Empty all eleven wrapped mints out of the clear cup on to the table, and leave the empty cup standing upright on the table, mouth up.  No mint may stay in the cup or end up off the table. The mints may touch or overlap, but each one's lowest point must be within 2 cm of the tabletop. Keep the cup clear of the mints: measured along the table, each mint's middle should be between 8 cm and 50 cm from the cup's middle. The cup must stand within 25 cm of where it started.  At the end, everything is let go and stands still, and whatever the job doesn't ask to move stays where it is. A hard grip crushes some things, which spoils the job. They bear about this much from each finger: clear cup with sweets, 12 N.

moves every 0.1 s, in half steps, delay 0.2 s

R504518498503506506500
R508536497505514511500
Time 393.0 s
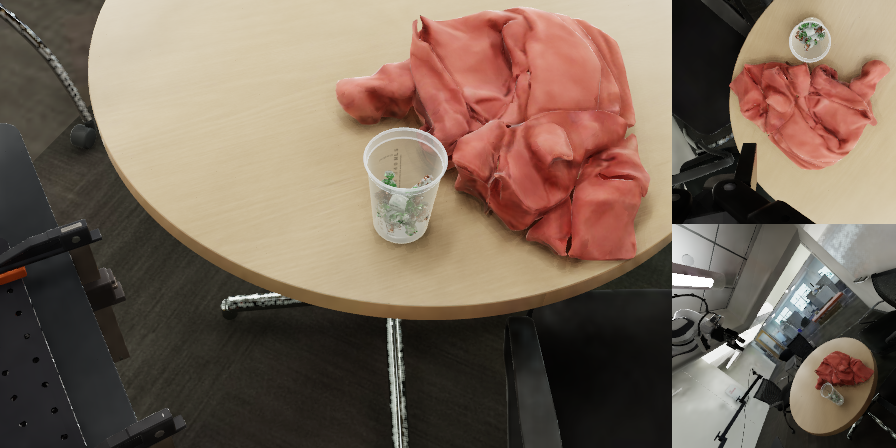C552 R494549410518598499434512574088e395488327

R513570494511526523500
R521596494516538530500
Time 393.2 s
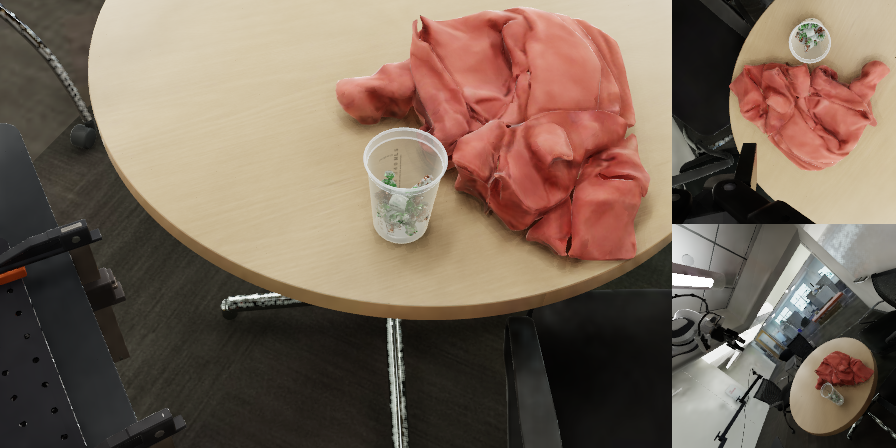C552 R494550410517599499434512575088e395488327

R531622492520548538500
R535638492523554544500
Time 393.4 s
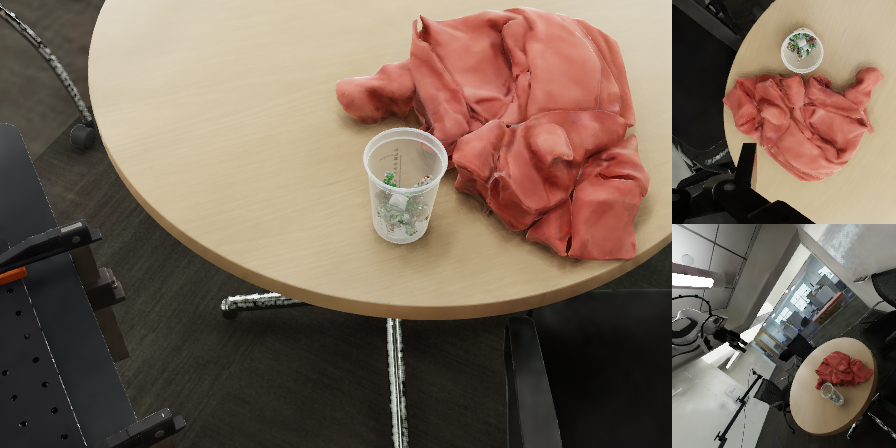C552 R494555409511599500438506579088e397488328

R537644490523556546500
R537646490524558548500
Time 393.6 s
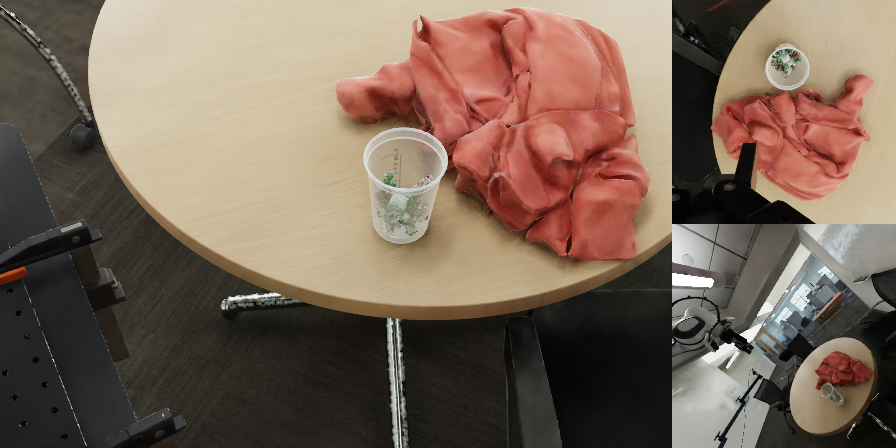C552 R495564408501600504448497585088e401488330

R535646490524560548500
R535644490523560546500
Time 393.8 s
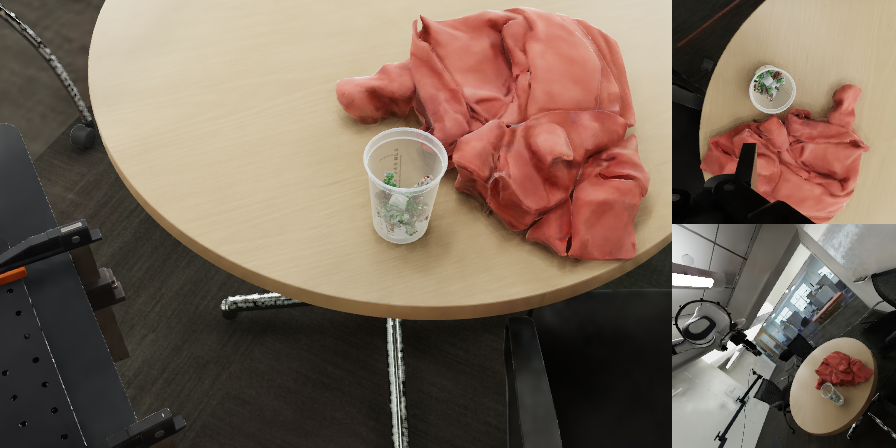C552 R498575407489599511461486591088e407488332

R535644490521560546500
R535642488521560546500
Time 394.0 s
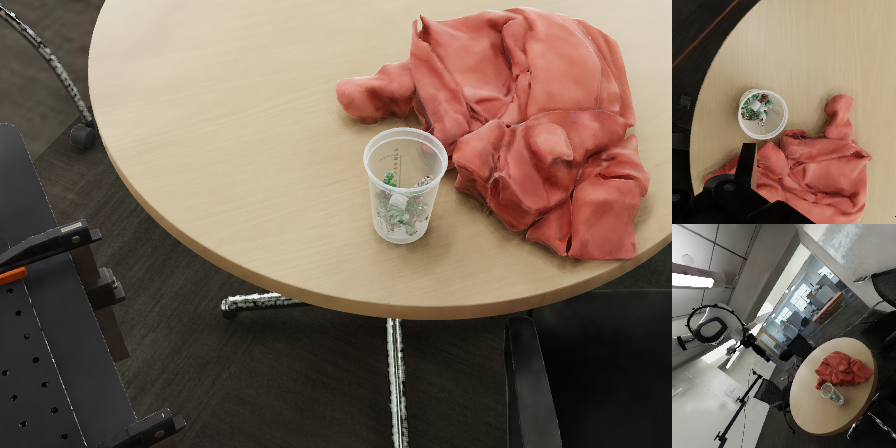C552 R500590405476595521481474595088e416489335

R535642488522560548500
R537644486521558546500
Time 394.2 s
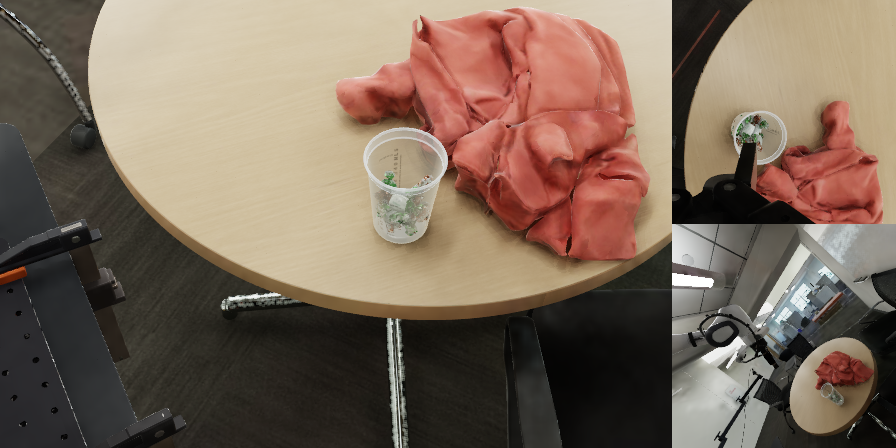C552 R502600404469590530499468595088e423490338

R538646484521556546500
R540646481523556546500
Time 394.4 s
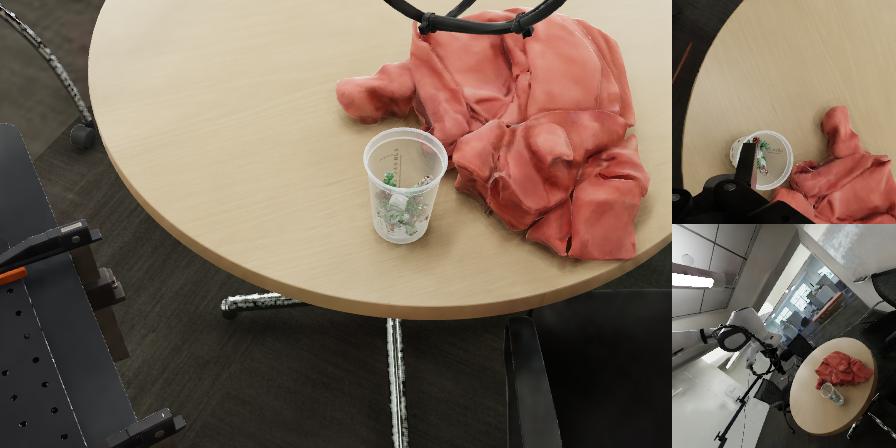C552 R503611403463583540519464591088e431493341

R542646481523556546500
R544646483523556546500
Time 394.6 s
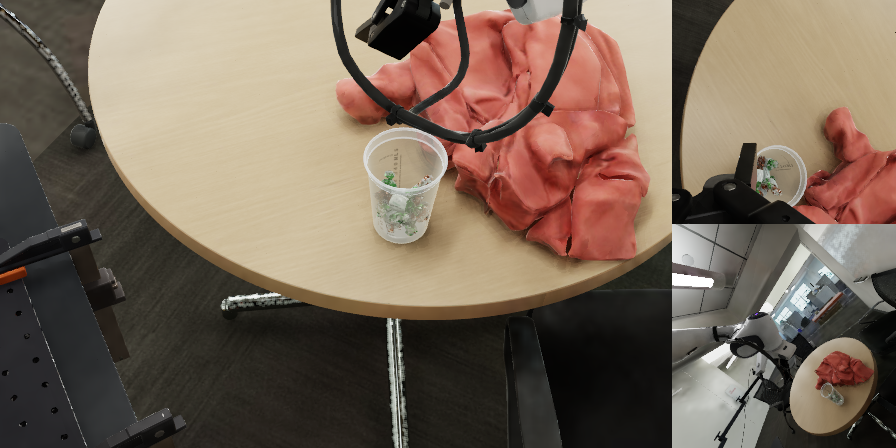C552 R504619402460578548532463587088e438496342

R544644483525554545500
R542642483528554547500
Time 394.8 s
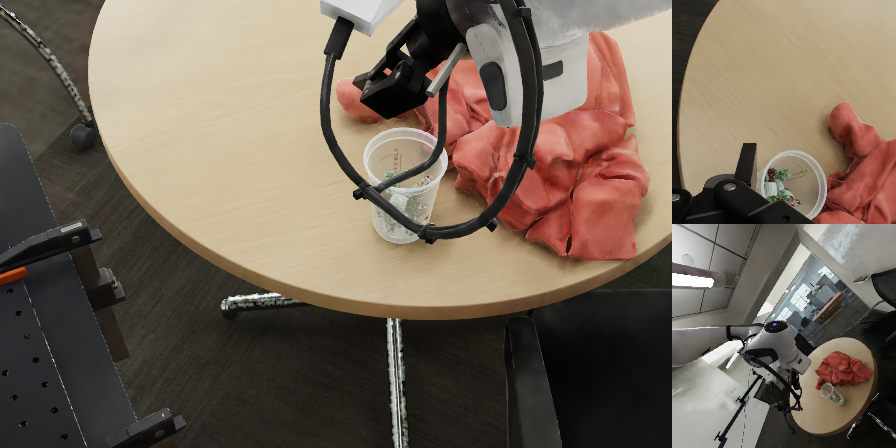C552 R507634399460569560553464577088e450503344

R542640483528554549500
R542640483530554549500
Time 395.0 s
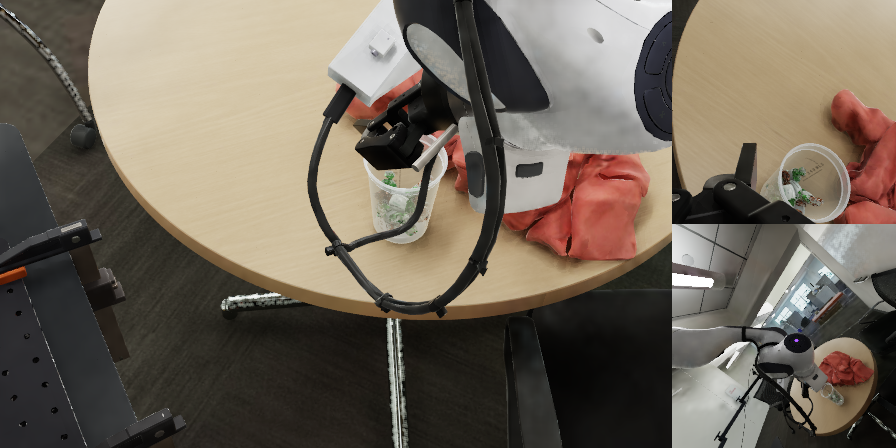C552 R508642397461563567564467569088e457508344

R541642485530554549500
R541644487529554547500
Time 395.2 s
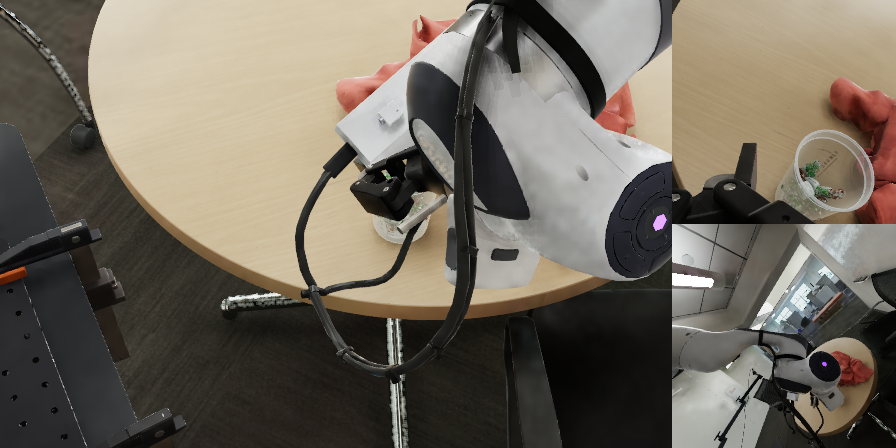C552 R509653395464555576577472557088e466517343

R540640493529554547500
R538636498529554547500
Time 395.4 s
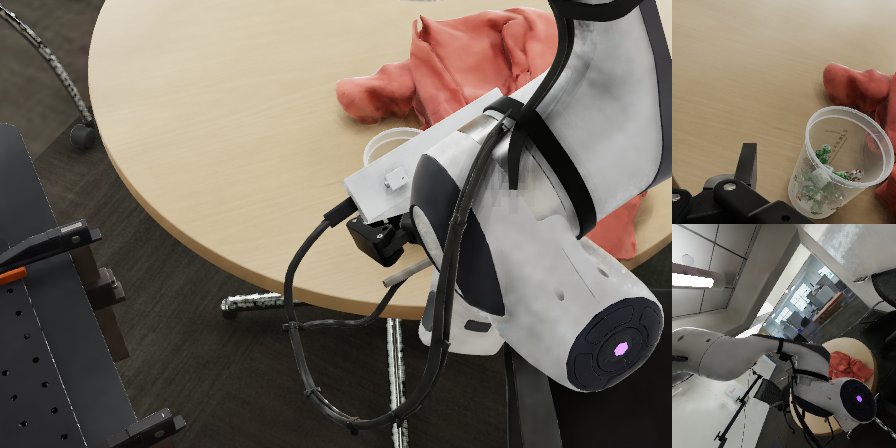C552 R511664393470546583587479544088e474527340

R535624508525544539500
R532614518520534530500
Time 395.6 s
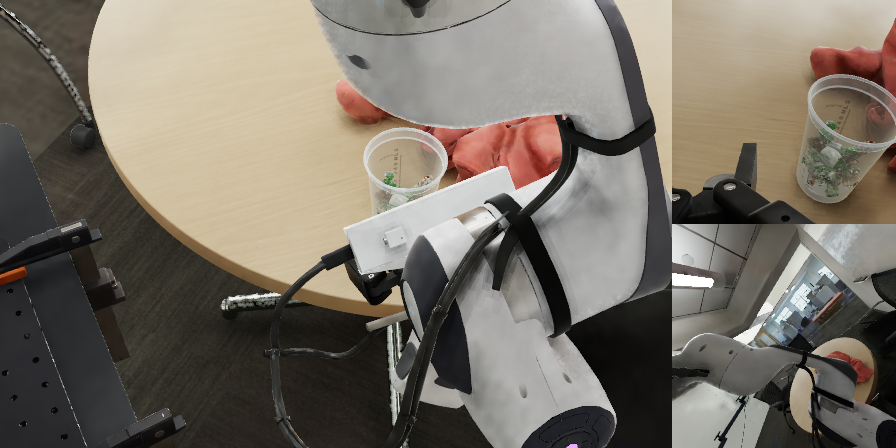C552 R512675391477538589594487530088e480539337

R528588535514520519500
R524564548511510511500
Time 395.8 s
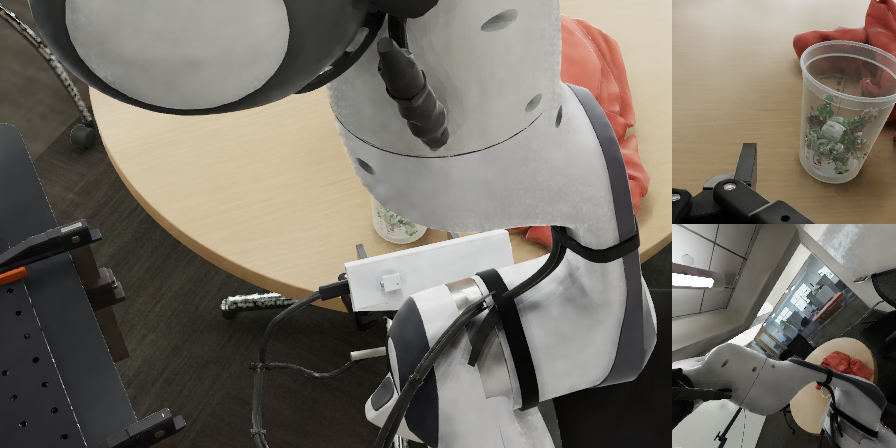C552 R512685391484532593598495519088e484550333

R523532540509506507500
R523512526505504506500
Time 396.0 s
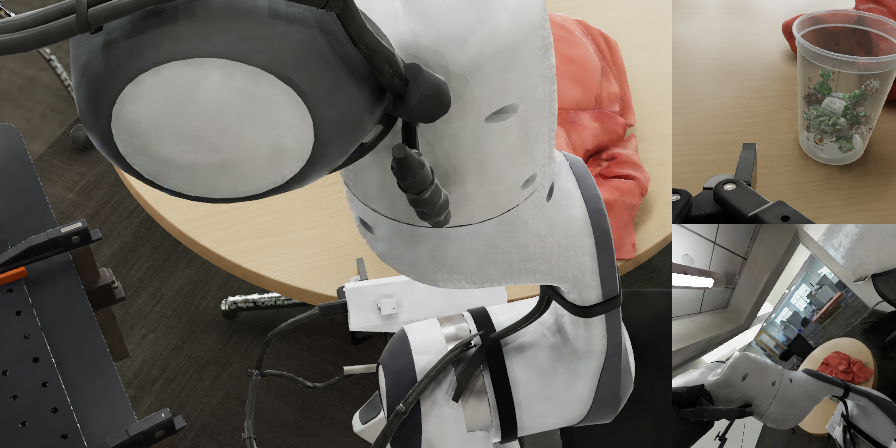C552 R513693393487529595599498514088e486558332

R521500512502504504500
R519496506
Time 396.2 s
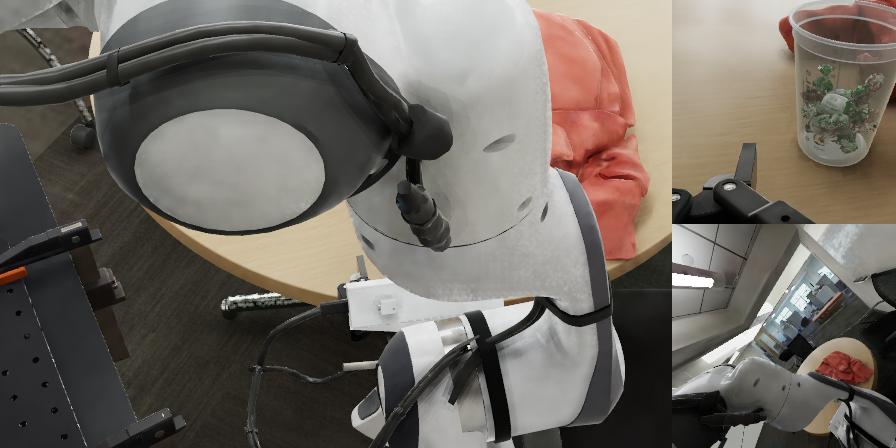C552 R513696396487527595599499514088e487562332

R515496504
R513496505
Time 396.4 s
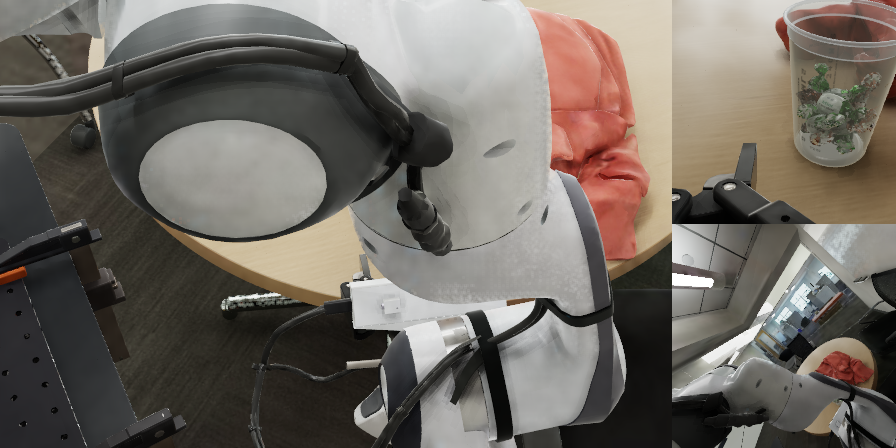C552 R514696396487527595599499513088e487563332

R509496505
R504498504
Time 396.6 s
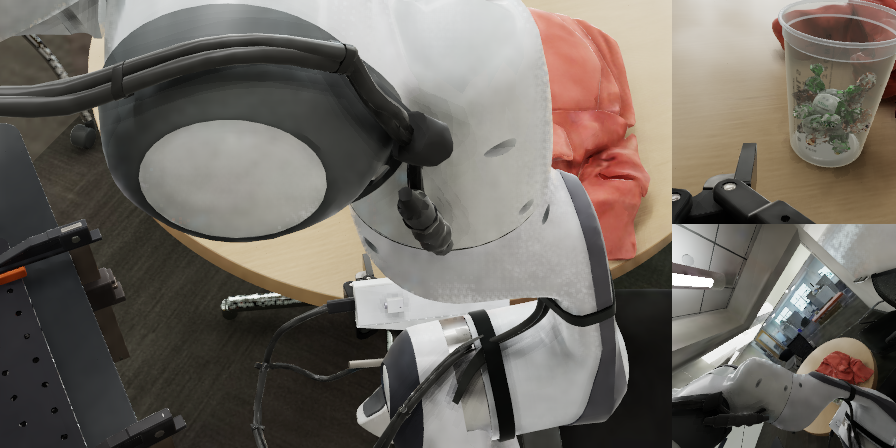C552 R515696396488527596599499513088e487563332

hold
hold
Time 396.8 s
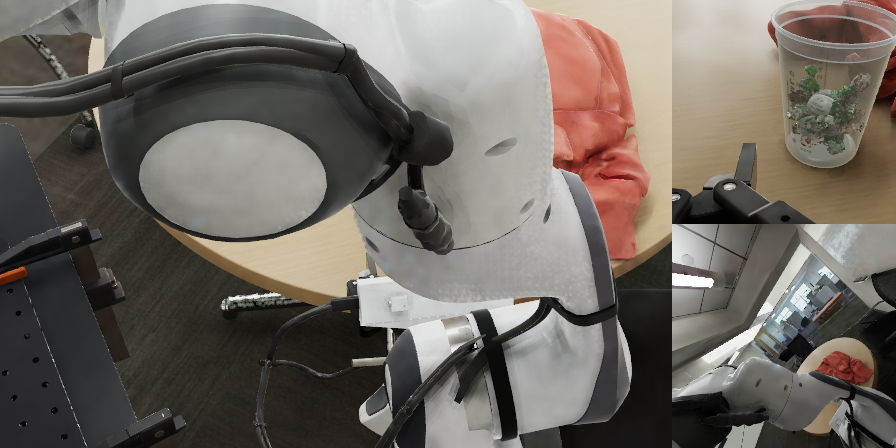C552 R516696397488527596599500512088e487563332

hold
hold
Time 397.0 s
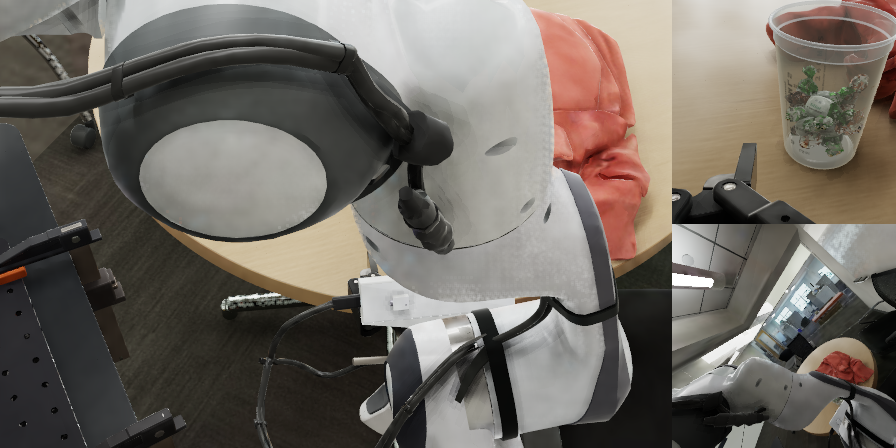C552 R516695397489527596599500512088e487563332

hold
hold
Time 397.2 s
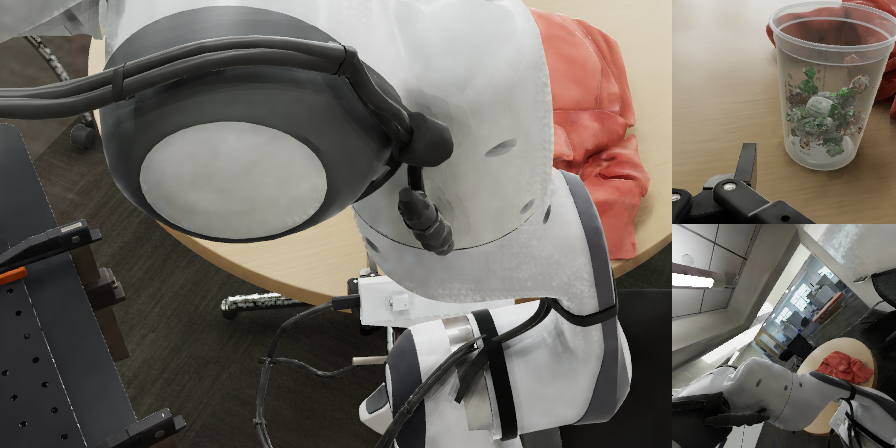C552 R516695397489526596599500512088e487563332

hold
R500506514
R499512528500502500500
R498522557500504500500
R497532579500506500500
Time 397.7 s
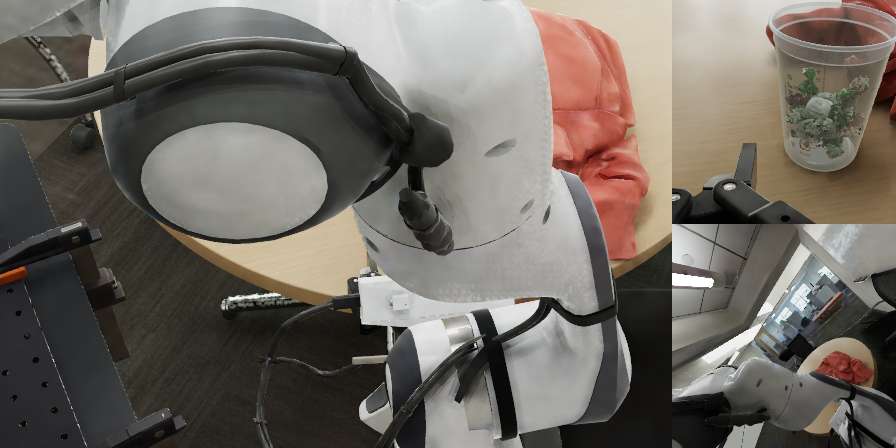C552 R516696398489526596599500511088e487564333

R494540591498506498500
R495546597496508498500
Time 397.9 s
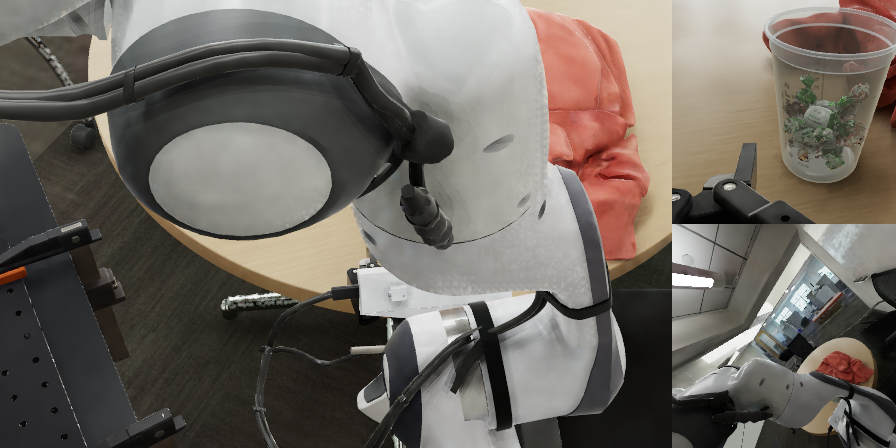C552 R516696402490524596599501510088e487565334

R497542581494506497500
R499536564493506495500
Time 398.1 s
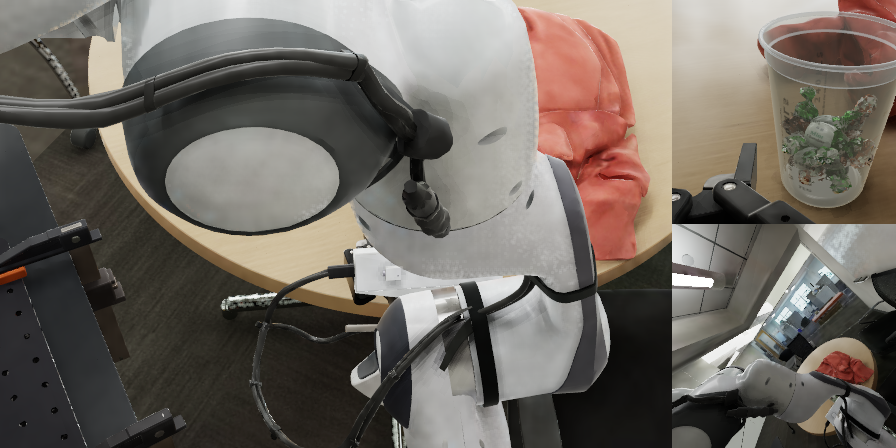C552 R515698409491523597600502509088e487567337

R503528544493504495500
R506524532495504494500
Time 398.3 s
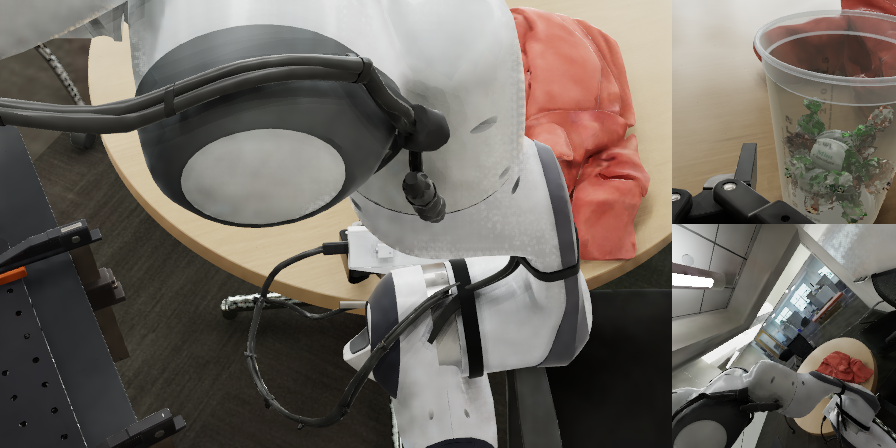C552 R514700416492523597600503507088e486570340

R505522528495504494500
R505522528495504494500
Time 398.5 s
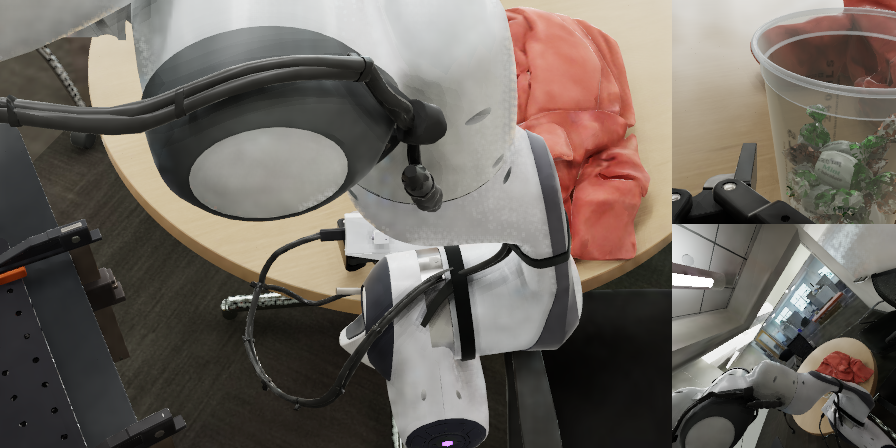C552 R514701420493524597600503506088e486571342

R502520520493502493500
R501516512493502493500
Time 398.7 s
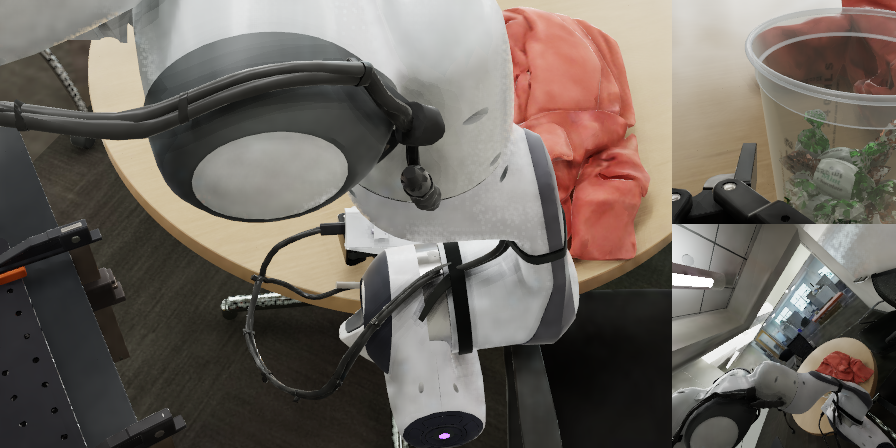C552 R514702422494523597600503505088e486572343

R502514504493500493500
R504512500493500495500
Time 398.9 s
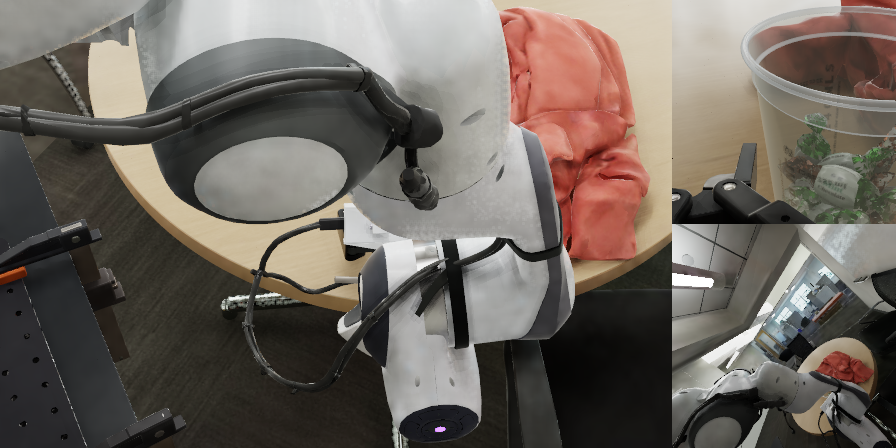C552 R514703424495523597600503505088e486573343

R504512498493500495500
R502512498493500495500
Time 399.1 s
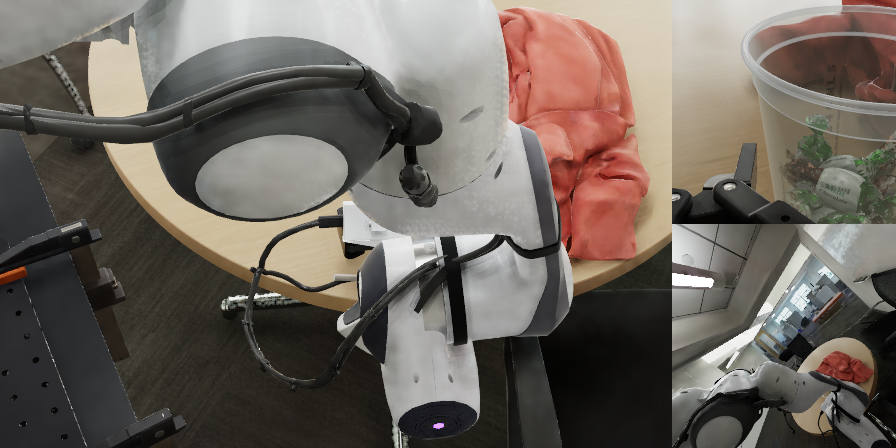C552 R514703425495523597600503505088e486573344

R500508498495500494500
R500504500
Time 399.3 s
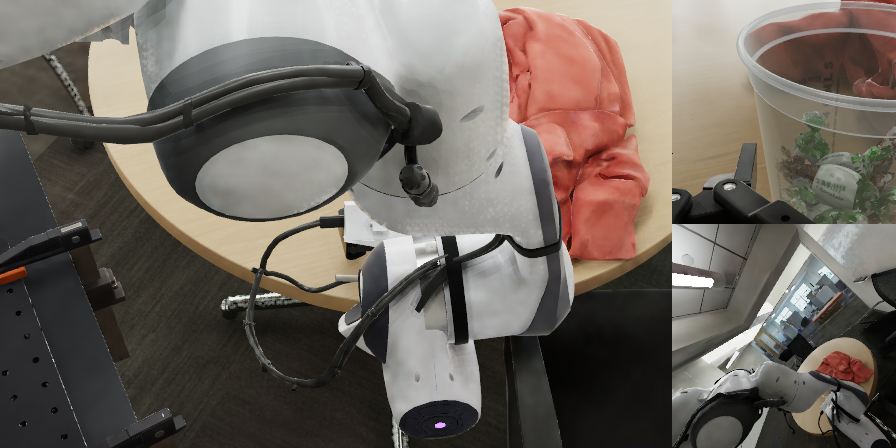C552 R514704424495525597600502505088e486573344

hold
hold
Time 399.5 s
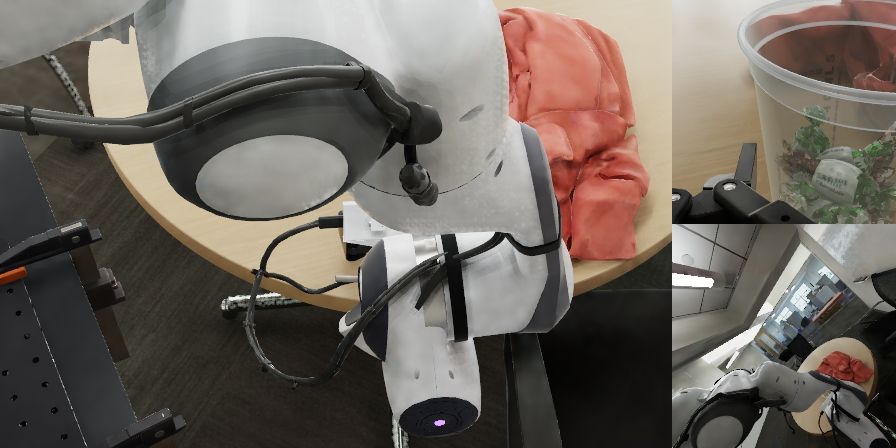C552 R514704424495526596600500505088e486573344

hold
hold
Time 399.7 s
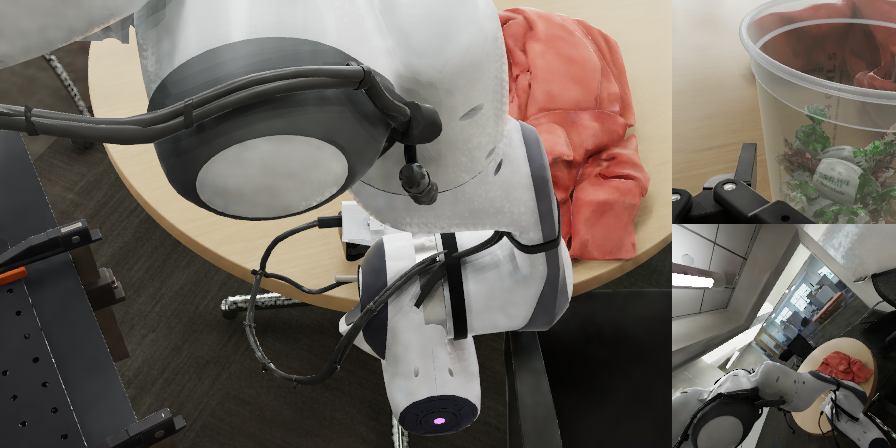C552 R514705425495526596600500505088e486573344

R500498498502502500489
R500498498502502500489
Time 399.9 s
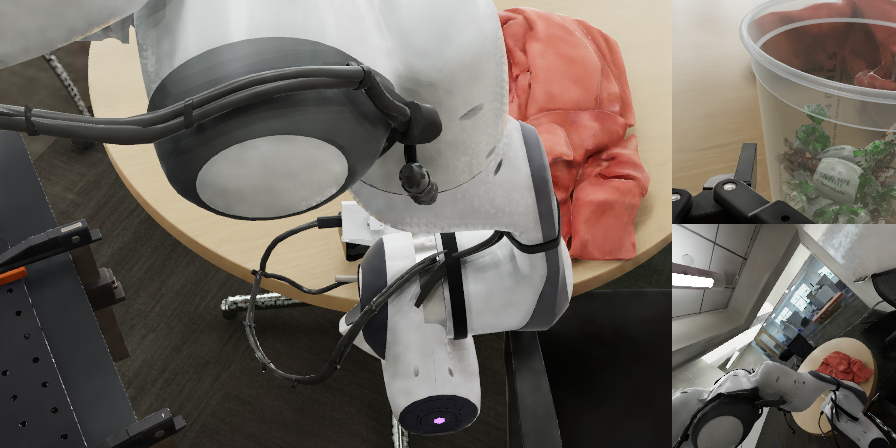C552 R514705425495526596600500505088e486573344

R494486501502498500491
R488474503500494502500
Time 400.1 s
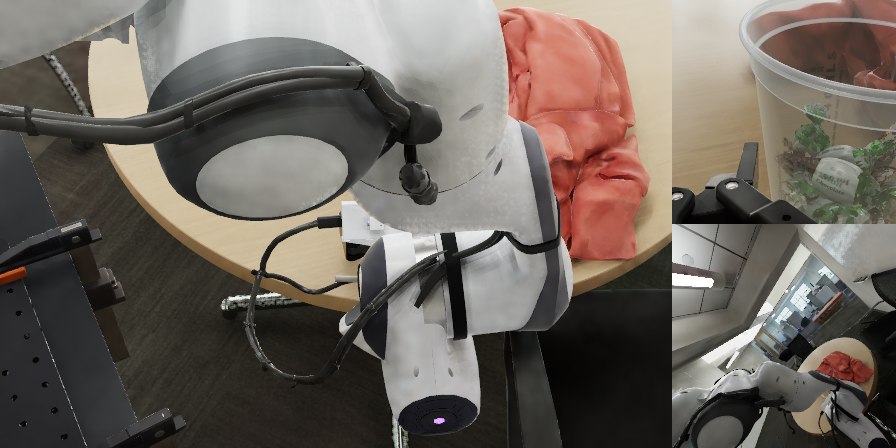C552 R515705425496526596600500505082e486573344

R470460516500488504500
R452446524499482508500
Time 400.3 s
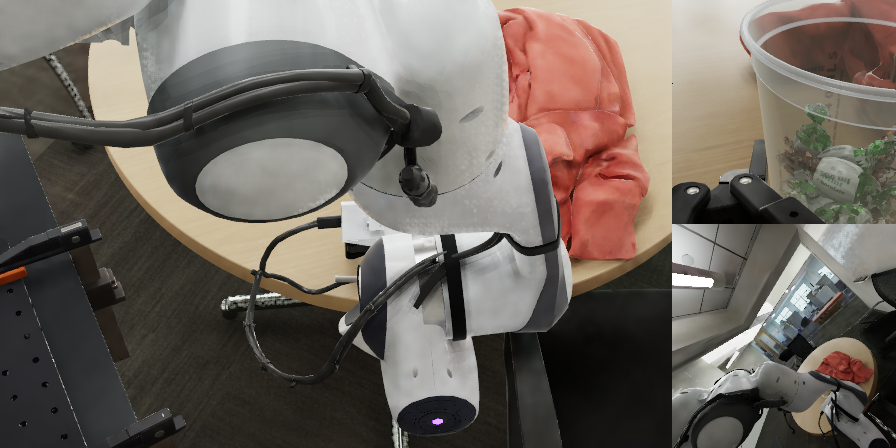C552 R515705425496526596600500504077e486573344

R428438536496478521500
R408436545493476531500
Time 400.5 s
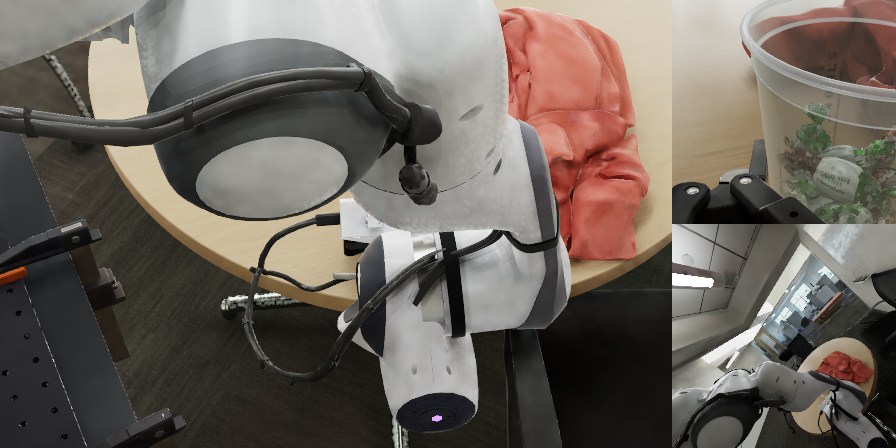C552 R513703426494525597600500506077e486572344

R389440553489474544500
R378446558484472552500
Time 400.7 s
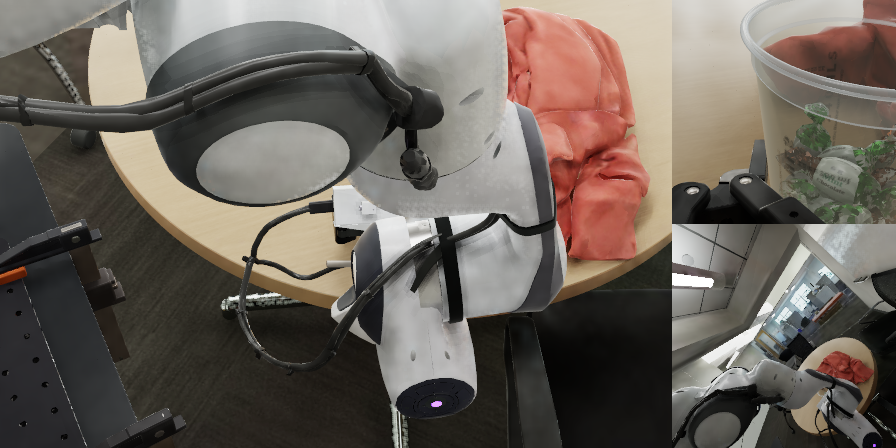C552 R509700429490524596600503509077e485570345

R368454563479472561500
R364460564475474565500
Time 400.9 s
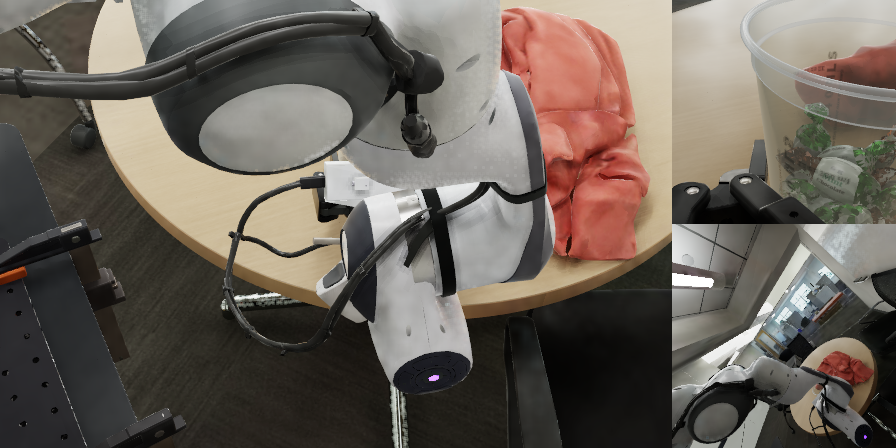C552 R502697433483524596598513514077e485567347

R362466564469474568500
R362472564465476568500
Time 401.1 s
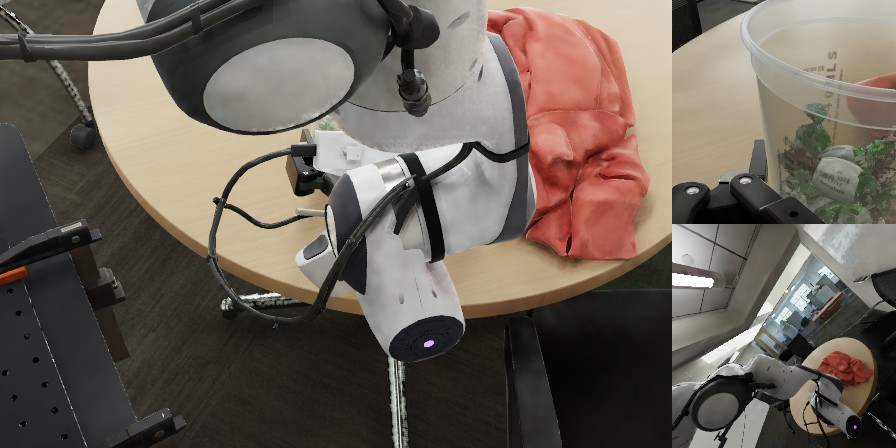C552 R491693440472523593593532520077e483564352

R368480561461476567500
R372484559459476567500
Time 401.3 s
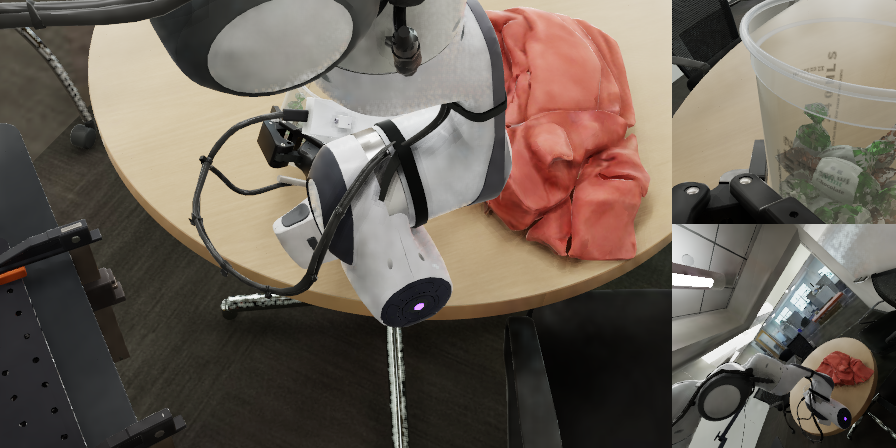C552 R483692445465523591587544522077e482563356

R381490554457478563500
R389496551456480559500
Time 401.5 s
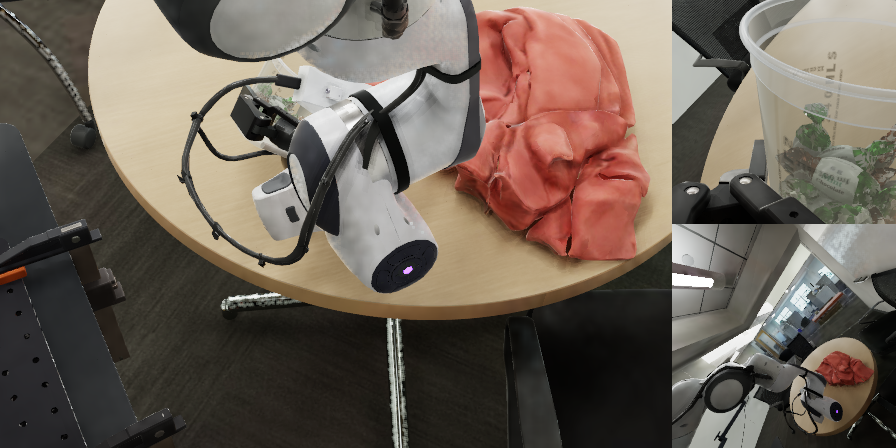C552 R471691452455524586574564522077e480562362

R406504545458482551500
R418510542459484545500
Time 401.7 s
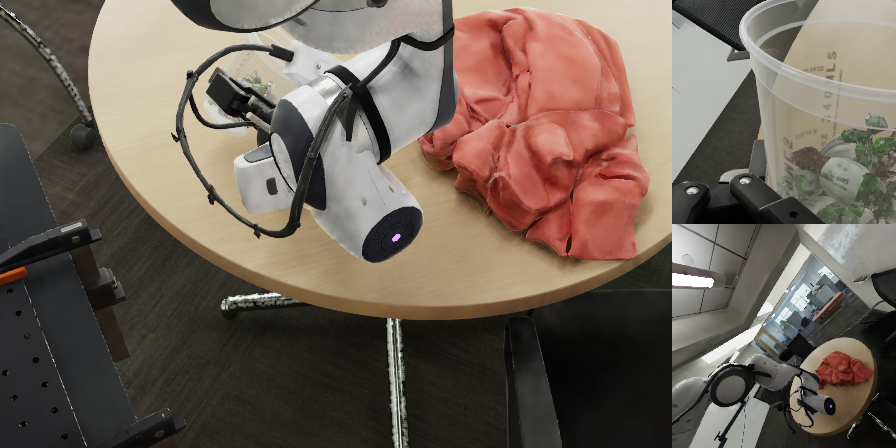C552 R464691455449524583565574519077e478562366

R437514533464486538500
R451516526469490532500
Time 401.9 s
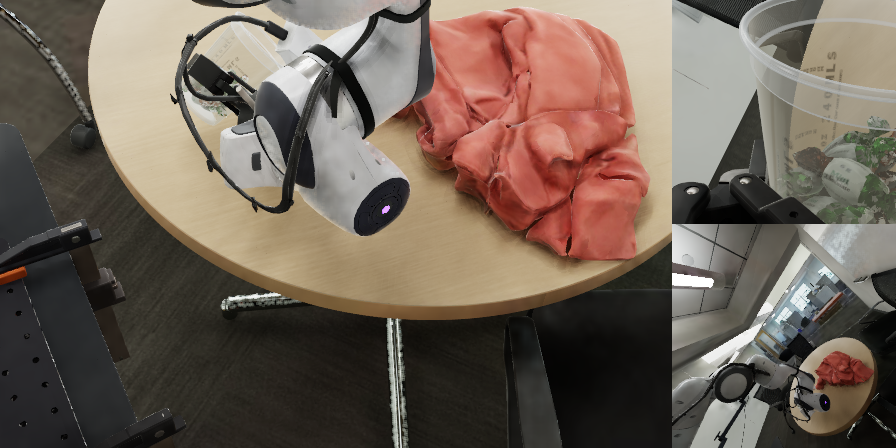C552 R456691459443524579554583514077e476562370

R472514515478492521500
R487512506485494512500
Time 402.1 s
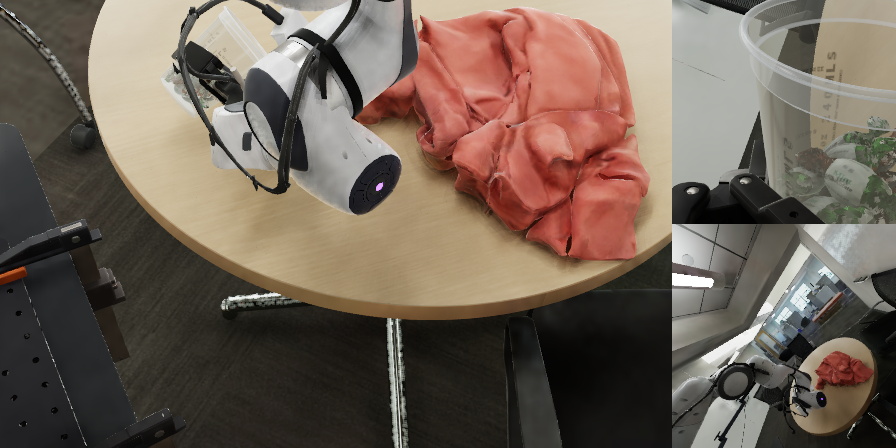C552 R451691461439525575546588508077e474563373

R496510500491494507500
R498506498494494505500
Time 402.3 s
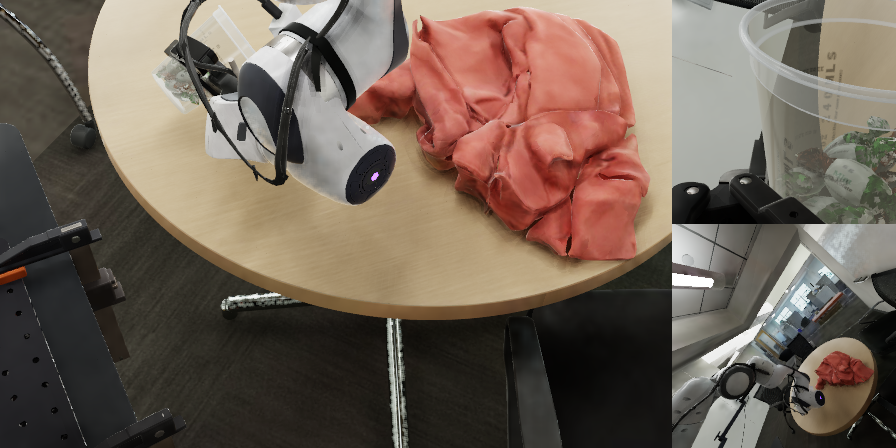C552 R449692463437525573541591504077e473563375

R498506496494494505500
R498504496494494503500
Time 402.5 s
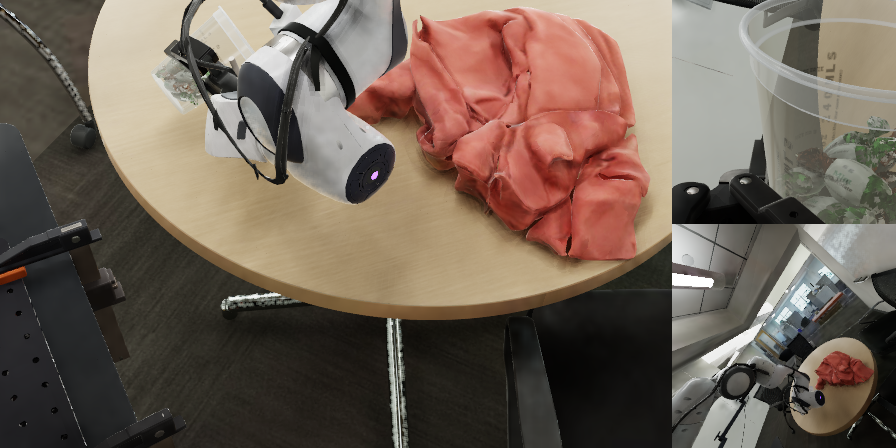C552 R449692463437525573541591504077e473564375

R498502498496496502500
hold
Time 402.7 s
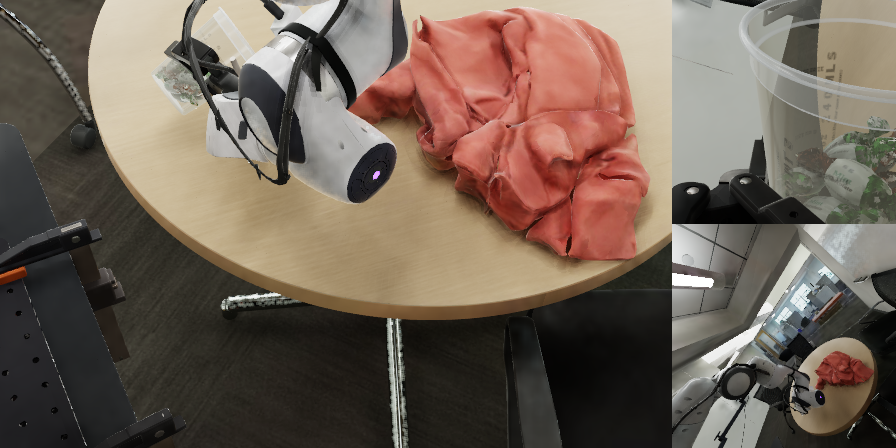C552 R449692463436526573540591503077e473564375

hold
R496502498
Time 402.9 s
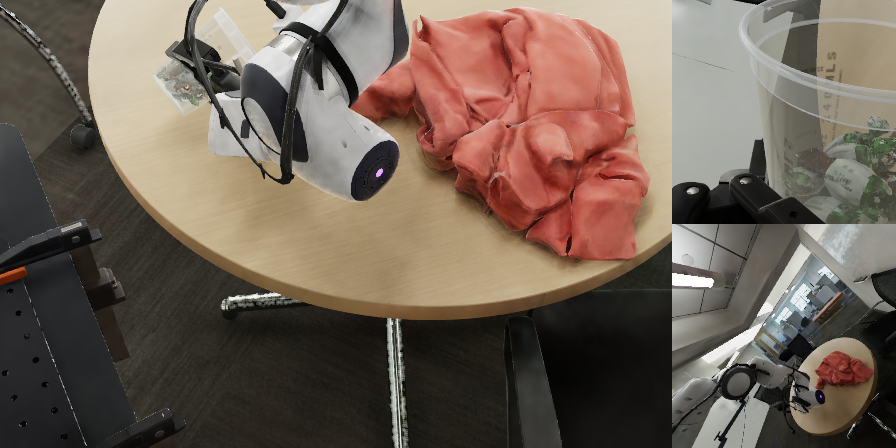C552 R449692463436526572540592502077e473564375

hold
hold
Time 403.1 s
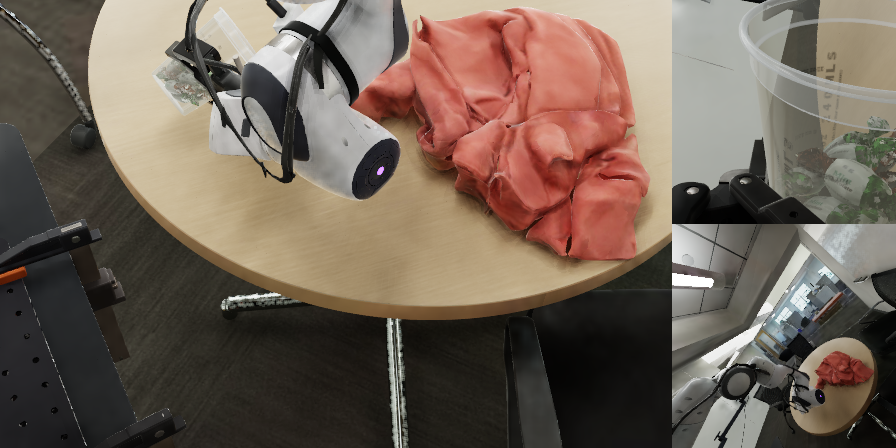C552 R449693463435526572540592502077e472564376

hold
hold
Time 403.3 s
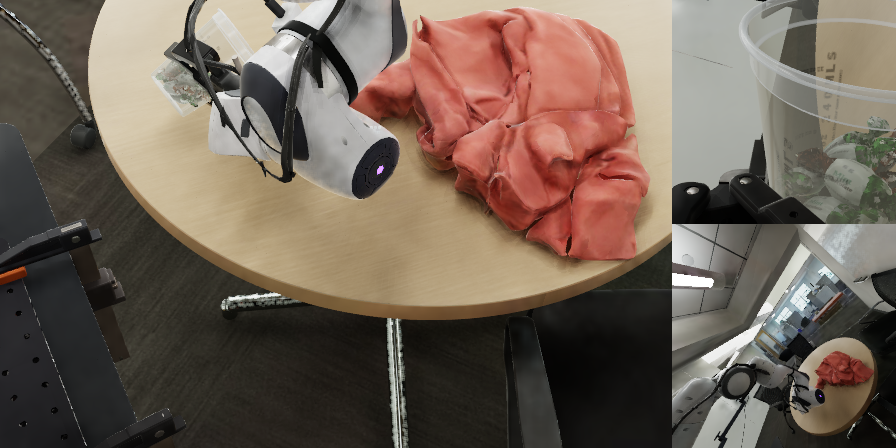C552 R449693463435527571540592502077e472564376

R502496500
R502496500
R500496500
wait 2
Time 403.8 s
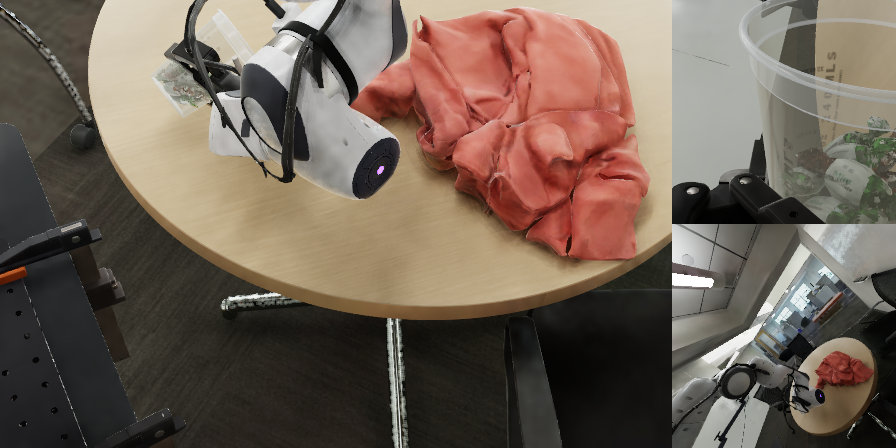C552 R449693463435527571540592502077e472564376

hold
hold
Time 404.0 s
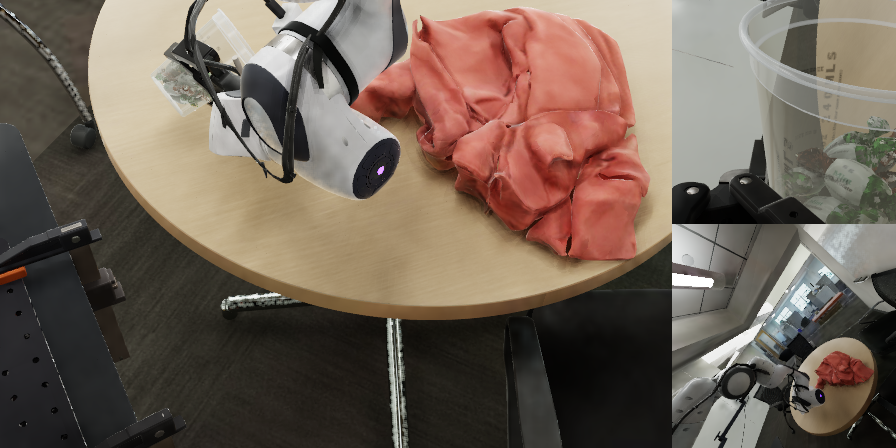C552 R449693463435526571540592502077e472564376

R502498500489504511500
R502500500479508525500
R500500502466514536500
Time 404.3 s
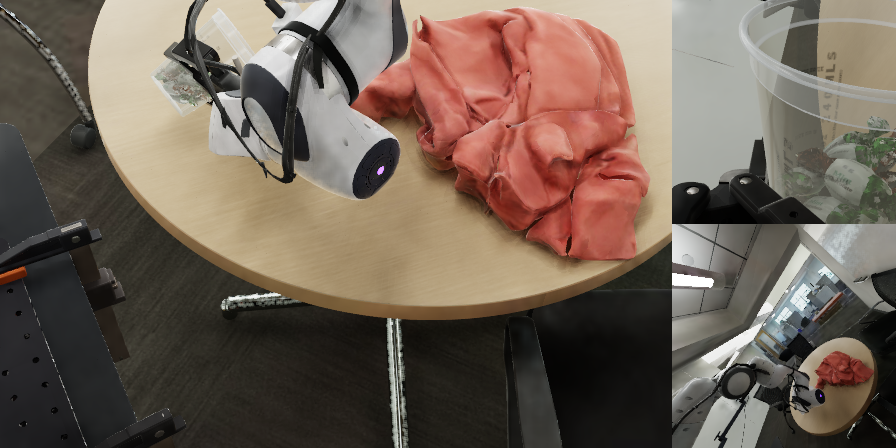C552 R449693463435526571539592502077e472564376

R498500504459516545500
R491500511455518549500
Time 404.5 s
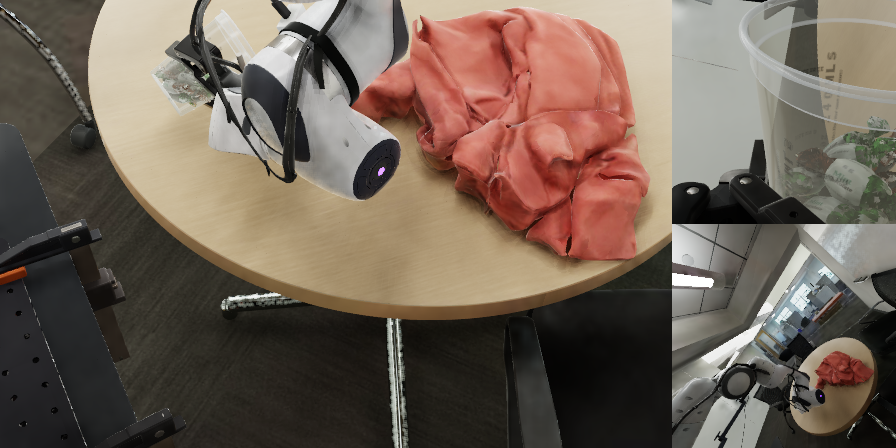C552 R449693463435526571533594496077e472564376

R488500515453518550500
R478498523455518547500
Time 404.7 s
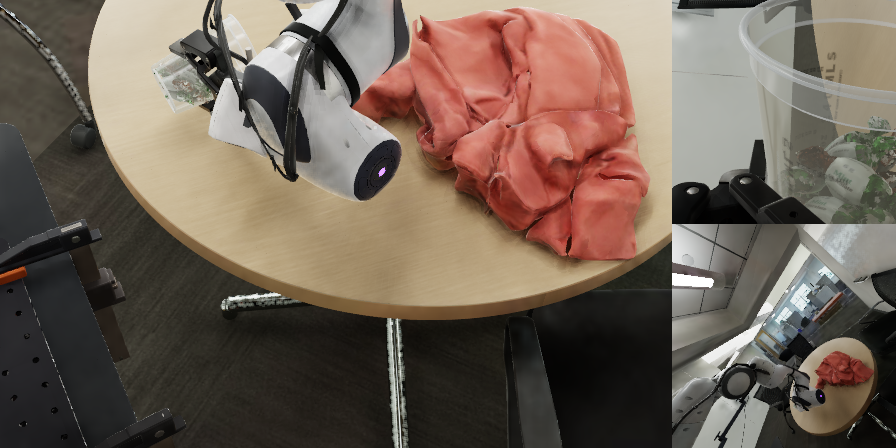C552 R449692463435526571521597485077e472564376

R473492527457518545500
R467486530459516543500
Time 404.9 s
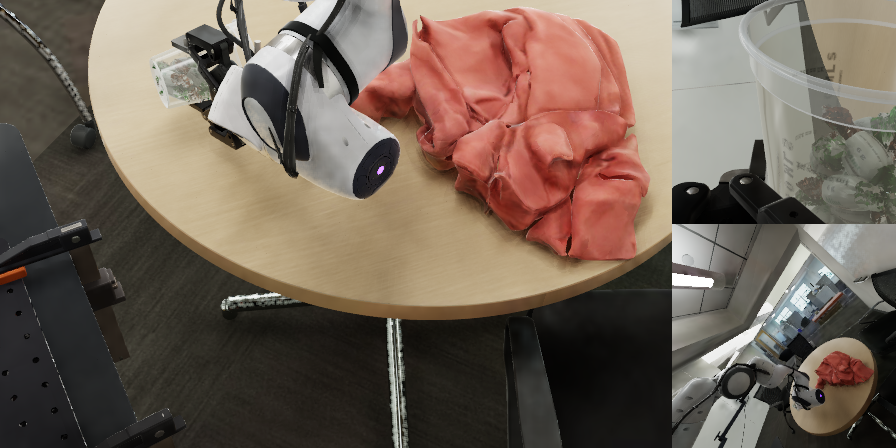C552 R448692463434525571508596473077e472564377

R463480532462516539500
R461474533464514536500
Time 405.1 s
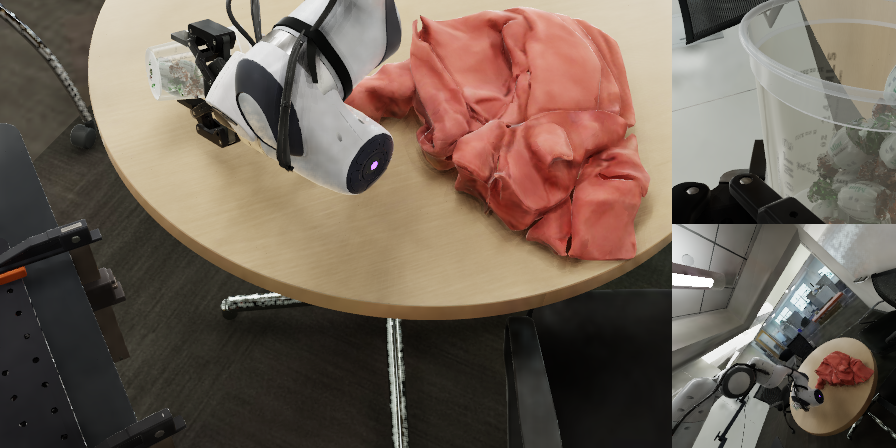C552 R446692465434525571495593463077e471564378

R463472530466514534500
R467472526465514530500
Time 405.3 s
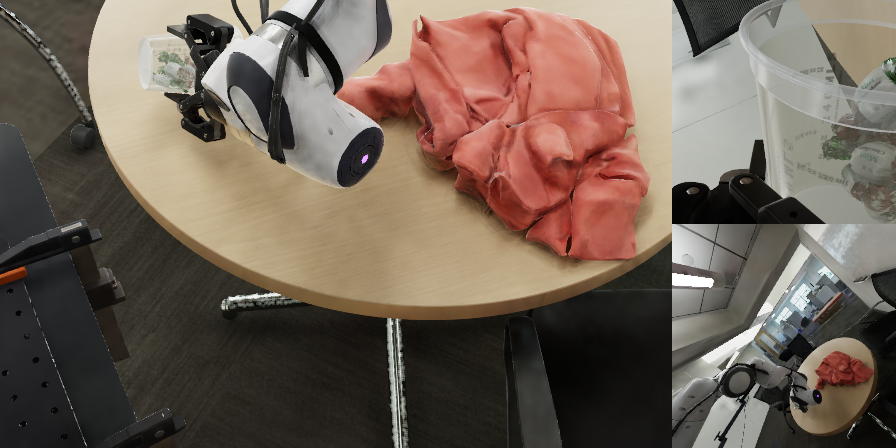C552 R443691467434525571484588455077e470564379

R468474522465514528500
R476482515468512524500
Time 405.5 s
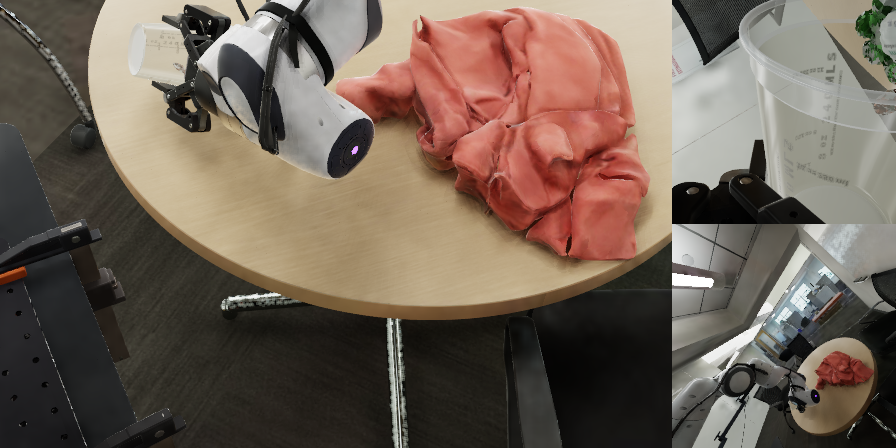C552 R439689470433523571472580447077e468564381

R479488510472510517500
R488494503479508508500
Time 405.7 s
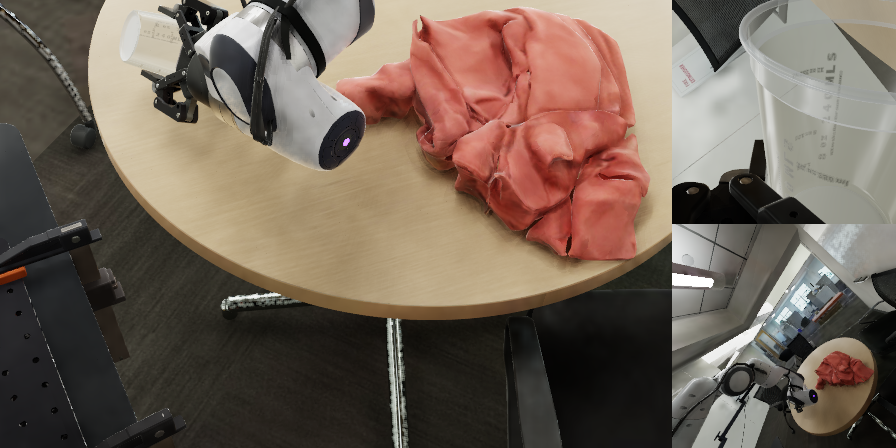C552 R438688472433522571466575444077e468563382

R494498501486506502500
R496498498490504497500
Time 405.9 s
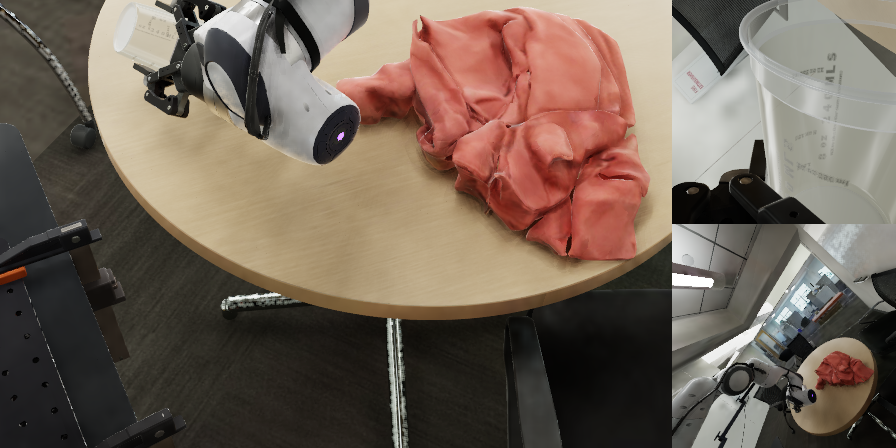C552 R436687473433522571460569440077e467562382

R498498498491504495500
R498498498491504495500
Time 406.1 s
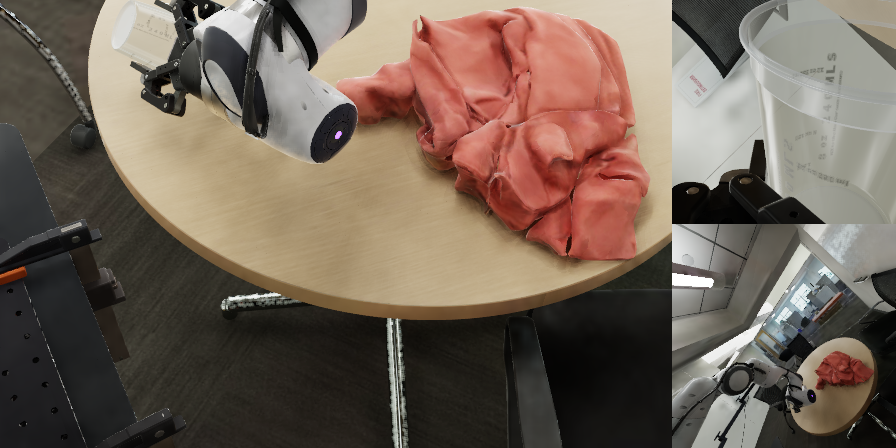C552 R436687473433522571459568440077e467562382

R498498498493502495500
R498498496493502495500
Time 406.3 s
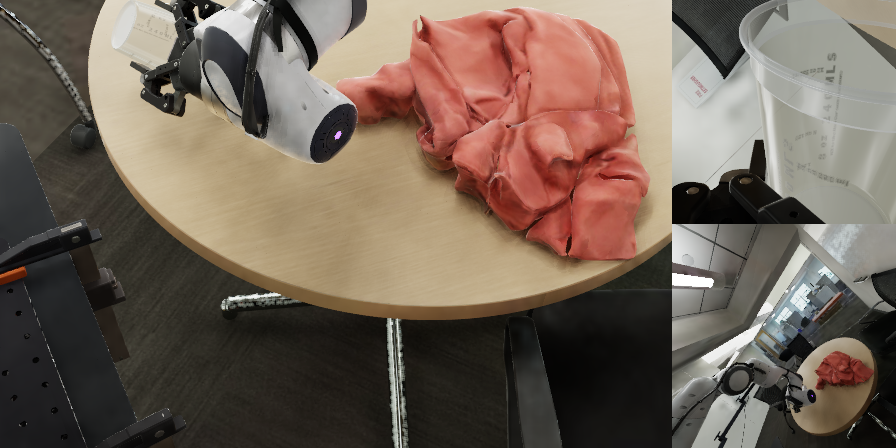C552 R436687473433523571458568439077e467562382

R498496498
hold
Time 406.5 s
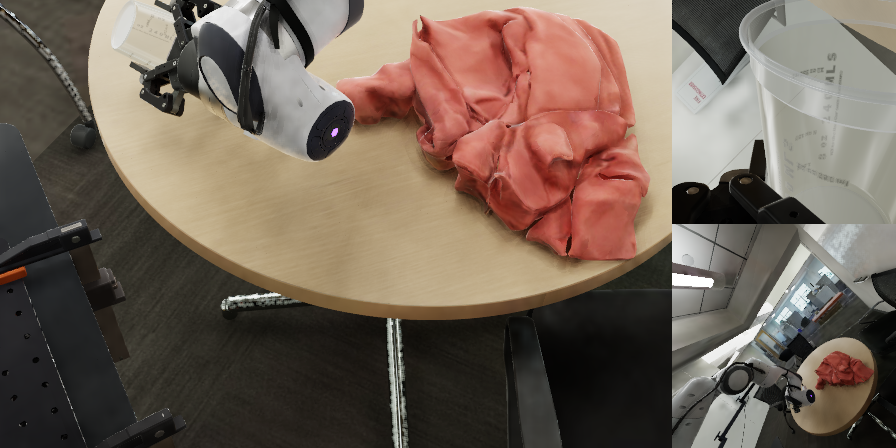C552 R436687473434524571459567439077e467561382

hold
hold
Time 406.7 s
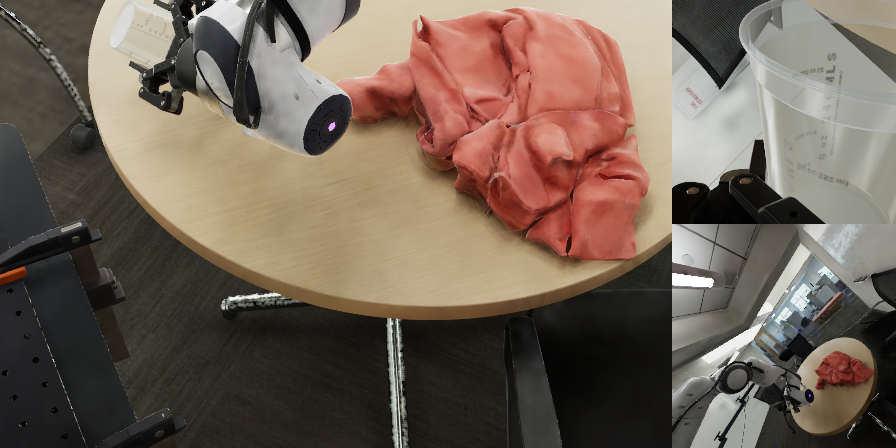C552 R436687473435526571459567438077e467560382

R500504500
R502504500
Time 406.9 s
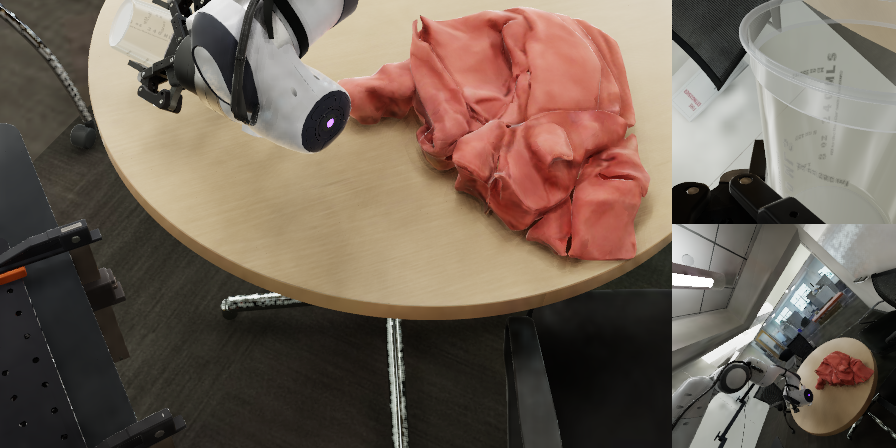C552 R436686473435527571459567437077e467559382

R502504502
R502504502
R502504502
R502504502
R502504502
R502504502
R502504502
R502504502
R502504502
R502504502
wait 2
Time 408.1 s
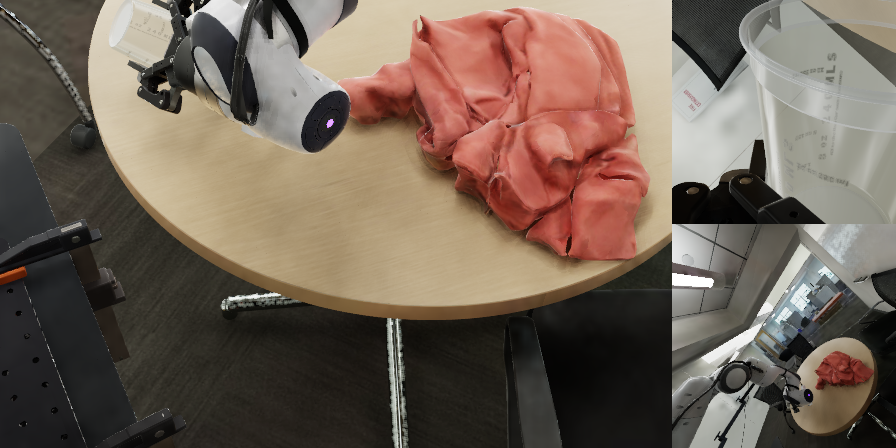C552 R436686473435527571459567437077e467559382

hold
hold
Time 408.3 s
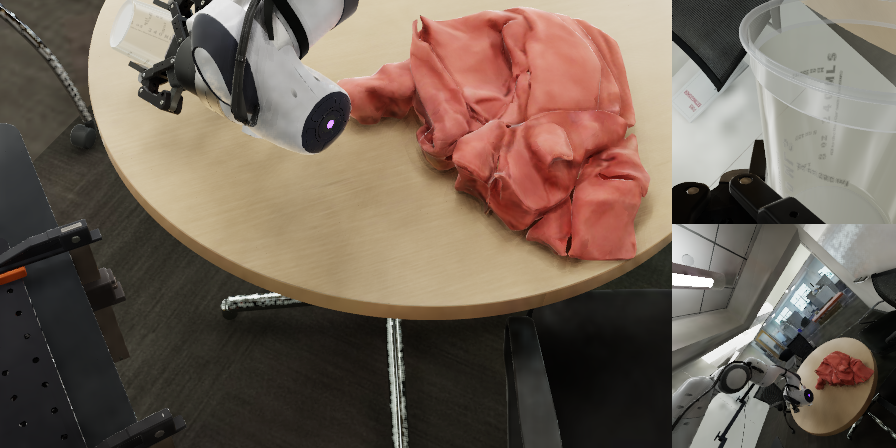C552 R436687473435527571459567438077e467559382

hold
hold
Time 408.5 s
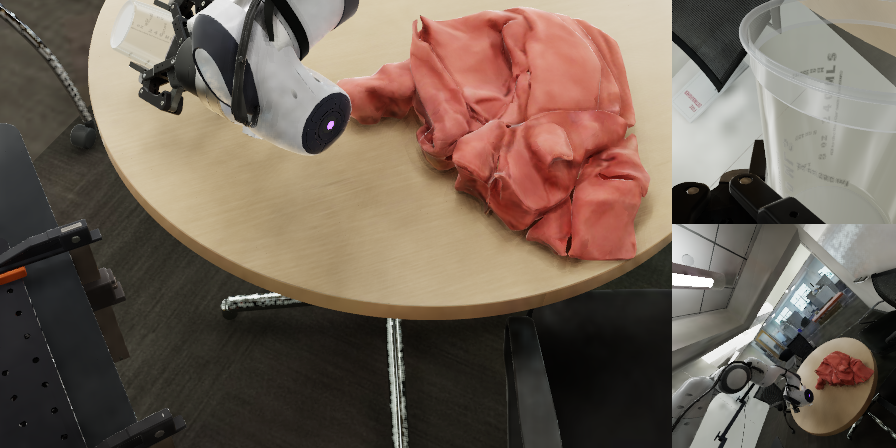C552 R436687473435527571459567438077e467560382

R503494492513494488500
R510492485522490477500
R521488471541482457500
R529482458556476443500
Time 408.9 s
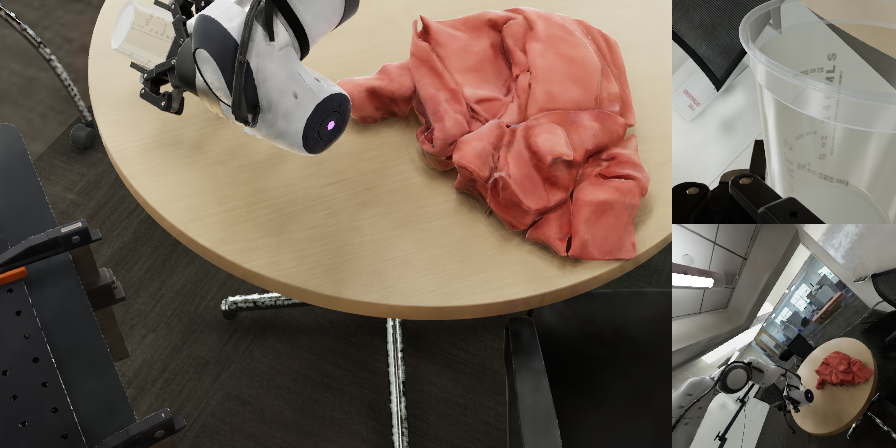C552 R436687473435527571462569439077e467560382

R538476445569472430500
R543472435576468423500
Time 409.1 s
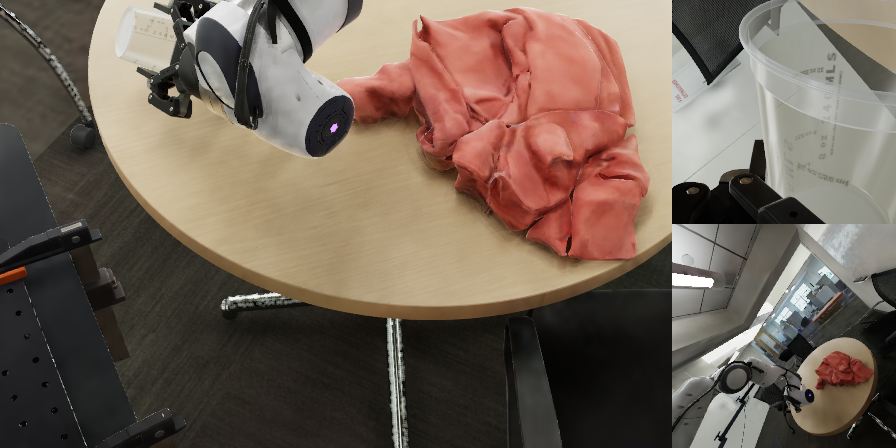C552 R438688471436528571476581447077e468560381

R544470425579466419500
R543470421579464417500
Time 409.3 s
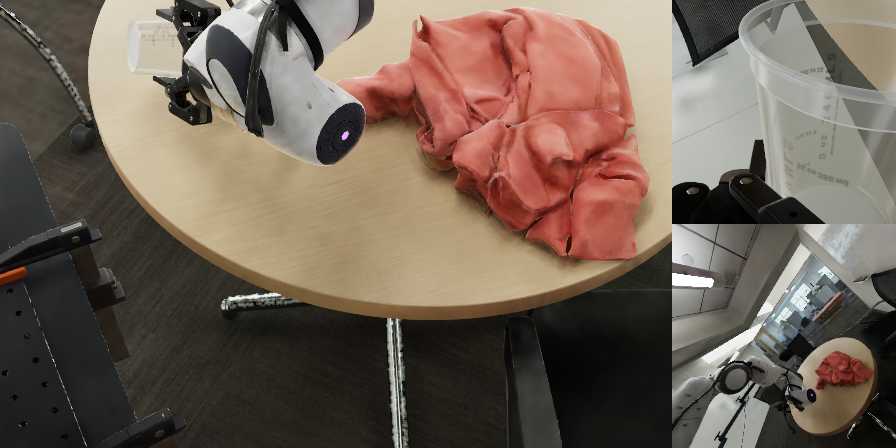C552 R441688469436527572491590458077e469560380

R543472419579464417500
R543474417579464417500
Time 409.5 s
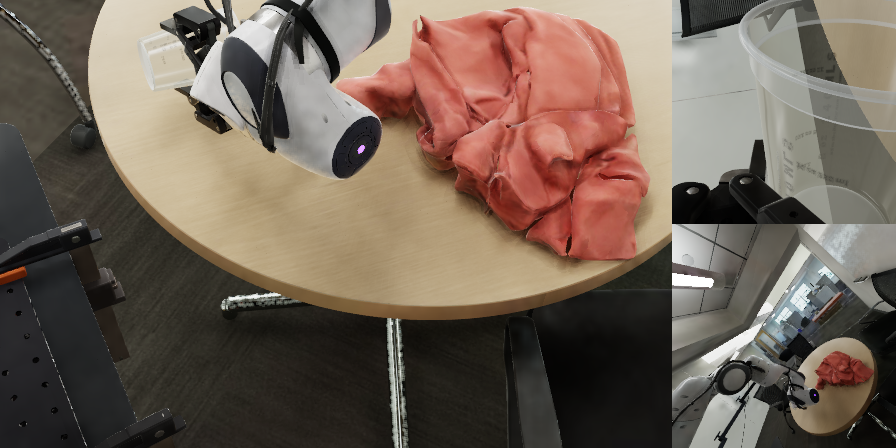C552 R446688464436527572515596477077e471559377

R544480412579464417500
R546484410581464416500
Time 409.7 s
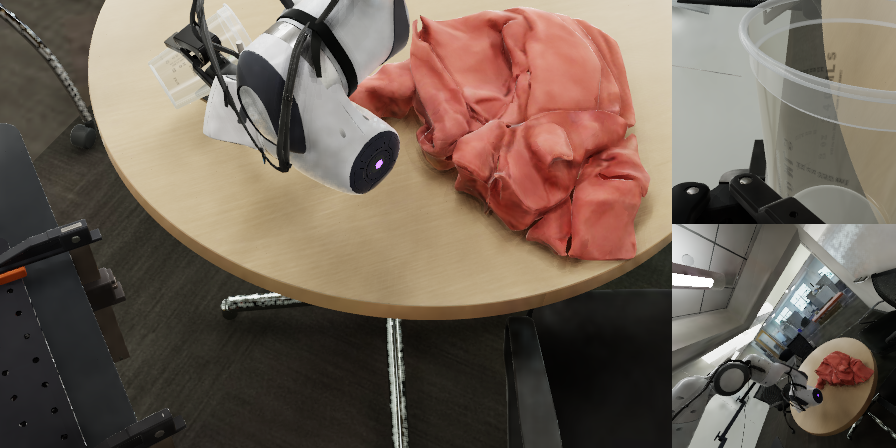C552 R450688459436527572537593498077e473558374

R550492406581464416500
R555498401581464416500
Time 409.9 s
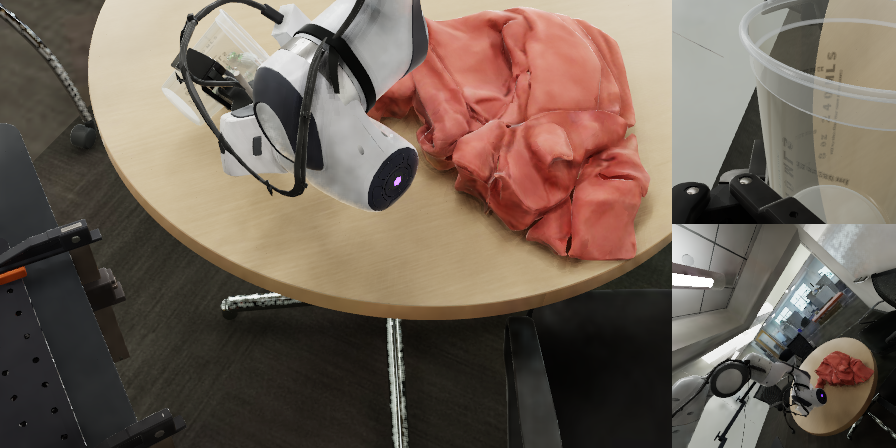C552 R455688453436528572556580519077e475558370

R559512399579466419500
R561526398578466423500
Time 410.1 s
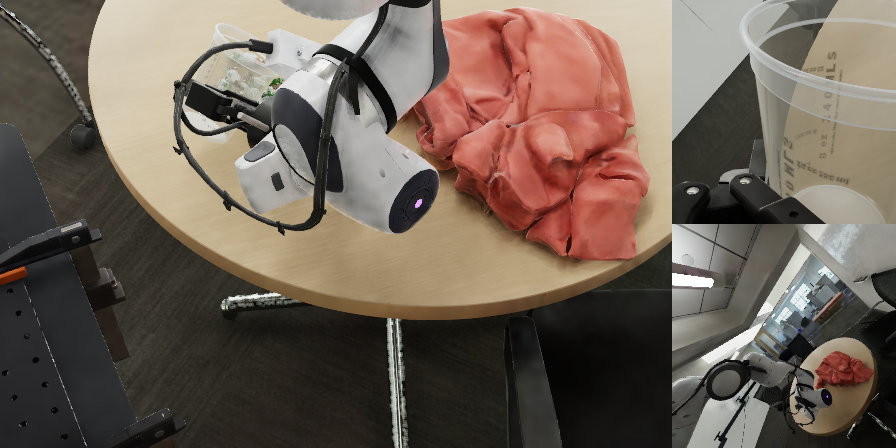C552 R459689447436528572570560539077e477558366

R555544413562474441500
R548558426547480456500
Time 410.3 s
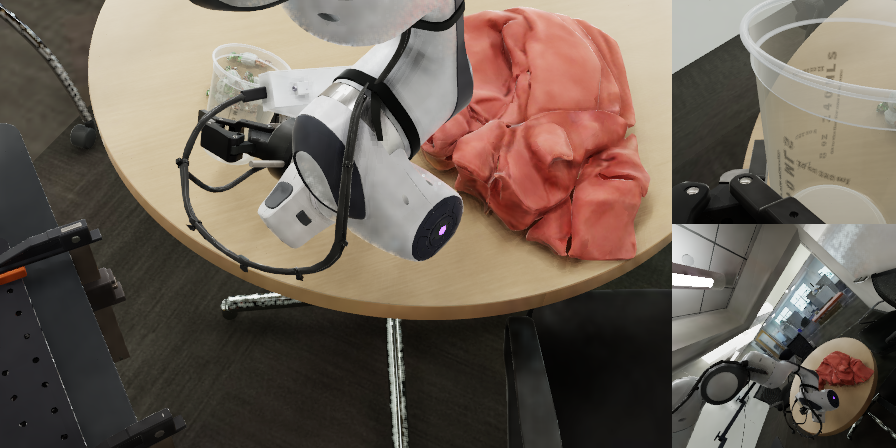C552 R465691439436529571576535555077e479559362

R531560452532486476500
R517556470519490490500
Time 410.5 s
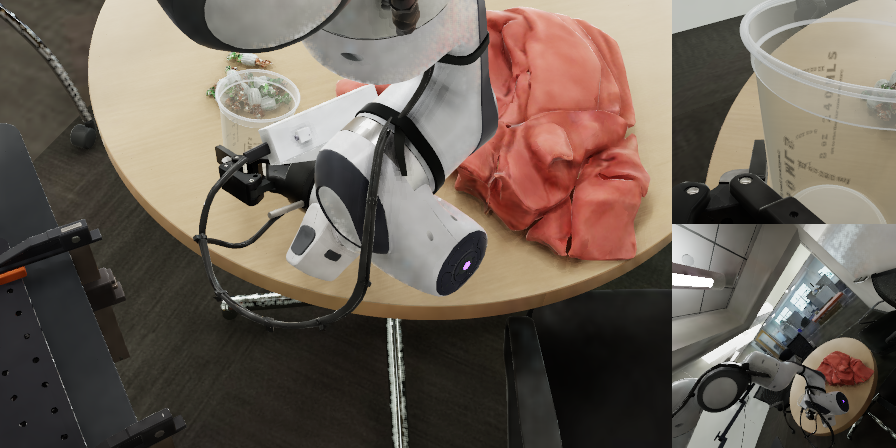C552 R470694432436529572577513563077e482561358

R507546487512492497500
R502538496506494499500
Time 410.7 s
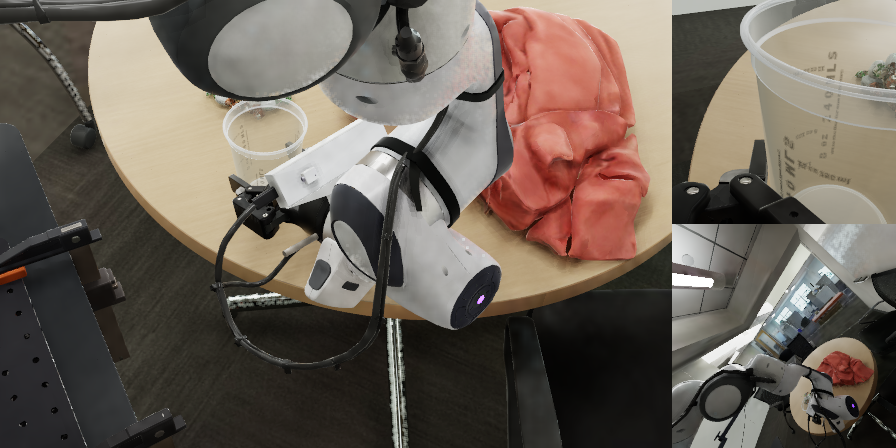C552 R473699428437528572576503565077e483566355

R500520498506496501500
R498508498504496502500
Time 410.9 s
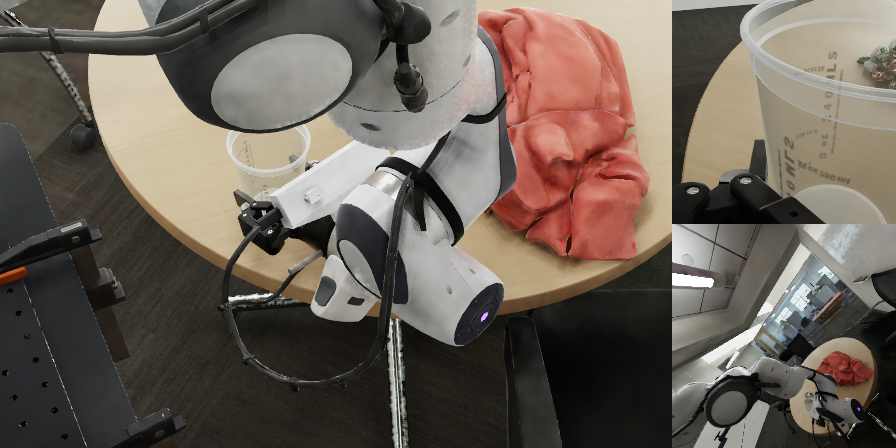C552 R473703427436528572575501566077e483570354

R496498498504496504500
R496496496
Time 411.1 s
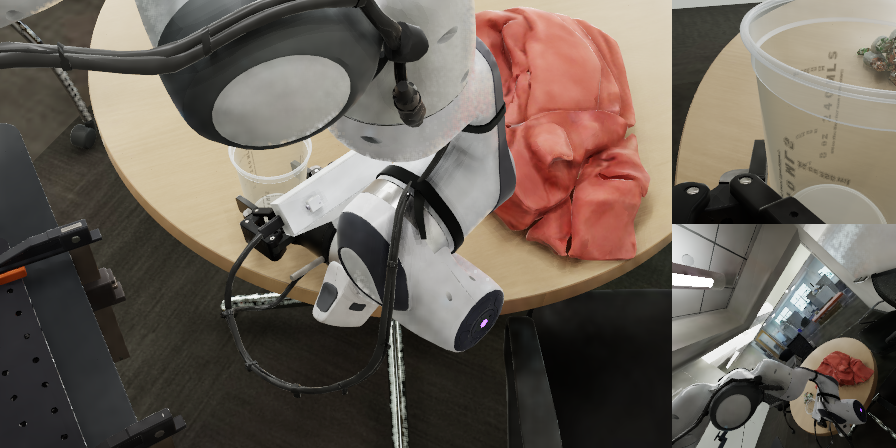C552 R474705427436528572575500566077e483573354

R494494497
R493494495
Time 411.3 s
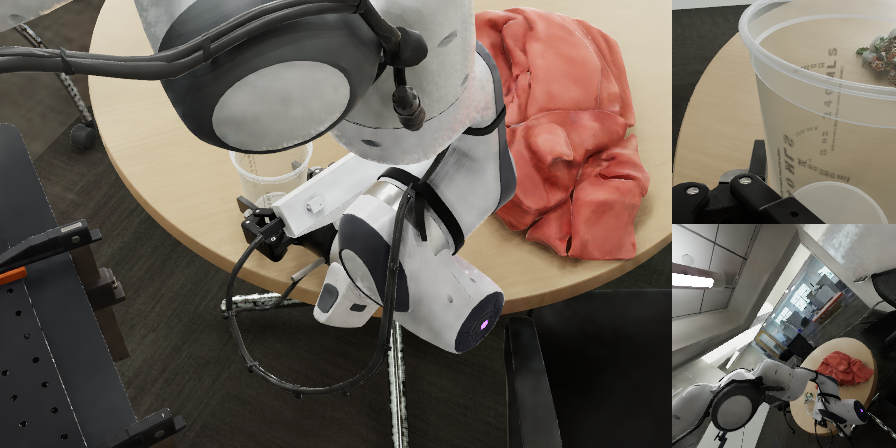C552 R474705427436527572575500566077e483574354

R496496496
R498496496
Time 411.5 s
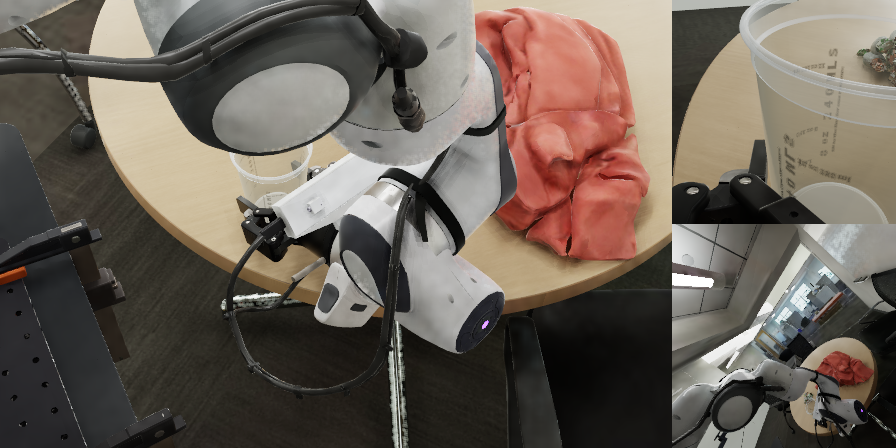C552 R474705427436527572574500567077e483574354

hold
hold
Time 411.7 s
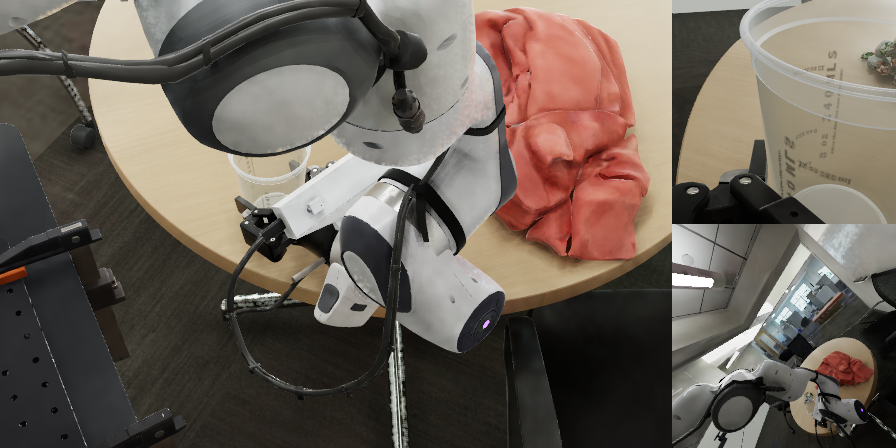C552 R473705427435526571574500568077e483574354

hold
hold
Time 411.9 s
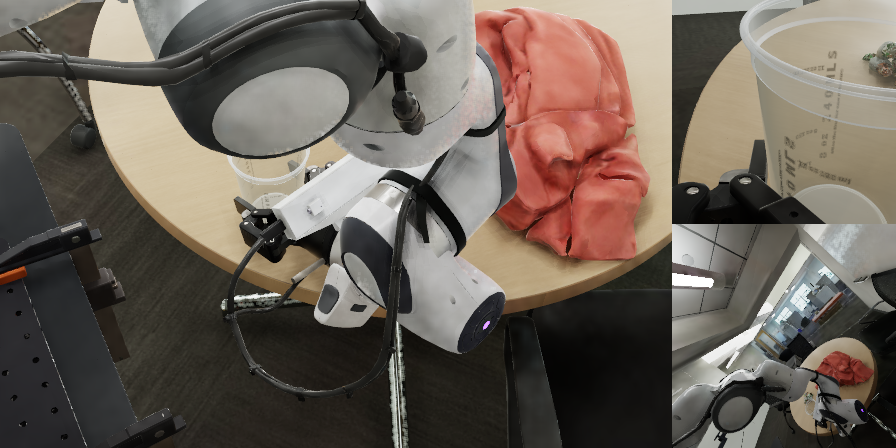C552 R473705427435526571574500568077e483574354

hold
hold
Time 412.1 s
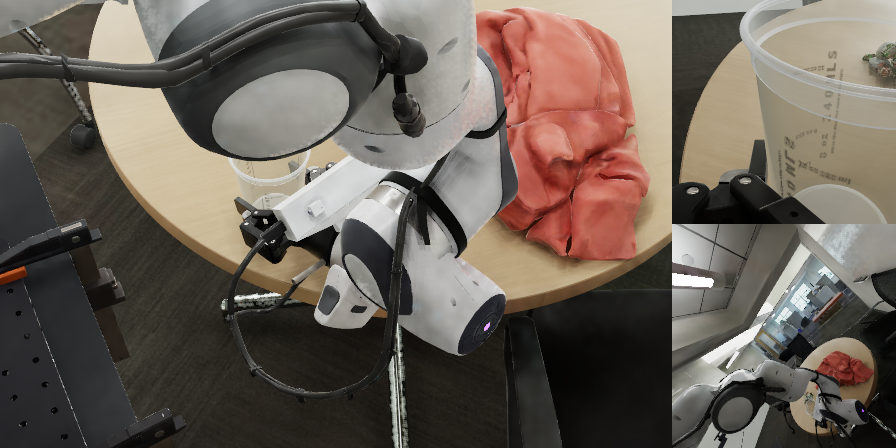C552 R473704426435526571574500568077e483574354

hold
R500500502498500500511
R500500502498500500511
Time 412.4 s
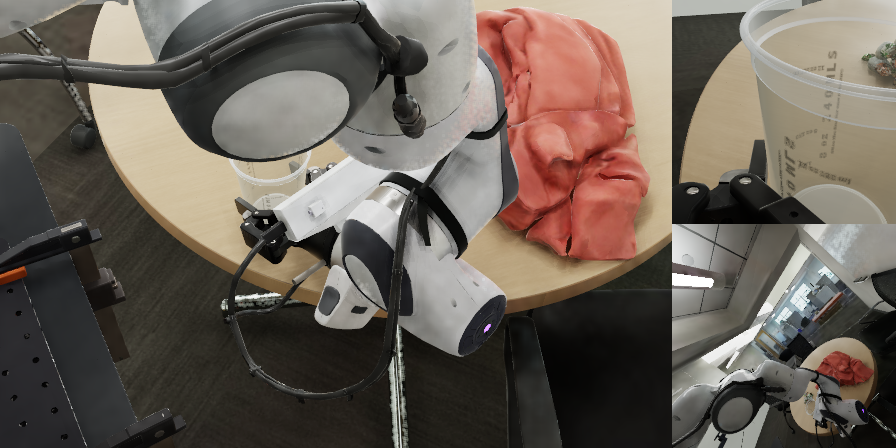C552 R473704426435525571574500567077e483574354

R509494489500500500509
R519490476
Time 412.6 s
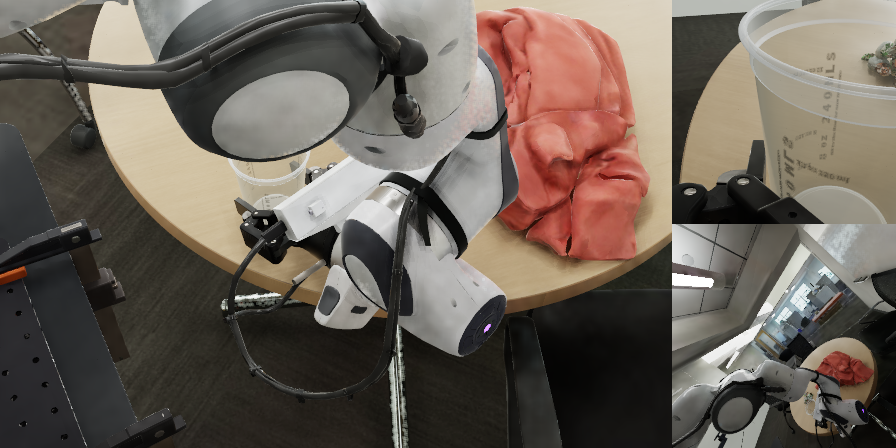C552 R473704426435525571574500567083e483574354

R539476453
R557464435
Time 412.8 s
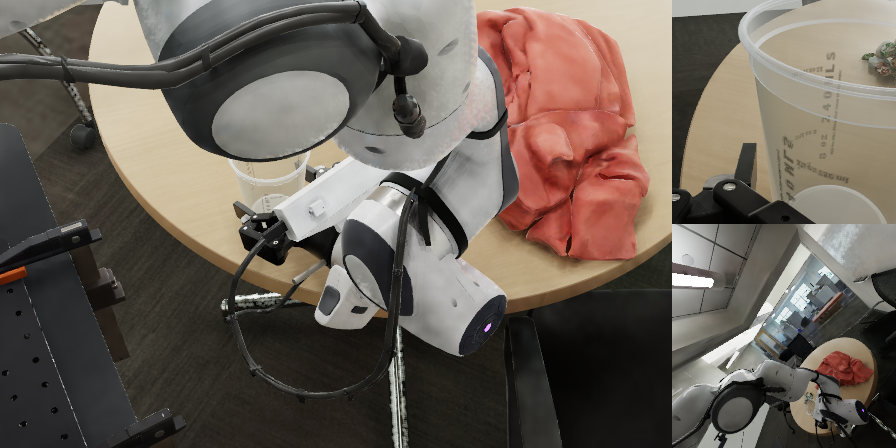C552 R474704426435525571574500567088e483574354

R572442421
R577424419
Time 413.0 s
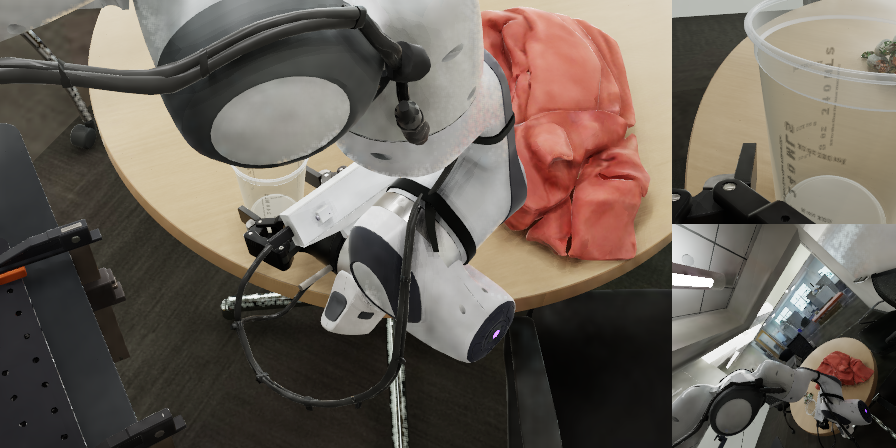C552 R476704423434525571574500568088e484574352

R567418430
R552418444
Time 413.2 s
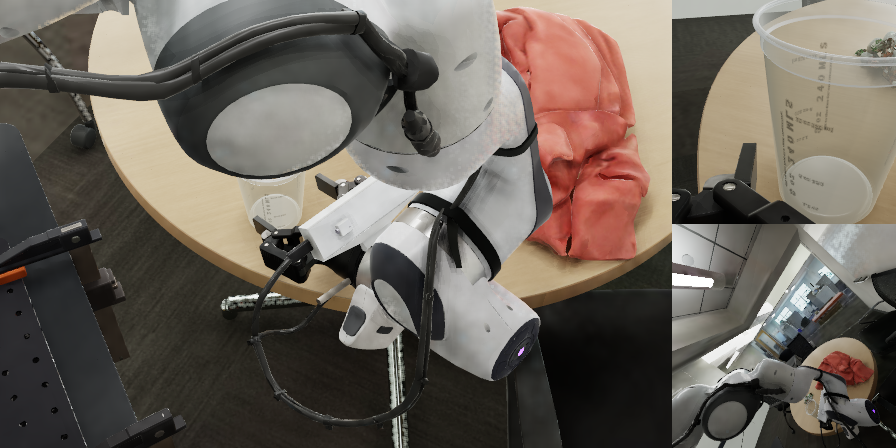C552 R481701417435525572574500567088e485572349

R524440467
R502462484
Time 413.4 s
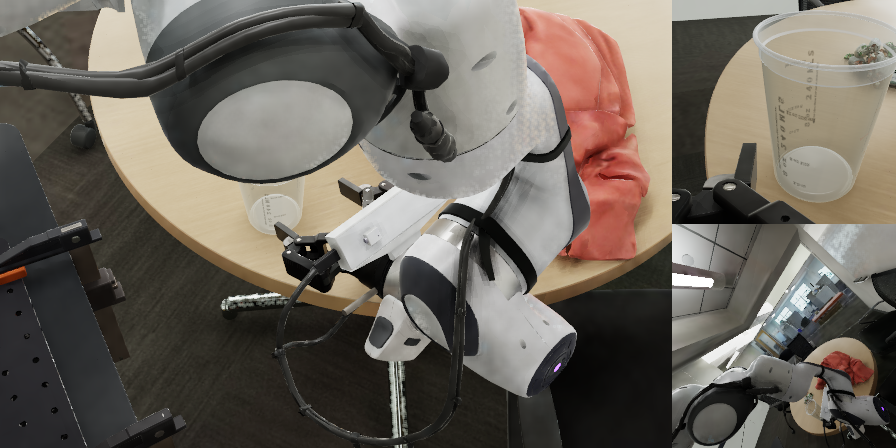C552 R489694411435524572574500567088e485568345

R489480493
R486488498
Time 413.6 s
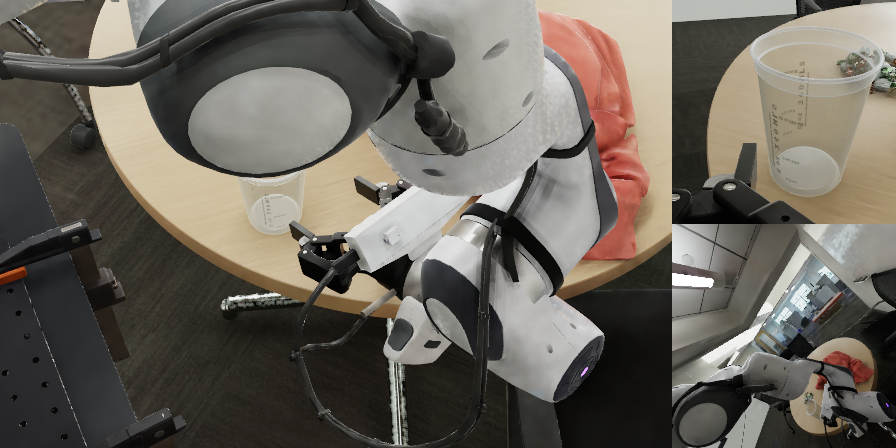C552 R491691409435525572574500567088e486565344

R488490497
R492490499
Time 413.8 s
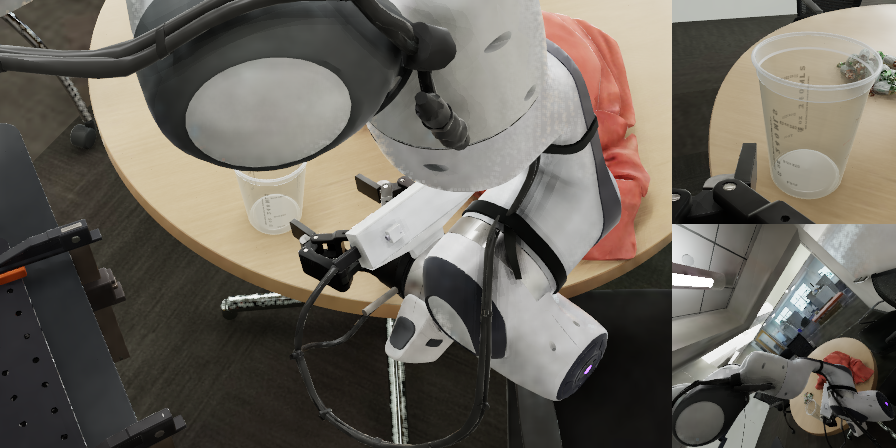C552 R491690409435525572574500567088e486565344

R498492500
hold
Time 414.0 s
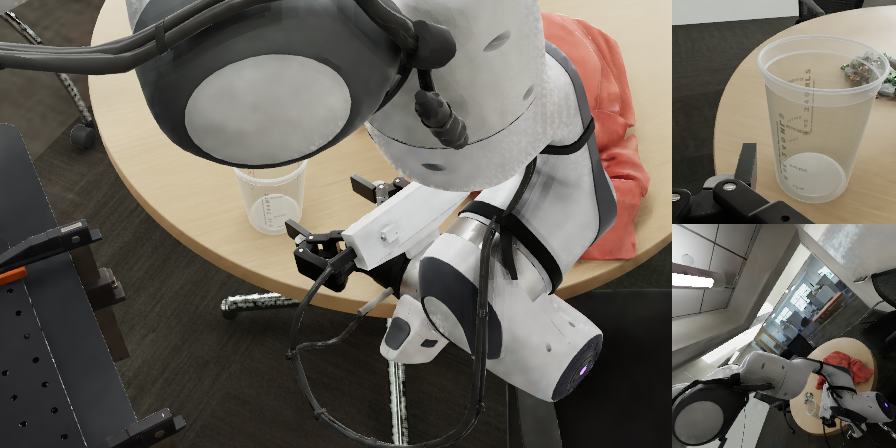C552 R489690409435524572574501567088e485564344

hold
R502506500
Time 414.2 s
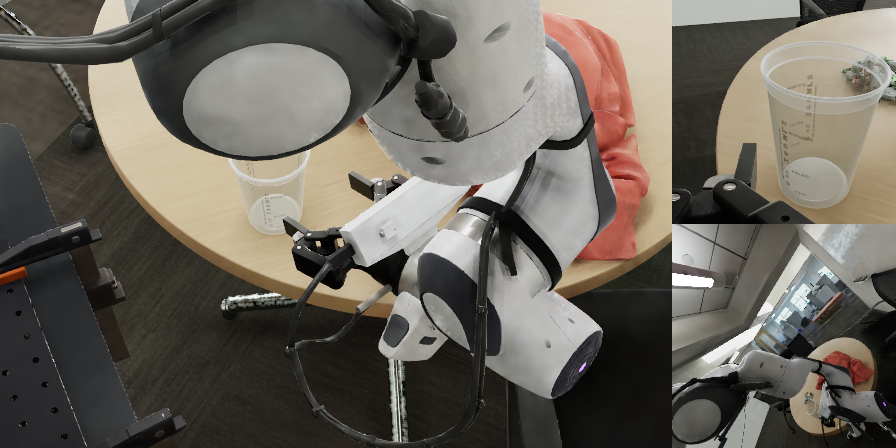C552 R489689409435524572574501567088e485563344

R502508500
R502508500
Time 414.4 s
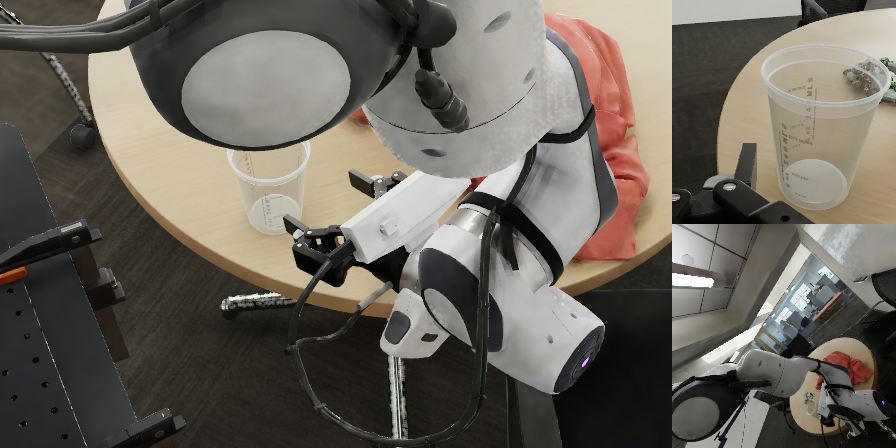C552 R489688409434525571574501568088e485562344

R502508502
R502506502
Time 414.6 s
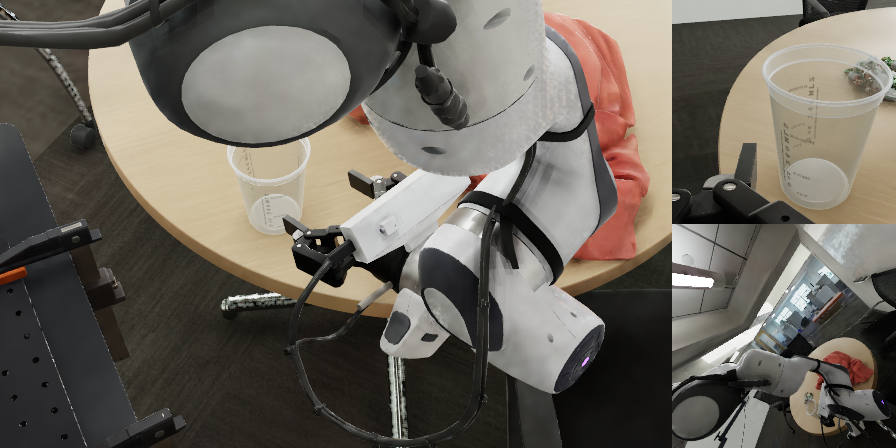C552 R489688408434525571573501568088e485562344

R502506504
R502504504
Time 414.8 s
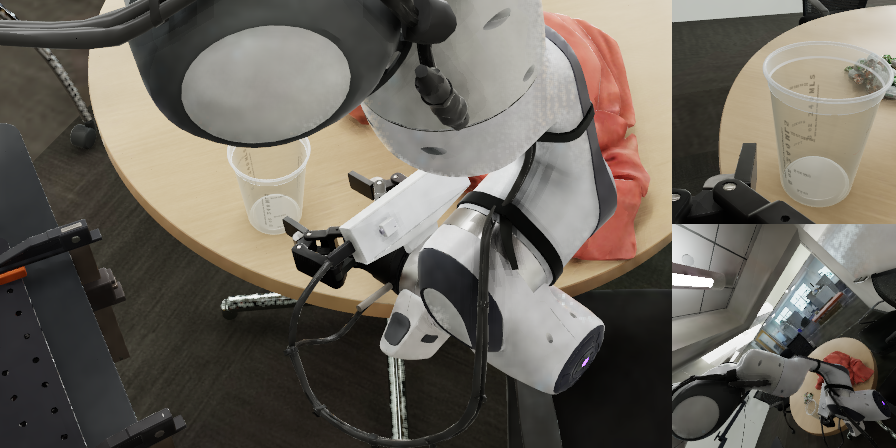C552 R489689408434525571573501568088e485562344

R502504504
R500502504
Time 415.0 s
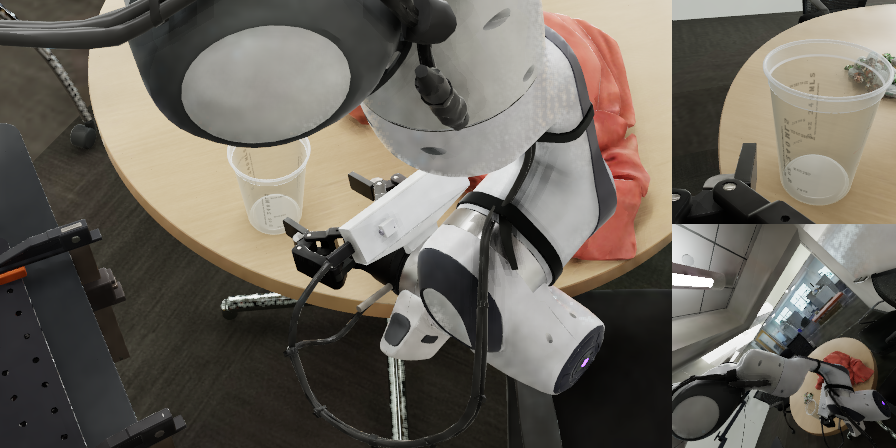C552 R489689408434526571574500568088e485562344

R500502502
hold
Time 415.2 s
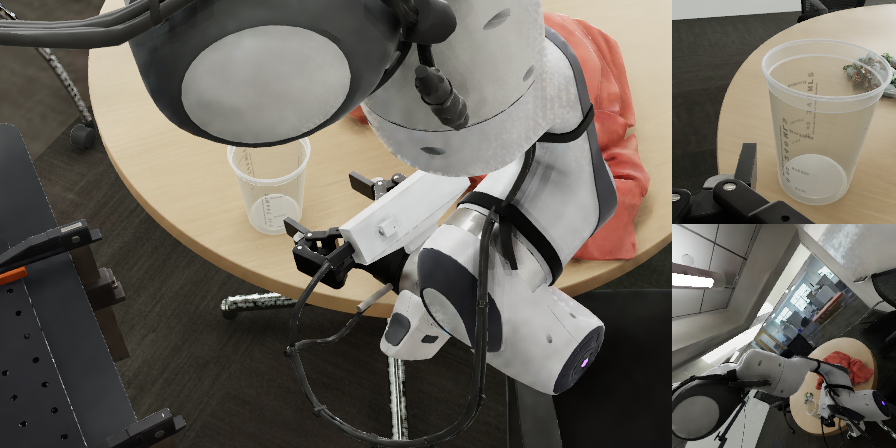C552 R489689408435526571574500568088e485562344

hold
hold
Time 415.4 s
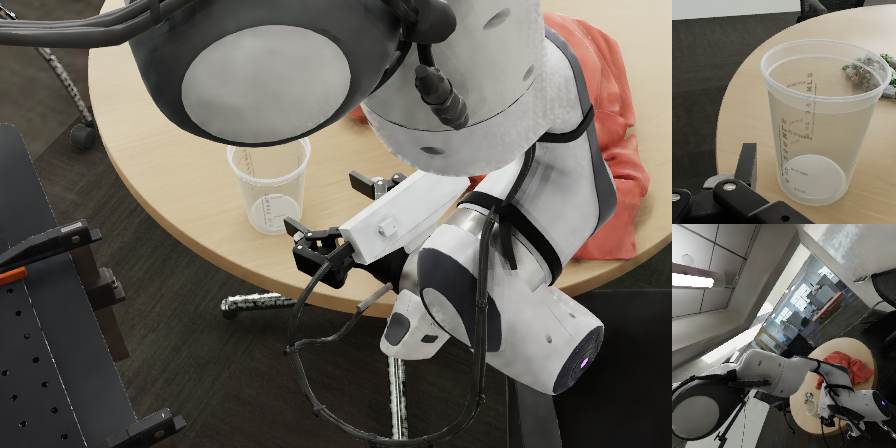C552 R489689408435526571574500567088e485562344

hold
hold
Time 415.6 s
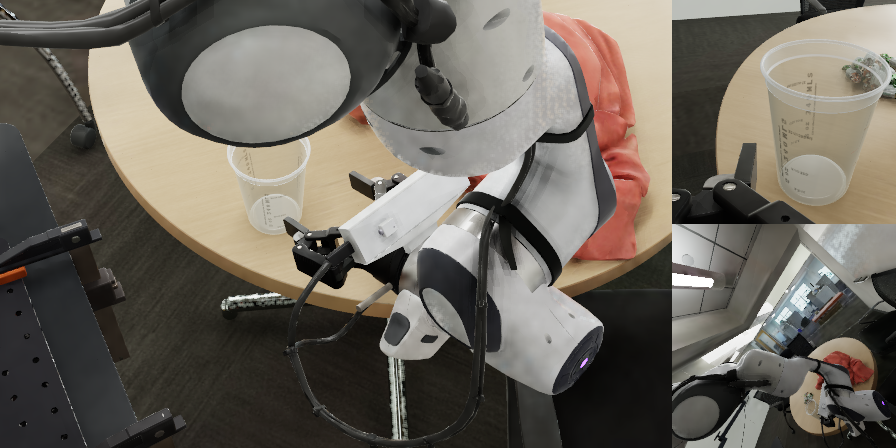C552 R489689408435526571574500567088e485562344

hold
hold
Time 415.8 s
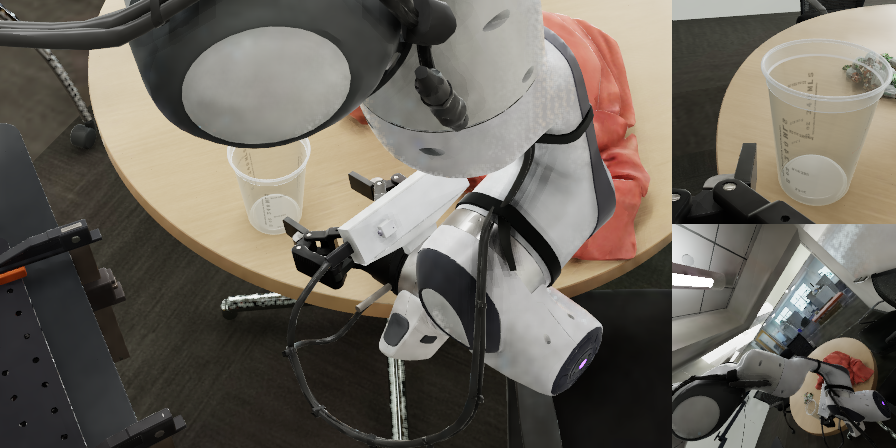C552 R489689408435526571574500567088e485562344

hold
hold
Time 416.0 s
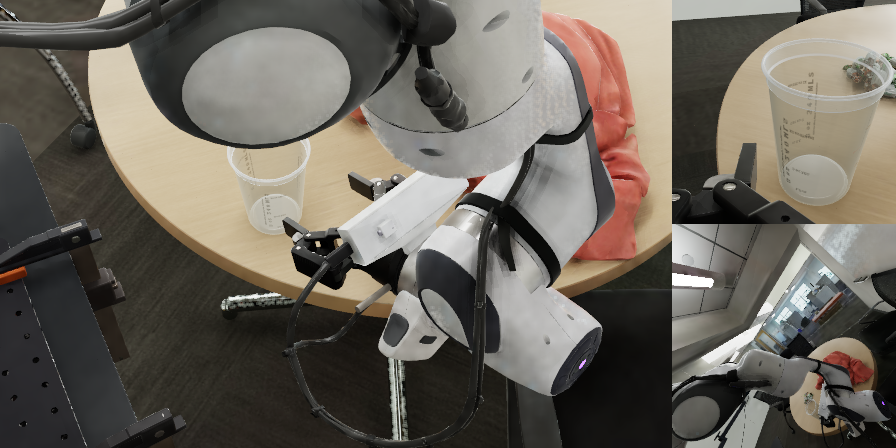C552 R489689408435526571574500567088e485562344

hold
hold
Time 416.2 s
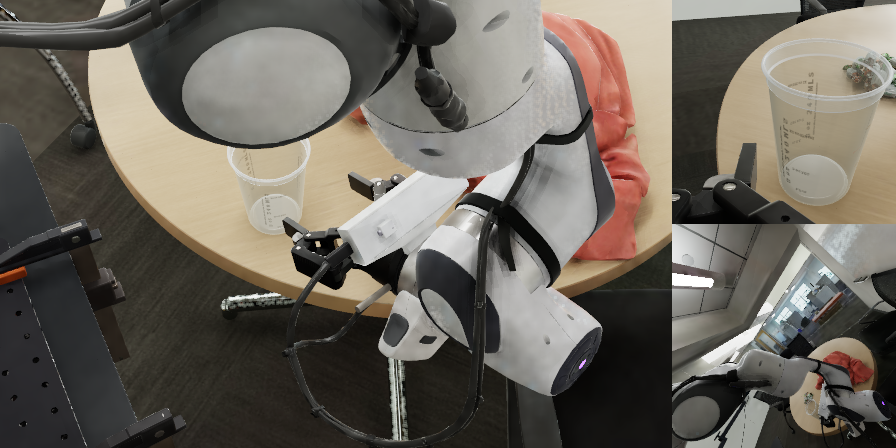C552 R489689408435526571574500567088e485562344

hold
hold
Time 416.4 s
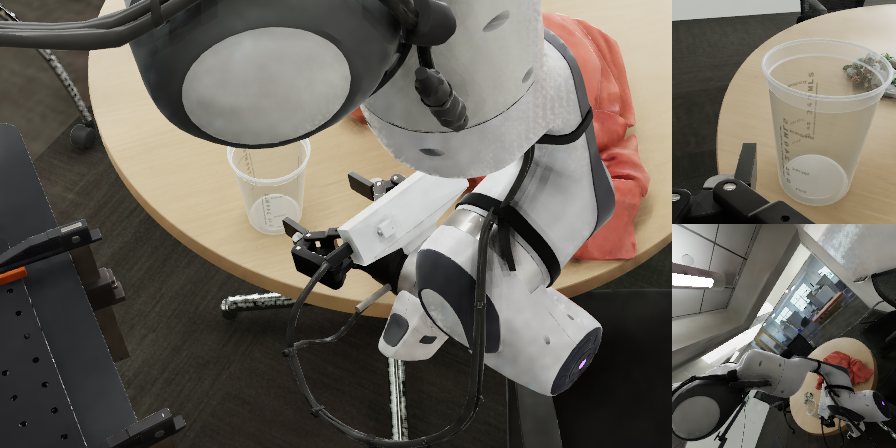C552 R489689408435526571574500567088e485562344

done
